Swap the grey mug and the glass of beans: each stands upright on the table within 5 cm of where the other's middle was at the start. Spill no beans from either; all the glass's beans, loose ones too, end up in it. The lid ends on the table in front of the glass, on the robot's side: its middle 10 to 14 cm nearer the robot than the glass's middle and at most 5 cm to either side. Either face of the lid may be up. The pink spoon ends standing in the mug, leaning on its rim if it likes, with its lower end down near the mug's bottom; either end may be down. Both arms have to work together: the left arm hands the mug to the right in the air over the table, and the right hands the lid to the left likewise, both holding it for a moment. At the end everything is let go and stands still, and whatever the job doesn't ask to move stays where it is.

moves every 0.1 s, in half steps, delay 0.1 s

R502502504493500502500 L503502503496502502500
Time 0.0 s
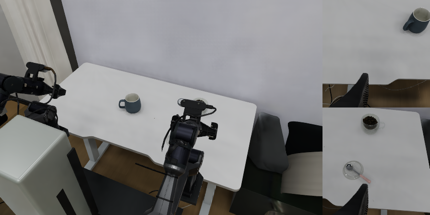C543 R531662400527563573595494471100 L393664452531567568593493464100

R502506507486498503500 L504506504493504505500
R505510513473496505500 L509510508486506509500
R507508520466496507500 L512514514482508511500
R510510525459492509495 L516516518477510514494
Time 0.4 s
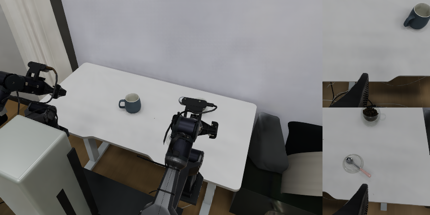C543 R532663401525568569596494471100 L393665453530569565593494463100

R510512528457490509495 L522516520475514512494
R510514531457490509493 L525516523474516511493
R516516533457490509495 L528514526475516510500
R517520537457488509494 L530514527475516510494
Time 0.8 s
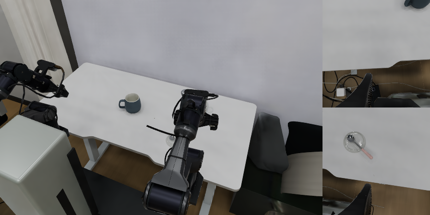C543 R533666406517586548598493479093 L395669455526583550591497458092

R519520542458484510500 L530512527475516510500
R515524549461480513494 L533514530476518508494
R518526554462478514495 L534516531476520508500
R521530563467474516493 L537520534476522505494
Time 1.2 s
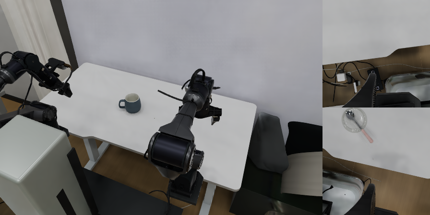C543 R536670412508596526599495489085 L399673458523592533587496451084

R524532568468472517495 L538522535476520505500
R526536575474470517494 L539524538478520504494
R528536577480468517500 L539524538480520504495
R523530561486474512500 L534518531486516501500
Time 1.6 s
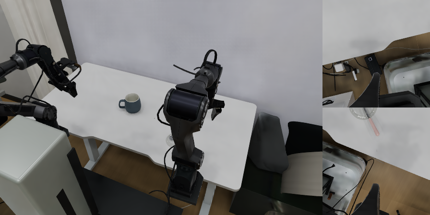C543 R540677423495600506600504505078 L403678463521596516581492442077

R523530564493474510495 L535520532489518498500
R524532568495472512500 L538524535489518498500
R524532568498474511500 L538524535489518498500
R526534570499472510500 L542528541491520498492
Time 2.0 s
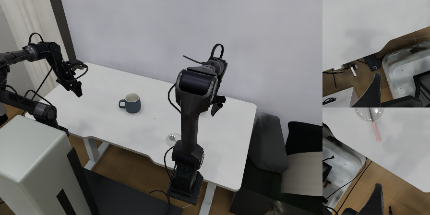C543 R543682434488599498597512520073 L407682468520598506575488435075

R526536572502470510500 L546532542493522496492
R526534572502470510500 L546532542493522496500
R528536574505470510492 L549534544494522495500
R529536575508470510492 L549536547495522493500
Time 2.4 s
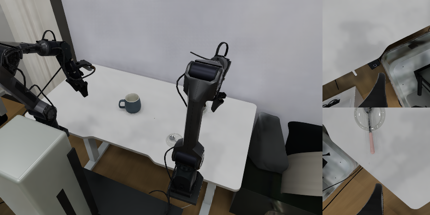C543 R547688445483598494592517536071 L413687474520598497568484428068

R527536571509470508500 L549534544497522492500
R527536571512470508500 L550536546500522492492
R528538574513470506500 L552538547502522491492
R527534568513472506500 L547536543502520491500
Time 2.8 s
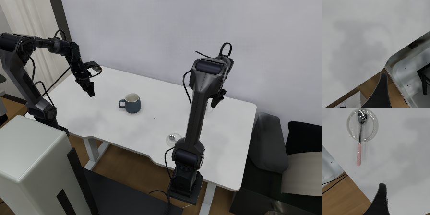C543 R551694455480598495584520550065 L418693480522597492559480422064

R527534571514470505492 L549538544505522491500
R529534572517470505492 L552540547507522490500
R526532567516472504500 L549536544507520490500
R526534567516472504495 L550538546508520491492
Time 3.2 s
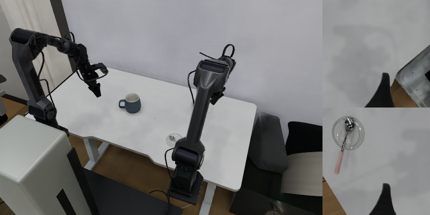C543 R555700466478598498574518565058 L424699486524597491549480415060

R527534571517470502495 L552540547511522491492
R526530561517474502500 L547536543510518492500
R526530561518472501500 L549538544511520491500
R527532565520470499500 L552540547514520491500
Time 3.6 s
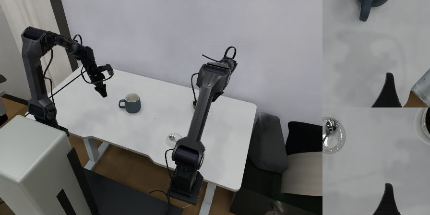C543 R559707478477597503561512579053 L431706494527596492537482409053

R524528560517476499500 L546536542512518492500
R526530561520474499492 L549538544512518492492
R526528561521474498492 L549538544514518494492
R524524554518476498500 L547534540514518494500
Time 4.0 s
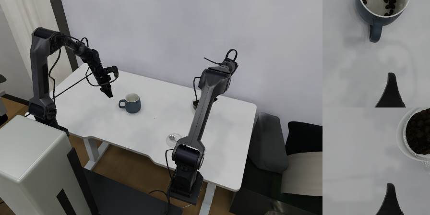C543 R563713488477597509548503588048 L437713502530595495526487404047

R522522547517480496500 L540528534511514494500
R519518542515484498500 L532522527510510495500
R516514533513486498500 L529520521510508495500
R514510529513488498500 L525516517507508495500
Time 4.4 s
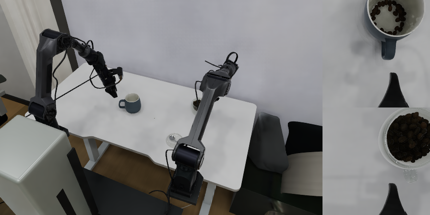C543 R565718496477596514537495593046 L442718507531595498518492402045

R514508523510490498500 L523514513506506497500
R511504518508492500500 L520510510503504497500
R511504515508494500500 L519508509504502498500
R509504514508494500500 L519508509506504497500
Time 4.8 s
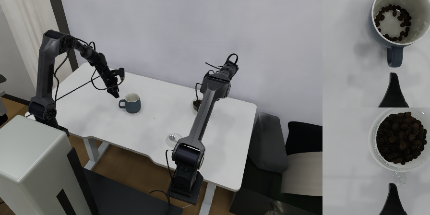C543 R567720499477596517531490594046 L444720509532595500515495401045

R511504515508494500500 L519510512506504497500
R511504518507494498500 L519510512506504497500
R511502515506496500500 L517508508
R509500508 L513504504
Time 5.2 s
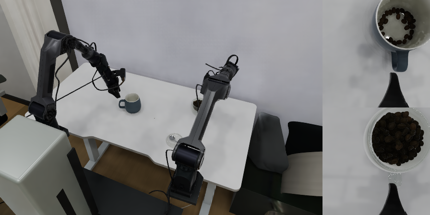C543 R567721501477595519528488595046 L445721510533595501513497401045

R506498503 L513502501
R504498498 L510502501
R503498497 L510502501
R503498497 L510502501
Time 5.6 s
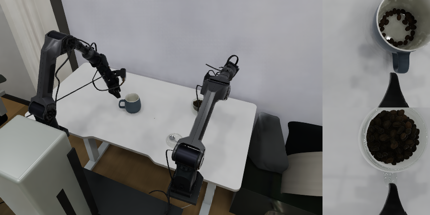C543 R568721503478595521527486595046 L445721511533594501512497401045

L510500501
L506500500
hold
hold
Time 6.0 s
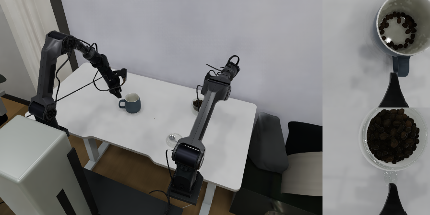C543 R568721502477595521528486595046 L447721511533594502512498401045

hold
hold
R503520500 L499522501500502500500
R504540498 L499544504500506500500
R508566497 L497568506500508500500
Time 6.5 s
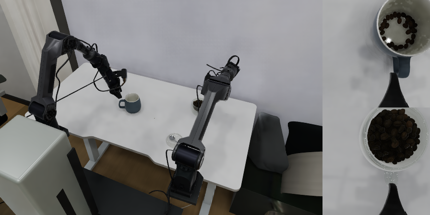C543 R568722502477595520527486595046 L447723511534594502511498401045

R508580497 L498574509500508500500
R510576498 L495566512
R504566498 L496554510
R503552500 L498544511
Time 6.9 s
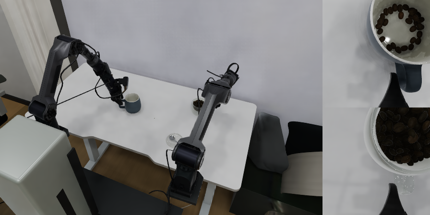C543 R569733501476595519527487596046 L447735510534594499506497400045

R503542503 L499536510501500499500
R501534501 L498528509
R500530503 L496522507
R502524504 L496518507
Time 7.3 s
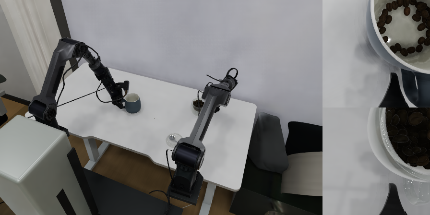C543 R568739500476595519527487596046 L448741511534594499506497400045

R500522506 L499516507
R500520506 L499516507
R499518507 L497516506
R500516508 L496514504
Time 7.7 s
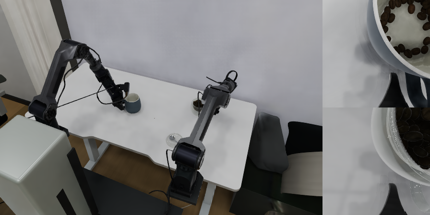C543 R568743500475595519527488595046 L448744511534594499506497400045

R500510508 L496508504
R499506507 L496504504
R500502508503498497460 L497500506500500500460
R500502508503500497460 L496500504500500500460
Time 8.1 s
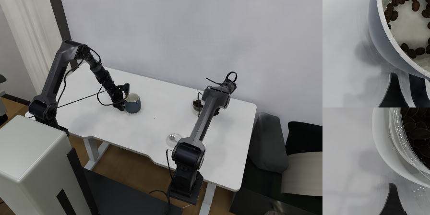C543 R568744500476595519527488595039 L448746512534594500506498400037

R499502507503500497470 L496500504500500500470
R499502507503500497488 L494500503500500500479
R497502506503500497488 L496500502499500501479
R499502504501500499488 L497500500499500501479
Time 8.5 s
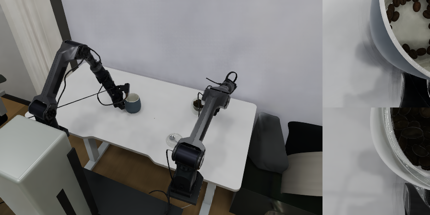C543 R569744500476595520527487595013 L448746512534594500506498400022

hold
hold
hold
hold
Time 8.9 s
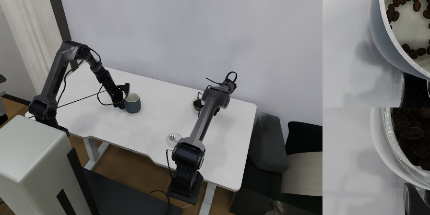C543 R569744501476595520527486595013 L448746512534594500506498400022

hold
L500500500499500499524
L500500500499500499524
L499500499500500500519
L503498497
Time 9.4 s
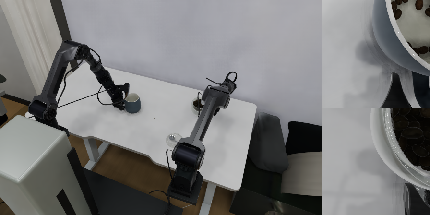C543 R569744501476595520527486595013 L447746513533594500507498400043

L503500497
L503500497
L503498497
L503484497
L503470497
L503440497
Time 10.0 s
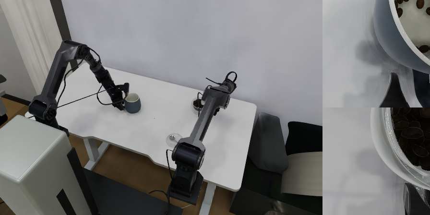C543 R569744501477595521527486595013 L447745513534594500507498400044

L501418496
L501408493
L500410492
L498428490
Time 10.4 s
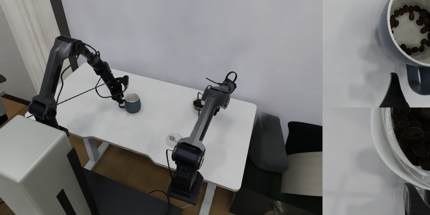C543 R569744501477595521527486595013 L448733514534594501506499400044

L497446489
L498470490
L500486492
L501496493
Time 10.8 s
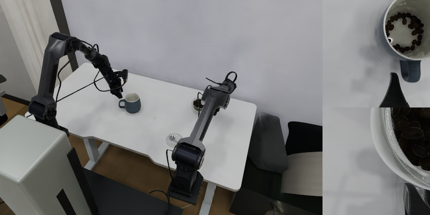C543 R569744501477595521527486595013 L447725514534594501507498400044

L501496493
L500496494
L501496496
hold
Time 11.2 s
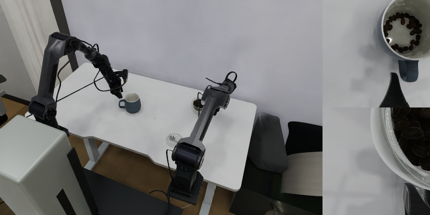C543 R569744501477595521527486595013 L447724513534594500506498400044

hold
hold
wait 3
L496520499
L494540497500498500500
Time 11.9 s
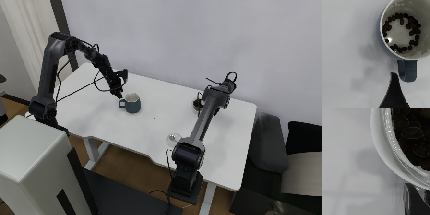C543 R569744501477595521527486595013 L448724513533594500506498400044

L494564497500496500500
L494576500501494499500
L493568505503494500500
L496558507503494500500
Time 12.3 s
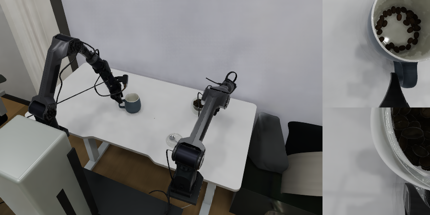C543 R569744501477595521527486595013 L447731510534594498507496400044

L496550510
L498544509
L499536510
L499528513
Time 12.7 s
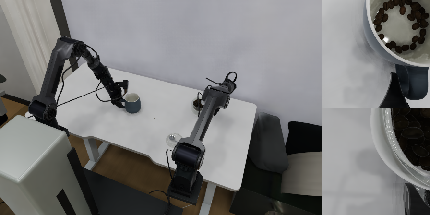C543 R569744501477595521527486595013 L447739509534594498508495400044

L501526514
L501524514
L502524515
L504522517506498500500
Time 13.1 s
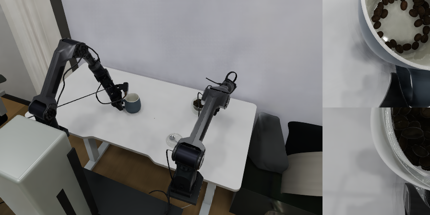C543 R569744501477595521527486595013 L447743509534594498509494401044

L504518517506498500500
L504512517
L504508517
L503506514506500500460
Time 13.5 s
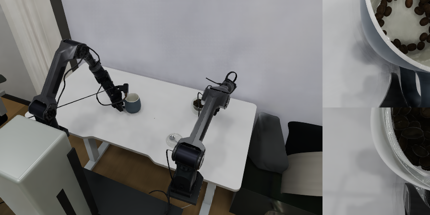C543 R569744501477595521527486595013 L447745510534594499509495401044

L503504514506500500460
L502504513506498500470
L502506507503498500484
L500506503500500500485
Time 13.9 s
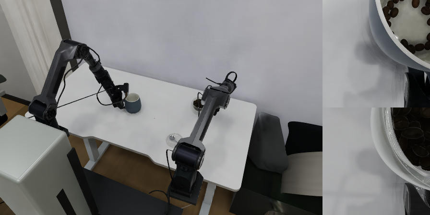C543 R569744501477595521527486595013 L447745511534594501509498400015

L500504503500500500485
L500504500
L499504499
L499504499
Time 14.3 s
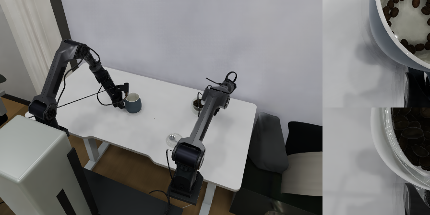C543 R569744501477595521527486595013 L447745512534594501509498400015

L499504499
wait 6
R494482489496500502490 L494486500
R489464479492502503490 L490468499
R464436465486506503490 L475440501
R446406459483510506490 L459412503
R427406477487512505490 L452404508
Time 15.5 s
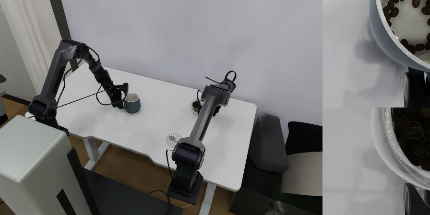C543 R566742496476596514529493595013 L445744510532595500509497400015

R419420497494514503490 L451408518
R414442503497516503490 L451420518
R442460504499512501490 L465440512
R444470511501514501490 L464446507
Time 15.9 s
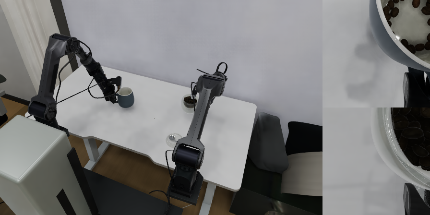C543 R554733493474596510534500594013 L438735512532595500509497401015

R439470517503516500490 L458446508
R425472521506518500490 L451442509
R440472521506512500490 L461448510
R437472521506512500490 L461448510506502497490
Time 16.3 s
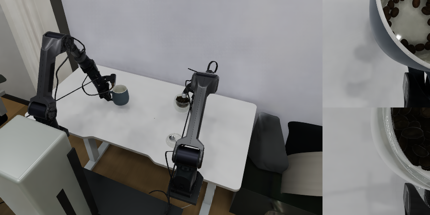C543 R541733493475596509540502591013 L430730512533595499511496401015

R432470522506514500490 L455446511
R423470522506518500490 L449444508
R440470521507514501490 L461450508
R437472521507512501490 L461450508
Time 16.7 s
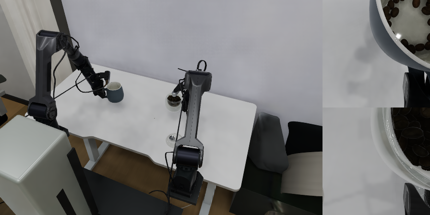C543 R530733494476597509546503589013 L423726513533595500511496401015

R434472521506514500490 L456450506
R425472523506518500490 L451446504
R442470523506514500490 L462452503
R437470521507512501490 L470456503
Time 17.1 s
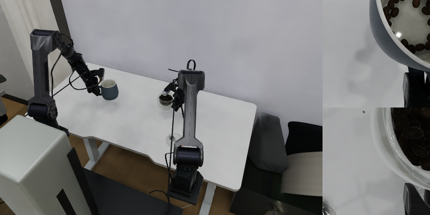C543 R518733496477597510552503586013 L416723514533594500511496401015

R433470523507514501490 L476460503
R425470526507518501490 L476460503
R443470524507514501490 L482462502
R438470527507512501490 L489466503
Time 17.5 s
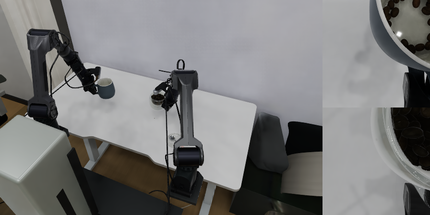C543 R507733496478597510557504582013 L412721514533594500511496401015

R432470530508512500490 L494468503
R422472532508516500490 L497468503
R440474527507512501490 L500468503
R435476527507512501490 L500468503
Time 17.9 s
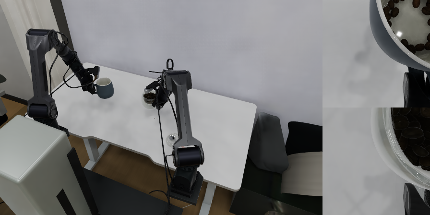C543 R496733498480597512562504579013 L411720515533594500511496401015

R431476529507514501490 L499476501
R422478529506518503490 L499486501
R440476521506512503490 L499494501
R443482518506510503490
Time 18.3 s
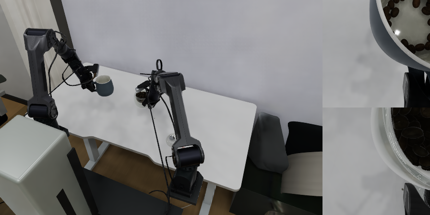C543 R485734500481597514567503574013 L411717515534594501509498400015

R450488519504508501490
R456490522504510501490
R460488520504508501490
R464484519507506501490
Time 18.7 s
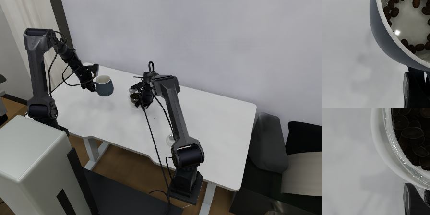C543 R477737500482597513570503571013 L411717515534594501509498400015

R475476518507506501490
R481478518509504502490
R484478521509504502490
R485480522509504502490
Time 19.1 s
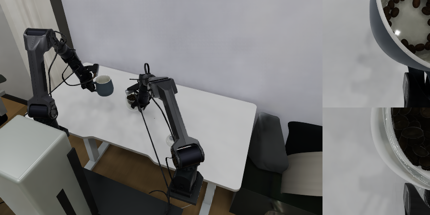C543 R473738500483598513571503570013 L411717515534594501509498400015

R483482525509504502490
R481480524509502502490
R481480524509502502490
R487476520509502502490
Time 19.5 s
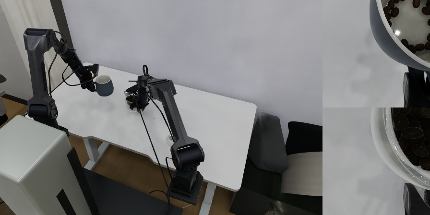C543 R472741500483598513572503569013 L411717515534594501509498400015

R491472519509502502490
R494468519509502502490
R495468520509502502490
R495468520509502502490
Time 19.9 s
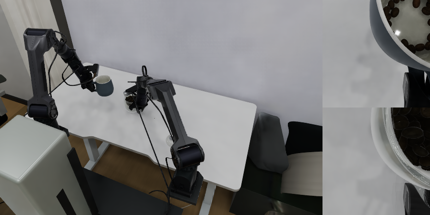C543 R471741500483598514572503569013 L411717515534594501509498400015

R495468520509502502490
R495470520507500504490
R495474517506500503490
R496482513
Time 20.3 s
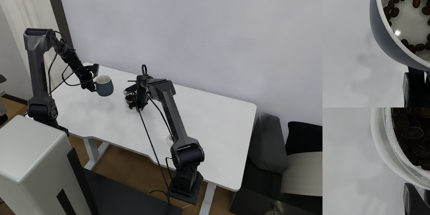C543 R471740501483597515573502569013 L411717515534594501509498400015

R499492507
hold
hold
hold
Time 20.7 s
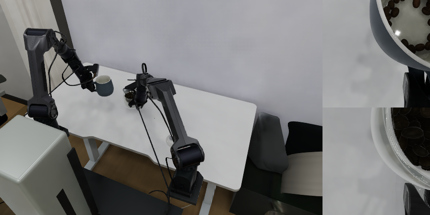C543 R470738503482597517573501569013 L411717515534594501509498400015

hold
R501502496
R501504496
R501504496
R501502496
R501502496
hold
R497516497
R493528496
R493534496
R493534499
R493528505
R492522509
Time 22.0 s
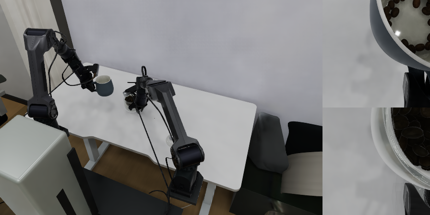C543 R470743501483597514573502569013 L411717515534594501509498400015

R493512510506500503490
R495510506
R496510504
R496510502
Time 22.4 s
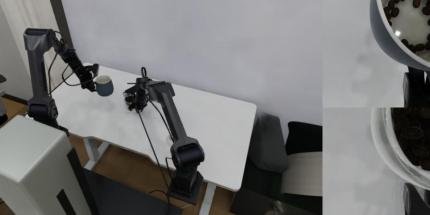C543 R470743502483597516573501569013 L411717515534594501509498400015

R496510502501500501533
R497508500501500501533
R499508499500500500525
R500510494499500499506
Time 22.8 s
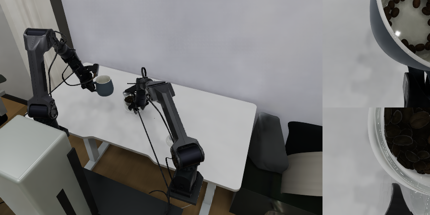C543 R469743503482597519573501568042 L411717515534594501509498400015

R500510492
R501506493
R503504494
R509486490 L514500494500506500490
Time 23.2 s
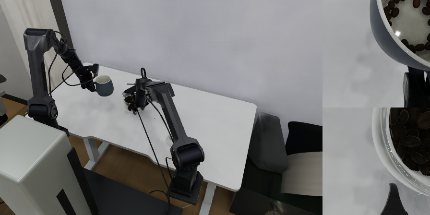C543 R469744503482597518573501569045 L411717515534594501509498400015

R518468484 L528500487500512500490
R524442476503502494500 L547500481500520500490
R529422475512502490500 L564500474500526500490
R529424477515502489500 L562500473499526499490
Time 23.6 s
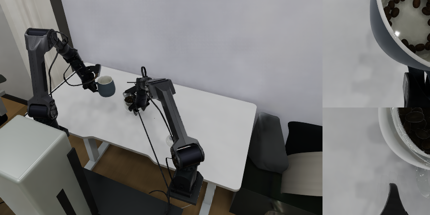C543 R470741499483597516573501569045 L413717514534594500506498400015

R531430474523500486512 L569502468497530500490
R531436469529498483512 L576504467497534500490
R526448475528498485506 L568506467497530500490
R526444475531496490512 L569508463496530502490
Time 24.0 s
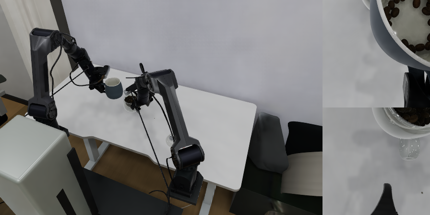C543 R476729493491596528572487568056 L426716510534594495488499401015

R530436470534494496511 L573508461496532502490
R527442473530494500506 L564508466496528502490
R524438471529492510512 L568508464496530502490
R525434466528490517512 L572510463496530502490
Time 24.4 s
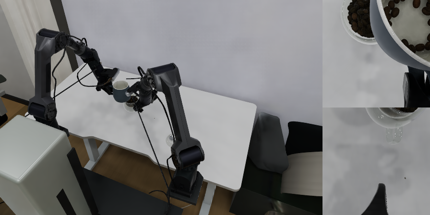C543 R480722488494591541570475567067 L435716507533594491474499403015

R523440469524492519506 L564510466496528502490
R528440469518494525512 L568508461496528502490
R530438467517494529511 L572508460496530502490
R527448470514494526506 L562508465497528503490
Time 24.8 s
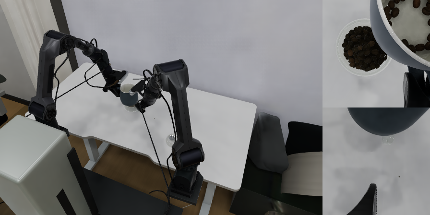C543 R484711482481583552570474567086 L447716502531594485457499410015

R525448469508494529512 L566508463494528503490
R524448468504494531512 L566508463494528503490
R522452466503496530506 L562508465496526504490
R520458469500494527500 L554508465497524503490
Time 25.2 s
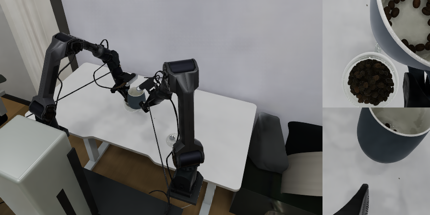C543 R488704478468577556571481567099 L457716499528594481445499417015

R517462472498496523500 L544508470497520503490
R516468477497496519500 L537508474496516502490
R515474478498496514500 L532508477496514502490
R512480481498496511500 L525508479497512503490
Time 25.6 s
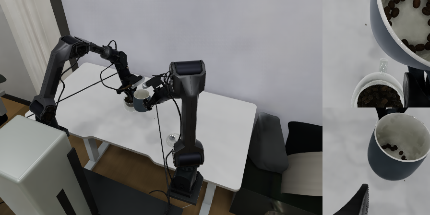C543 R490697473455571555572492569099 L466716495525594477435499424015

R511486485498498509500 L516508482497510503490
R509488487499500507500 L513506482497508503490
R509488487497500506500 L515506484497508503490
R512486487496498507500 L518506484496508502490
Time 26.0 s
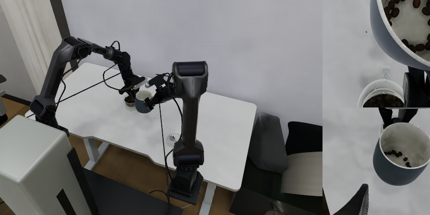C543 R491694471451569553571496570099 L469717494524594476432499427015

R512484487496498507500 L519508482496508502490
R511488488497498506500 L513508482496506502490
R507490493 L509506484497504503490
R506496497 L505506486
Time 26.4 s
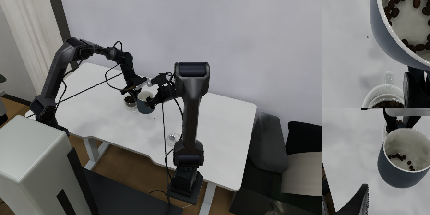C543 R492692470448568552570500571099 L471717493523594475429499429015

R506498497 L504506487
R506498497 L502506489
R507498498 L502506489
R506500497 L501506490
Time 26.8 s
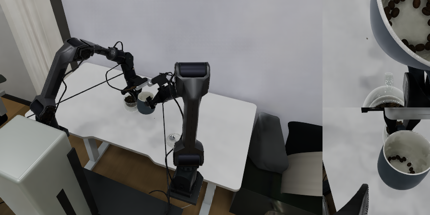C543 R493692470448568552570500571099 L471717493522594475429498430015

L500504494
hold
hold
hold
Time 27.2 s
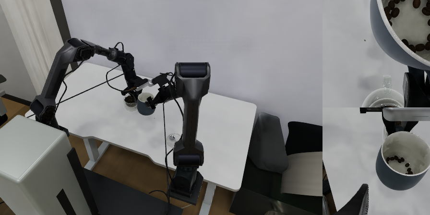C543 R493692469448568552570500571099 L471717492522594474429497430015

hold
R491512513
R481526526502500504500
R469542542
R463548553503500506500
R465538547503500506500
R471532541
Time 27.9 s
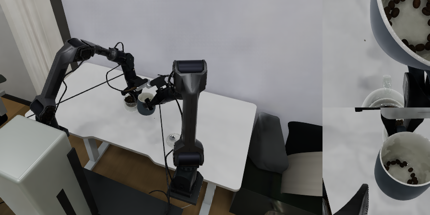C543 R490698473447567551571502571099 L471717492522594474429497430015

R472526534
R472522531
R474520525
R480518522
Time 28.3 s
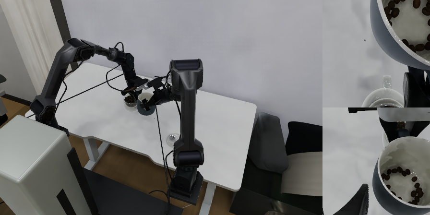C543 R486703479446566552571503571099 L471717492522594474429497430015

R482516519
R484514518
R485514516
R487514518
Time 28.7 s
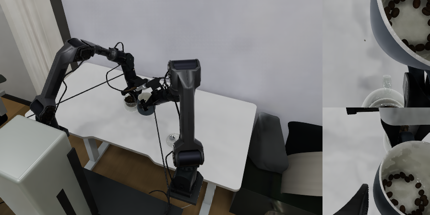C543 R484706481445566552571504571099 L471717492522594474429497430015

R488514516
R491510513
R495506509
R496504507
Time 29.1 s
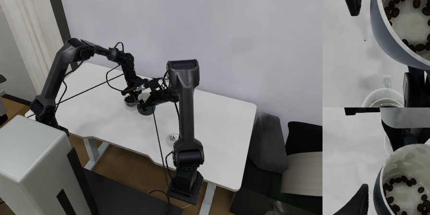C543 R482707482445565552570504571099 L471717492522594474429497430015

R497504506
R496504507501500499460
R497504506501500499460
R499504504501500499460
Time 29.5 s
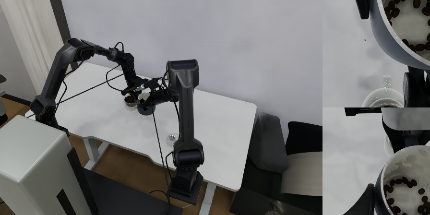C543 R482707482445565552570503571088 L471718492522594474429497430015

R500502503501500499460
R501502501501500499460
L503498497
L503498497
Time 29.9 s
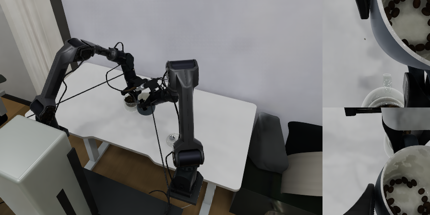C543 R482707483445565552571503571088 L471718492521594474429497430015

L503498497
L503498497
L503498497
L503498497
L501498496
L501498496
L501500496
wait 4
L501500499499500499530
L500500497499500499530
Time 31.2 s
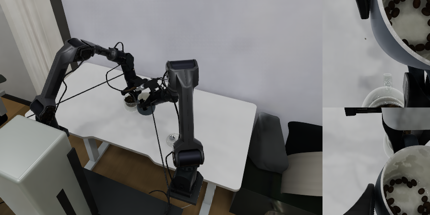C543 R482708483445565552570502571087 L471718492522594474429497430018

L500500500500502500523
R492482503500500508490 L495506512
R487476505502500510490 L492510515
R487476505502500510490 L491510513
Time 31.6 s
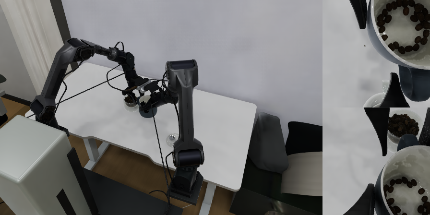C543 R483711482448569551571501571087 L473716490523593472429497430044

R490478505505500507490 L492510512
R493484505503500506490 L493508510
R496490504 L496508507
R518498489 L485496516504498501500
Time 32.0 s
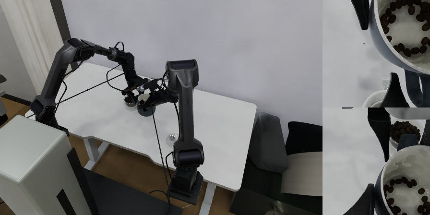C543 R482709482446567551570503571087 L472716491522594473428496430044

R536500476501502499490 L473482527507498501500
R561508480500506497490 L468478523514496505505
R580518492498510496490 L471478511523494507505
R588520504498514496490 L475484501526492510500
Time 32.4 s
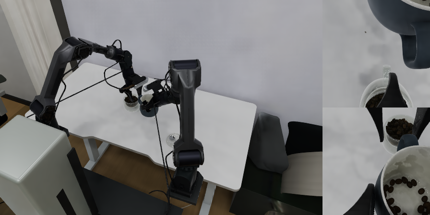C543 R485708480445566552571503570087 L469715494521595476429498430046

R588522513498514496490 L484490491529492507505
R586528516498514496490 L489494485529492504505
R583532519496512496490 L491494483530492503500
R562526516498508496490 L495496487523494502500
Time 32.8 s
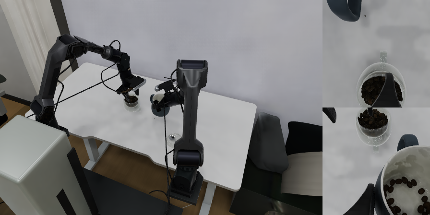C543 R500709482451566557578503563087 L464714494516598491431505427053

R562522518498510496490 L494494486524496497505
R568524521497512497490 L492494485525496493505
R581526527497514497490 L491494481529496492500
R565524518497512497490 L495494485522498490500
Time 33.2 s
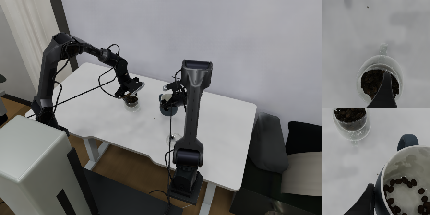C543 R512713487457567560582501558087 L462714492516598507434517427058

R566524517497512497490 L496492483521498486505
R569526519497514497490 L493492480518498481505
R583530524497516497490 L492492476519496476500
R567526518496514499490 L495492482515498481500
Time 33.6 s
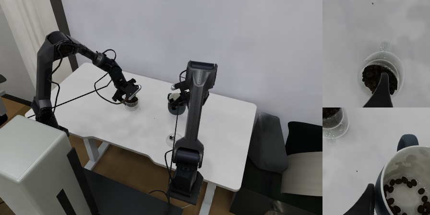C543 R522715491461567563585500552087 L460713490522596519436529429062

R569526517496514499490 L498490482510498477505
R573528518496514499490 L496490478506498473505
R585530523497516497490 L493490475504496469500
R569526517497514497490 L495492482502496474500
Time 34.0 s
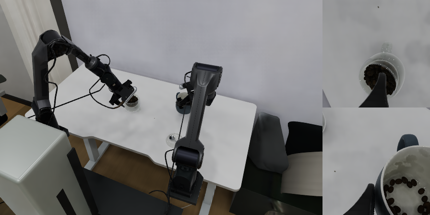C543 R531717494465567565589501546087 L459713488531592525440539431067

R569528517496514499490 L495492485497494473505
R573532518496516499490 L494490483493492472505
R582534520496518499490 L491490481489492468500
R584544517497518497490 L489490476480490466506
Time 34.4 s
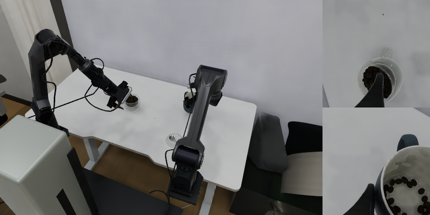C543 R543720499470567568592501539087 L458713485544586525449547428071

R582554517496518496490 L490490472474490463505
R557556509496514496490 L490490469467486462507
R537552501494510497490 L490490469466488463505
R520546496496506499490 L492490471462486465507
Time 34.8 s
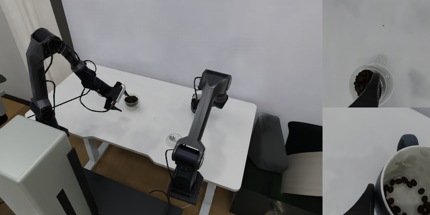C543 R553727502475568569595501532087 L456712482558579518462546419079

R513540498 L492492471460486466505
R513536498 L491496468456488471508
R511532499 L491498468455488472506
R510522498 L490496469453490474507
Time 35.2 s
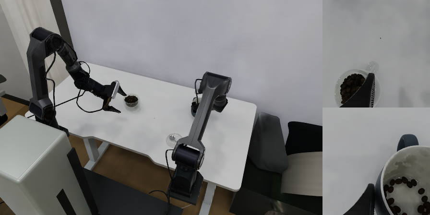C543 R553733501476568569595502531087 L454710479570571508477534409089

R508514500 L490496466452490475505
R508508500 L490496469454490477507
R508508500 L493496469454492480505
R508508500500502497514 L495496473461494483500
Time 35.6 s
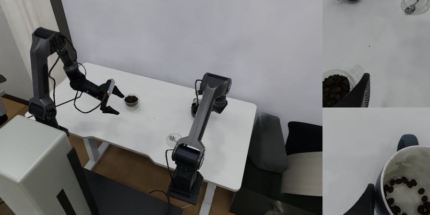C543 R553734501476568569595502531087 L453710476578562497486514402098

R507508498500502497514 L496494478467496486500
R507486498499502499512 L499494486480496490500
R505474491 L501494490490498493500
R501454482493502499500 L503494494496500496500
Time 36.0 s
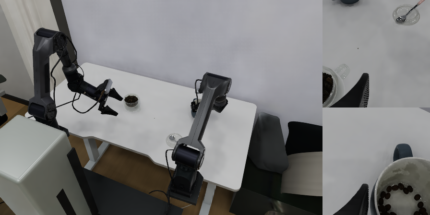C543 R554732503477566571595501531099 L452710474582557491489500401099

R499444472490504496500 L504496493
R497452465487504496500 L504496493
R489478441481508488500 L503496494
R478504418476510481500 L503496494
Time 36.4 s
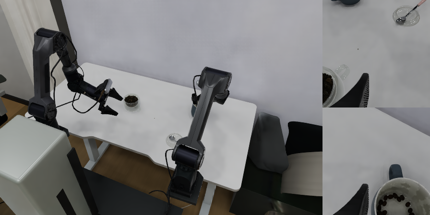C543 R554718504478565573595499530099 L452709474582556491489500401099

R473520405473512476500 L501498496
R469530404473508473500 L501500496
R470532402472506472500
R474534406470504473500
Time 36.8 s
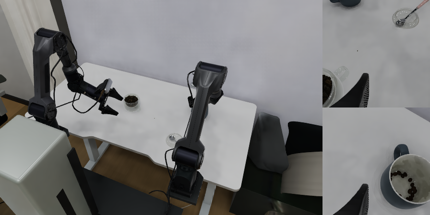C543 R549715491489573567596491526099 L452709474583555490489499401099

R473536402466500475500
R471536398465498476500
R474534404466498478500
R473534399464496480486
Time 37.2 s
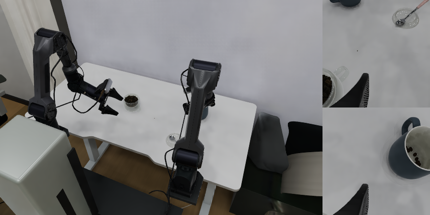C543 R545716479500581558594481527099 L452709474583555490489499401099

R471534395460494482486
R471532401462492485492
R470532397460490488484
R468532392458490489485
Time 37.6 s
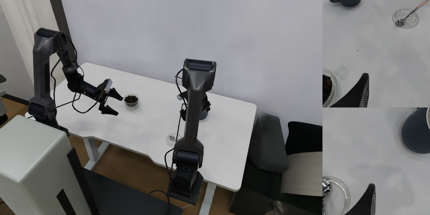C543 R540717468505588547591477534082 L452709474583555490489499401099

R473532397460492491492
R471532392456490495484
R471530392455490499484
R470528394456490503492
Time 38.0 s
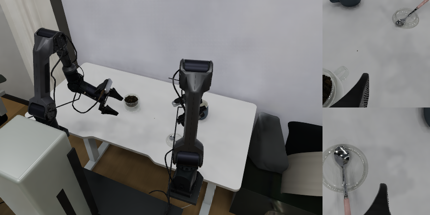C543 R536719457507594533588479542060 L452709474583555490489499401099

R468526401461494508484
R473524411464494507484
R475522420468494509492
R480520427472494507500
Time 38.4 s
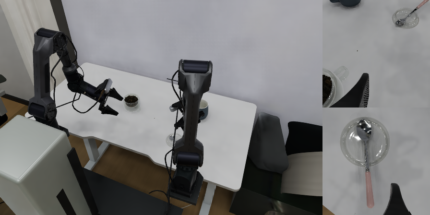C543 R532720447503598520588487546041 L452709474583555490489499401099

R480518433473496505500
R484516440476496505500
R485516443476498505500
R485516443478498507500
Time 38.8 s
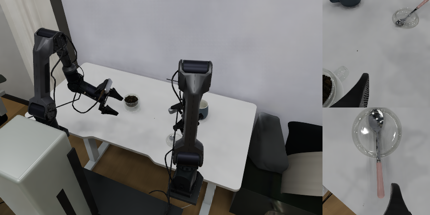C543 R530721444501599515588492548041 L452709474583555490489499401099

R486516441478498507500
R486516441478496507500
R488516445479496505500
R491514451480498504500
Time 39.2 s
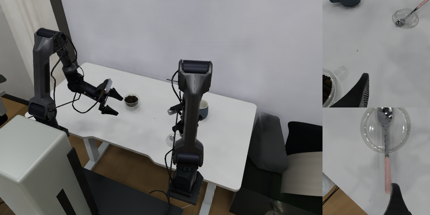C543 R529721441498599511587496549041 L452709474583555490489499401099

R494514456483498504500
R495512458485498502500
R495512458485498502500
R495512458485500502500
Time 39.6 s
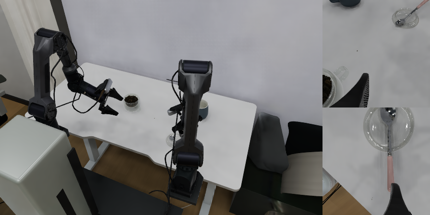C543 R528721440497599510587497549041 L452709474583555490489499401099

R496510466487500502500
R498508479492500500500
R499506489
R500504494
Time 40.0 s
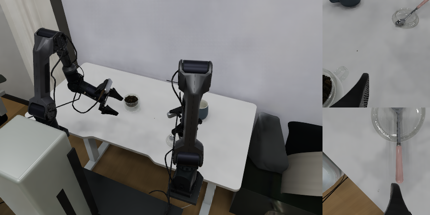C543 R528722436497600505587501549041 L452709474583555490489499401099

R500504497
hold
hold
hold
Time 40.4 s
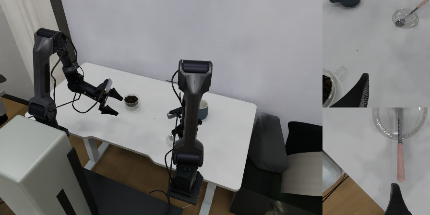C543 R528723435497600504587501549041 L452709474583555490489499401099

hold
hold
R501514499494500497500
R501530496491500495500
R501550496485502492500
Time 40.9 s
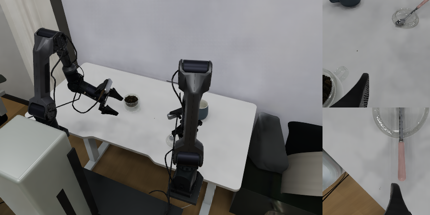C543 R528724434497600501587502549041 L452709474583555490489499401099

R500554503487502491500
R500548508491502492500
R499540513497500494500
R499534516
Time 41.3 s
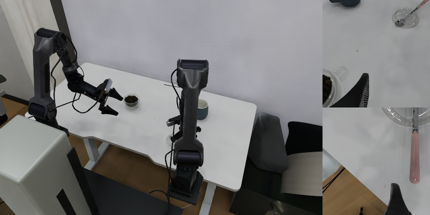C543 R528732431501600491588503548041 L452709474583555490489499401099

R499528518
R499522518504500498500
R499518518
R497516519
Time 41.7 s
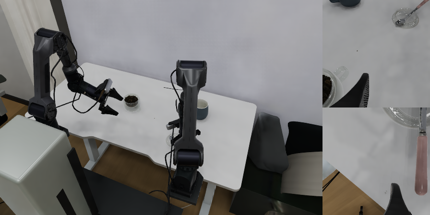C543 R528737431503599488588503547041 L452709474583555490489499401099

R497516519506498500500
R497518519506498500500
R499514518506498500500
R499508518507500501500
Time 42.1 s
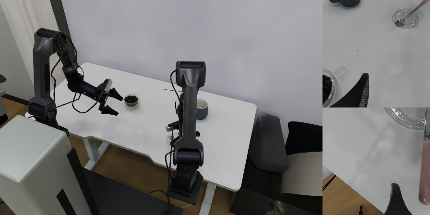C543 R528740431503599488588503547041 L452709474583555490489499401099

R498504517507500501500
R497500519507498501500
R496500516
R498500514506498500460
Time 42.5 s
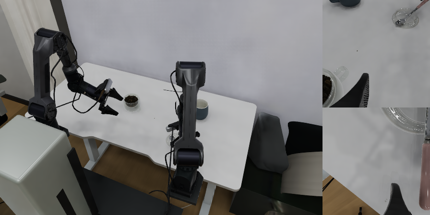C543 R528741431503599488588503547041 L452709474583555490489499401099

R498500514506500500460
R499500513504500501475
R499500510503500500490
R499500507501500501491
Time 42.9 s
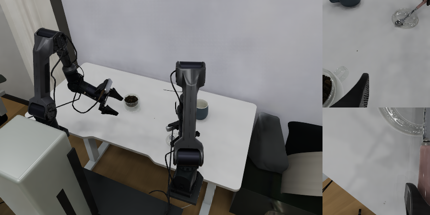C543 R528741432503599490588502548011 L452709474583555490489499401099

R499500504500500500491
hold
hold
hold
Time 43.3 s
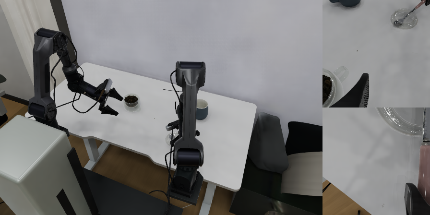C543 R528741433503600491588501548011 L452709474583555490489499401099

hold
R499490499494500497491
R500482500490500493491
R500472497484500491491
R501464496481502491491
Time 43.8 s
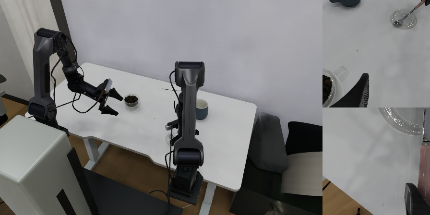C543 R528740434505599488588502548011 L452709474583555490489499401099

R512450487481498488491
R520440475480496487491
R531432490484486482491
R537430510489476476491
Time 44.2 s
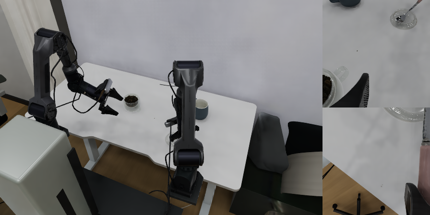C543 R529733433510597479587501549011 L452709474583555490489499401099

R542424531493466472491
R543418539494460471491
R543414542493458469491
R542412543493458469491
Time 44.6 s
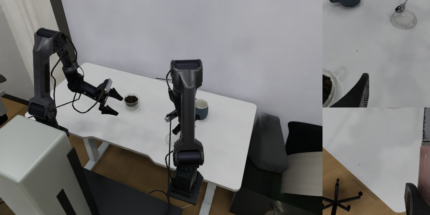C543 R534722438527594479577492564011 L452709474583555490489499401099

R545414549493456469491
R548416554493456469491
R552428561494460471491
R554440565495464473491
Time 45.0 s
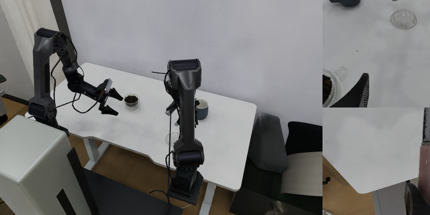C543 R539712445543589484561485578011 L452709474583555490489499401099

R551452563495468476491
R551462563493472478491
R557468562492472476491
R561470567493474475491
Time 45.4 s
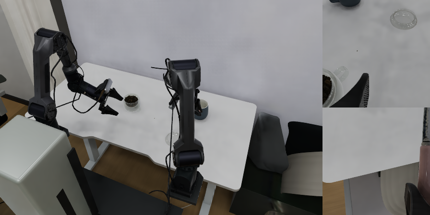C543 R546704458556583494540480589011 L452709474583555490489499401099

R549476544495482482491
R549474547495482482491
R551472554493478480491
R557468568493474478491
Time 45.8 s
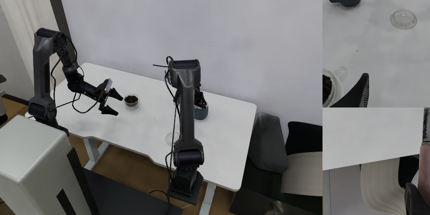C543 R551702467562578499529478593011 L452709474583555490489499401099

R545474546495482482491
R545474546495482482491
R548472554496480480491
R553468567496476478491
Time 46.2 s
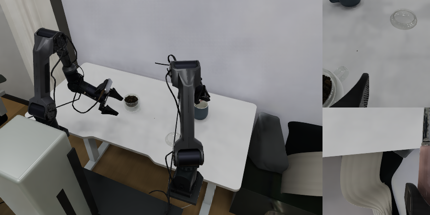C543 R557699476568573506515478596011 L452709474583555490489499401099

R554466574495472476491
R553468578495470476491
R549472574496472478491
R537500566498472479491
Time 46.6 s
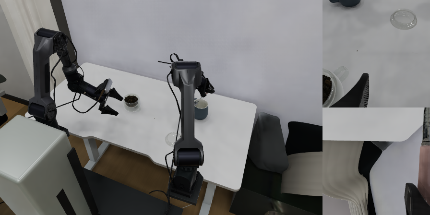C543 R564696490574565516497480598011 L452709474583555490489499401099

R527526560498474479491
R512554543498478482491
R501568528499484486491
R498550517501490490491
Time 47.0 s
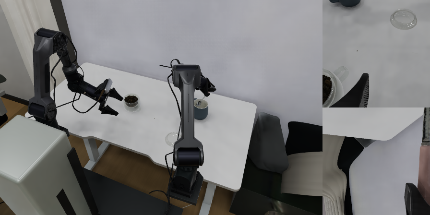C543 R567703498577559524482484597011 L452709474583555490489499401099

R496546510501492493491
R493546507503492494491
R496546504503494497491
R500544503503496500491
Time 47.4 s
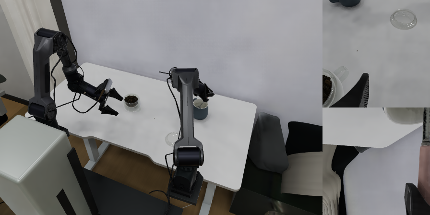C543 R566712499577557528477484596011 L452709474583555490489499401099

R504538501503496503491
R506534500503498506491
R506520500
R510508498
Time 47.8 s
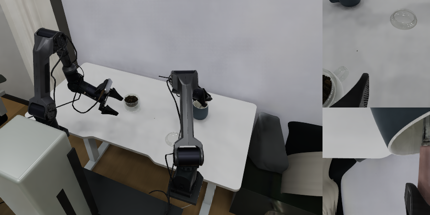C543 R565719500575559530476482595011 L452709474583555490489499401099

R508502497
R508502497
R508502497500500500524
R508502497499500499524
R508502497499500499517
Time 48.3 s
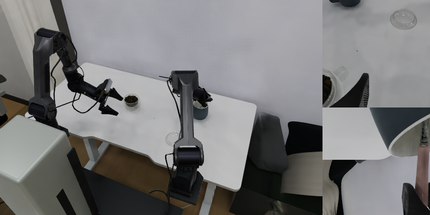C543 R566719500575559530476482595016 L452709474583555490489499401099

R506498497
R504496498
R503496500
R501498499
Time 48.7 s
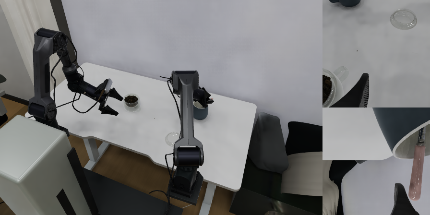C543 R566720500575559530476482595033 L452709474583555490489499401099

R487482494
R472466486
R455466470503508511500
R441470457505516524500
R442492450507524534500
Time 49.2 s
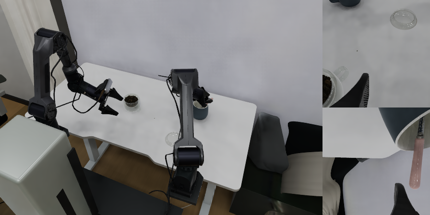C543 R563717496574561529478482596033 L452709474583555490489499401099

R448510447509528541500
R451520450509530543500
R452524451509530543500
R454522453509532543500
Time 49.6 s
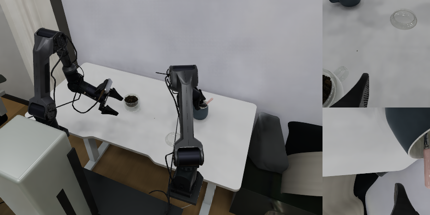C543 R556717488565574521496476597033 L452709474583555490489499401099

R457522452510534542500
R457520452509536541500
R457520452509536541500
R458520454509536541500
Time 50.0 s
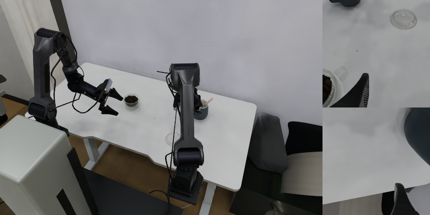C543 R549721479551585513519475595033 L452709474583555490489499401099

R457520455510538539500
R458518457509540538500
R457518458509542535500
R456518460509542535500
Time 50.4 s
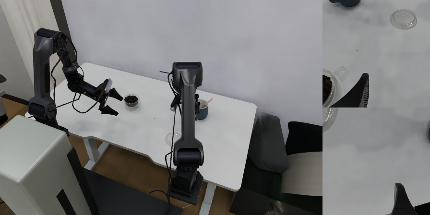C543 R544724471536593506543478588033 L452709474583555490489499401099

R456518460507542534500
R457518461507544534500
R457516461507544531500
R459516462506546529500
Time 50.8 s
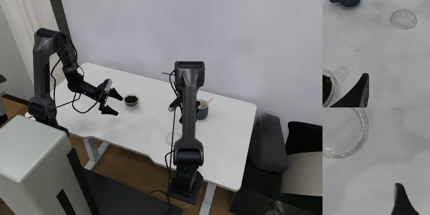C543 R539727463523597501562485577033 L452709474583555490489499401099

R460514466505542527500
R469510477505534518500
R474506484505528515500
R478504488505524513500
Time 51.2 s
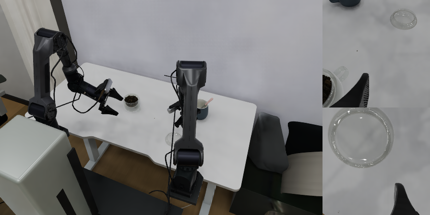C543 R533730456509600498579494562033 L452709474583555490489499401099

R480504490505522513500
R483504492505520510500
R484502496503518508500
R484502496503518508500
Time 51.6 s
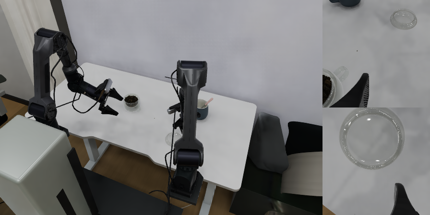C543 R531731453504600497585498553033 L452709474583555490489499401099

R486502495503518508500
R486502495505516507500
R490500499504512504500
R493496505504508504500
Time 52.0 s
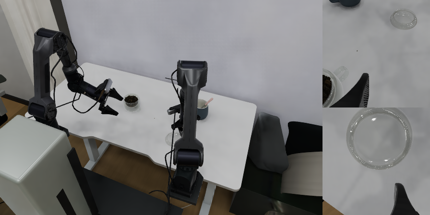C543 R529732450501600496589501546033 L452709474583555490489499401099

R495496509506506503500
R495496509504504501500
R496496510
R496496507
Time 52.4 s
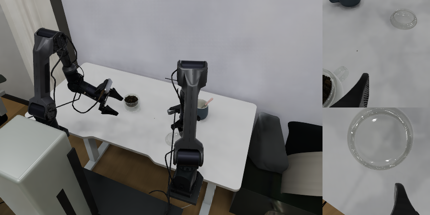C543 R529732450500600496590502544033 L452709474583555490489499401099

R496496507
R496498507
R496498504
hold
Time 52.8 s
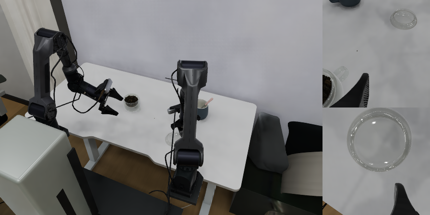C543 R529732451500600498590501543033 L452709474583555490489499401099

hold
R494514516
R489526527
R483538536
R485542535
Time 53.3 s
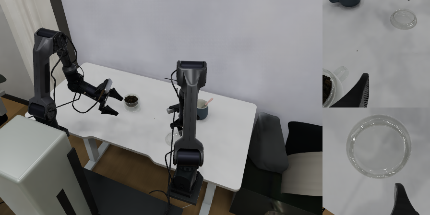C543 R528733453500600498590501543033 L452709474583555490489499401099

R487538529
R491534519
R495532512
R496528507
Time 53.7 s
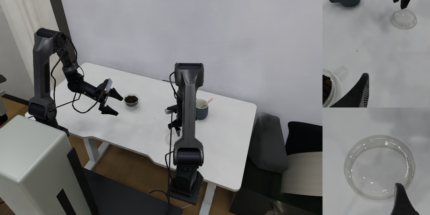C543 R526739457500600498590501543033 L452709474583555490489499401099

R497522506
R499518504
R500520503
R500522503
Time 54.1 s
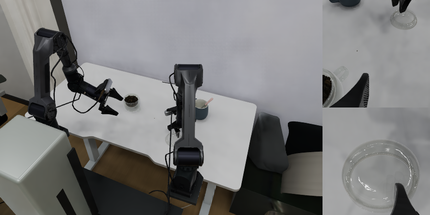C543 R525742458500600498590501543033 L452709474583555490489499401099

R500522503
R500516503
R499510501
R500506503
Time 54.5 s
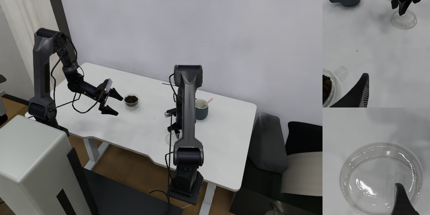C543 R525745458500600498590501543033 L452709474583555490489499401099

R501506501
R500506500500500500468
R500506500500500500468
R500504500500498500482
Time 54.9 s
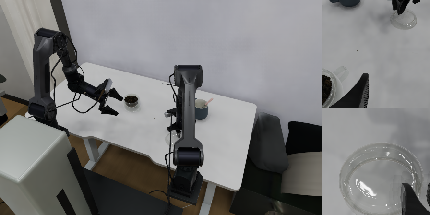C543 R525745458500600498590501543019 L452709474583555490489499401099

hold
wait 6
R497484500
R497466500499502501496
R480450504499508504495
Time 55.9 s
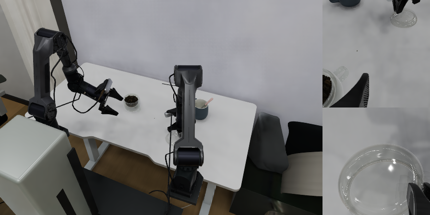C543 R525745458500600498590501543006 L452709474583555490489499401099

R464434510499514507496
R440438516498520511496 L503500500
R424446518496528513496 L507500498
R429456516496526513496 L508500500
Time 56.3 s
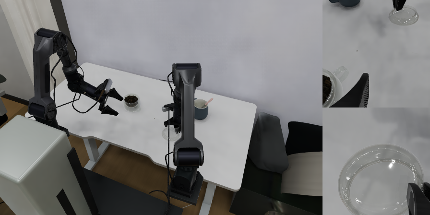C543 R519738461496600498593504537006 L452709473583555490489499401099

R427458515496528513496 L513502501
R424456518498530514496 L516504504
R430458517498530514496 L517504505
R426456519498530514496 L519504509
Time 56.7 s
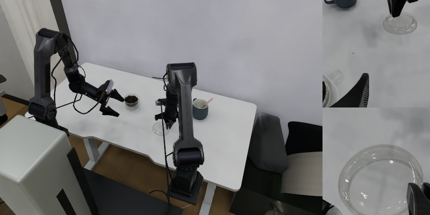C543 R509734463490599498596510525006 L454709472583555488487498401099

R423456519498530514496 L523502510
R427456518498528514496 L523502513
R433458514498524514496 L522502515
R444462511498522511496 L516504515
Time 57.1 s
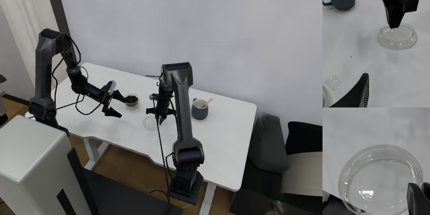C543 R496729467483598499598517508006 L457710470583554488487497401099

R452464511498518509496 L513504515
R461468510498516509496 L511504515
R468470509499512507495 L509504517
R478474504499510507496 L508502515
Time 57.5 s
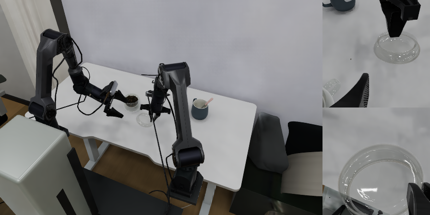C543 R489727469479598500598521499006 L459710470583554488487497401099

R480476501499508504496 L508502515
R480476501499508504495 L508502515
R478476504499508504496 L508502515
R479474505500508506496 L508502515
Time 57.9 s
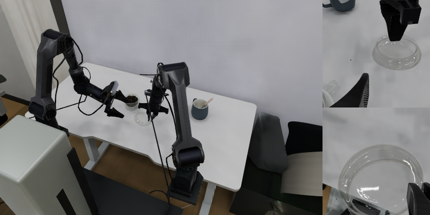C543 R486726469477597500597523495006 L459710470583554488487497401099

R479476505500508506495 L508502515
R485478502499506504495 L506502517
R490478502 L505502515
R494480500 L504502517
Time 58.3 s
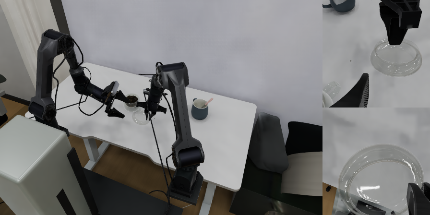C543 R484725470476597501597524492006 L460710470583554488487498401099

R496482499 L504502517
R496482499 L504502517
R496482499 L502502513
R496484502 L502502507
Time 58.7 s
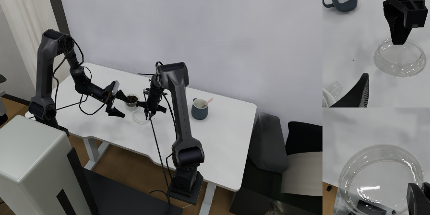C543 R484725470476597501597524492006 L460710471583555489488498401099

R496490502
R499494501
hold
hold
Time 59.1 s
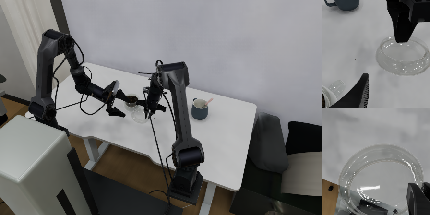C543 R484723470475597501596525491006 L460710472583555490489498401099

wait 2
L518514498
L537526495499500501500
L551538495
L554538497500500503500
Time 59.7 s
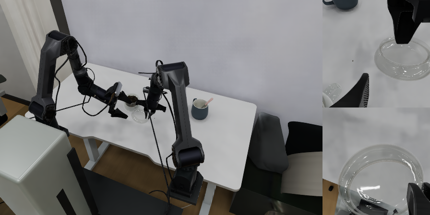C543 R484723470475597501596525491006 L464713472583555489489496401099

L541530499
L534524498
L528520499
L525518499
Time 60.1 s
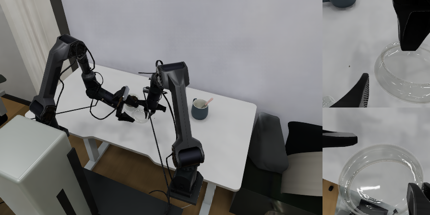C543 R484723470475597501596525491006 L471719471582556489489495401099

L521512500
L518510501
L516508501
L514510499
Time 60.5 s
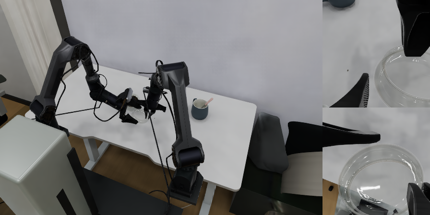C543 R484723470475597501596525491006 L475721471582557489490495401099

L514510499
L514510499
L511506499
L507502501
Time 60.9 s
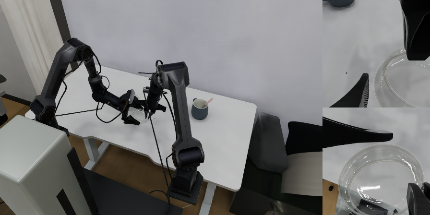C543 R484723470475597501596525491006 L477723470582557489490495401099

hold
hold
hold
L500500500501500499460
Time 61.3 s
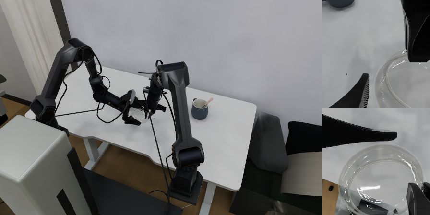C543 R484723470475597501596525491006 L478723471582557489490496401099

L500500500501500499460
L500500500501500499460
L500500500501500499460
L500500500500500500460
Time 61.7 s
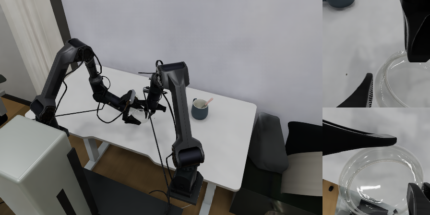C543 R484723470475597501596525491006 L478723470582557489490496401091

hold
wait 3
R499500499500498500520
R499500499500498500520
R499500499500500500515
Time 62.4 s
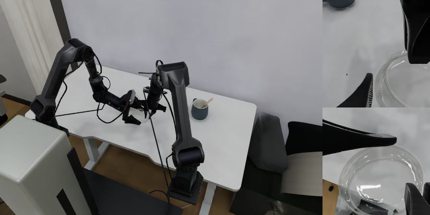C543 R484723470475597501596525491011 L478723471582556489490496401091

hold
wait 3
R503492500
R506482500
R513468498
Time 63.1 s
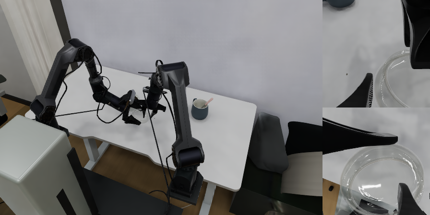C543 R483722470475597501596525491025 L478723471582557489490496401091

R518458495
R533452484502500491500 L482506508500498500490
R550452475504500484500 L465512517501496499490
R559460467506502478500 L443522527501494499490
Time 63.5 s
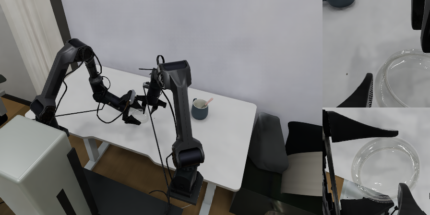C543 R484715470474597502596526492025 L478723471582557489490496401091

R564470466506502476500 L429528530501492499490
R554480471506502478500 L437524524500494497490
R551482474506500478500 L437522521500494497490
R550482475508500480500 L433524526500494497490
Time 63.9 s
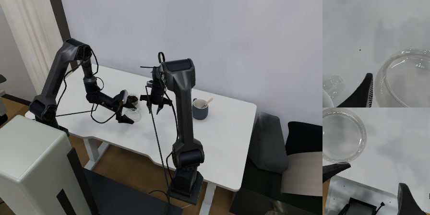C543 R493708464486599505599515492025 L467728477582558495496497400091

R543484480509500481500 L440520518501496496490
R535486486508500485500 L443518518501496496490
R527490492508500488500 L451516515501496496490
R524492495507500490500 L457512512500496497490
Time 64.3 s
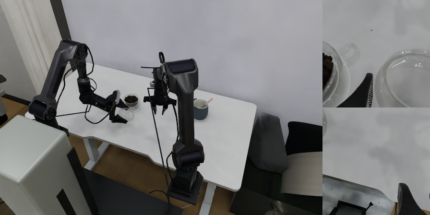C543 R499705460494599508599506491025 L457732482582557499500498400091

R520494496505500491500 L464510507
R517496496505498491500 L469508504
R513496498504498493500 L475506501498498496490
R511498499503498494500 L480504501
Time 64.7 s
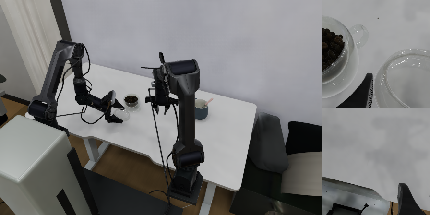C543 R501703458498599510600503491025 L452735485582558500502498400091

R511498499504498496500 L483502501
R513498498503498494500 L485502502
R513500498503498494500 L485502502501498496490
R511500499503498494500 L487500502
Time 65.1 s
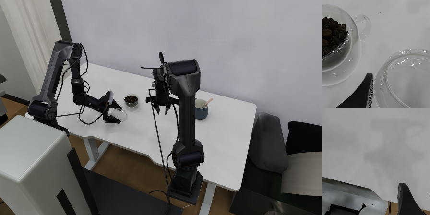C543 R502703458500599511600501491025 L449736485582558501503497400091

R508500500 L493498502
R507502501 L497496500
R506502503 L499496499
R506502503 L500496497
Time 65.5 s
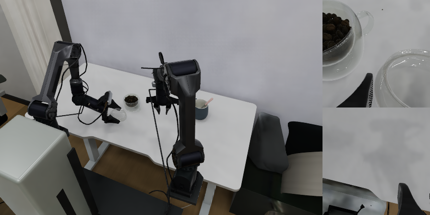C543 R503702457501599511600500491025 L447736486582558502504498400091

R506502503 L500496497
R504502501 L500496497
L498498496
hold
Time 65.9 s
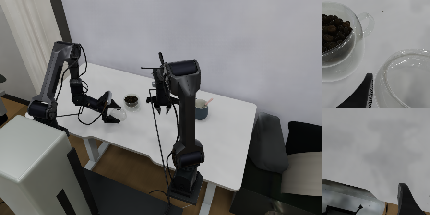C543 R503702457502599512600499492025 L448736486583556502504498400091

hold
hold
hold
hold
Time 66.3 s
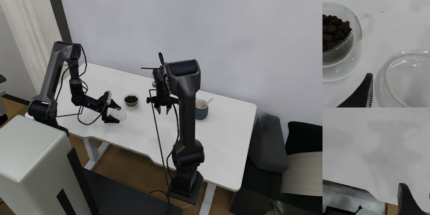C543 R503702458502599512600499492025 L447736486583556502504498400091

hold
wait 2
L500516503500500500508
L500532506
L503540508
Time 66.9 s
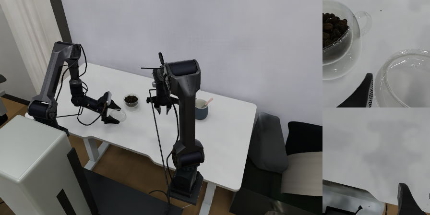C543 R503702458502599512600499492025 L447737485583556501503497400091

L505538515
L505534518
L504530517
L502530515
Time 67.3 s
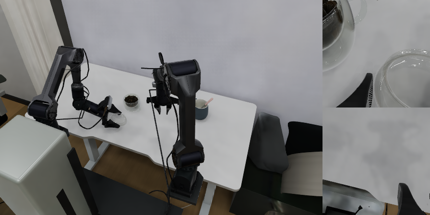C543 R503702458502599512600499492025 L447744484583556499502496400092

L504528517
L502518518
L501512517
L498512514
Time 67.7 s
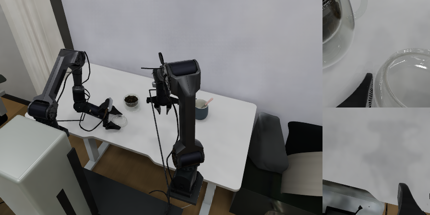C543 R503702458502599512600499492025 L448746485584554500502497400092

L496512513
L498510511502498504514
L498510511502498504508
L496508510502498504505
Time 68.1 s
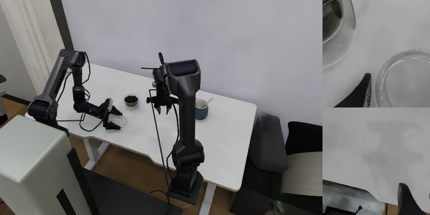C543 R503702458502599512600499492025 L448747485584554501502497400096

L497506506
L499504501
hold
hold
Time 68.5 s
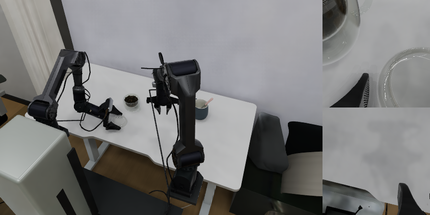C543 R503702458502599512600499492025 L448748486583556501503498400099

hold
L500482500
L500466497
L494442495
L488428492
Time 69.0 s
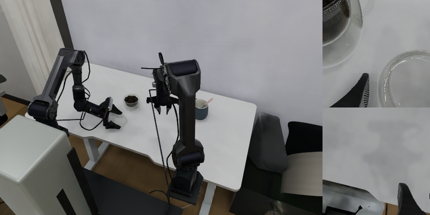C543 R503702458502599512600499492025 L447747487583556502503499400099

L478416488
L471412487
L474424484
L479440484
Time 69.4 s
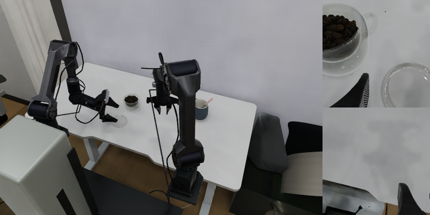C543 R503702458502599512600499492025 L444733487583556504504500400099

L487466485
L494482486
L498492487
L498494487
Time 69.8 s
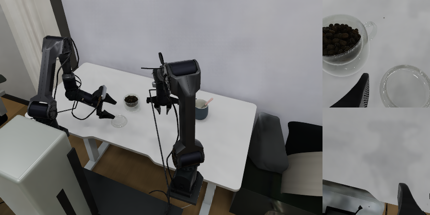C543 R503702458502599512600499492025 L442727487583556503504500400099

L499494489
L499494489
L500494492
L500496494
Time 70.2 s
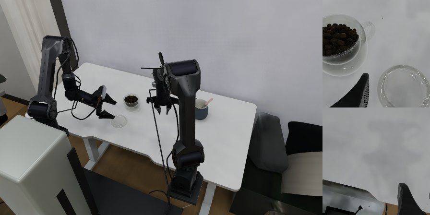C543 R503702458502599512600499492025 L442727486583556502504499400099

hold
hold
hold
hold
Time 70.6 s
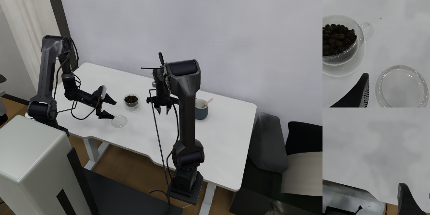C543 R503702458502599512600499492025 L442727485583556502503498400099

hold
hold
hold
hold
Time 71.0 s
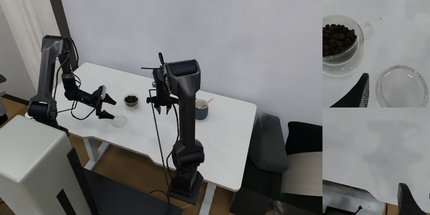C543 R503702458502599512600499492025 L442727485583556502503498400099

hold
hold
hold
hold
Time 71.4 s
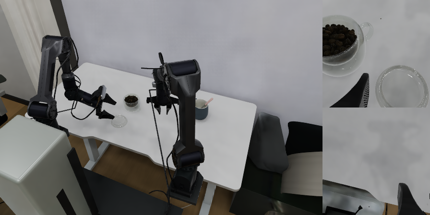C543 R503702458502599512600499492025 L442727485583556502503498400099

hold
hold
hold
hold
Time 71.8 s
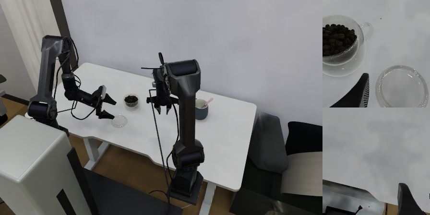C543 R503702458502599512600499492025 L442727485583556502503498400099

done
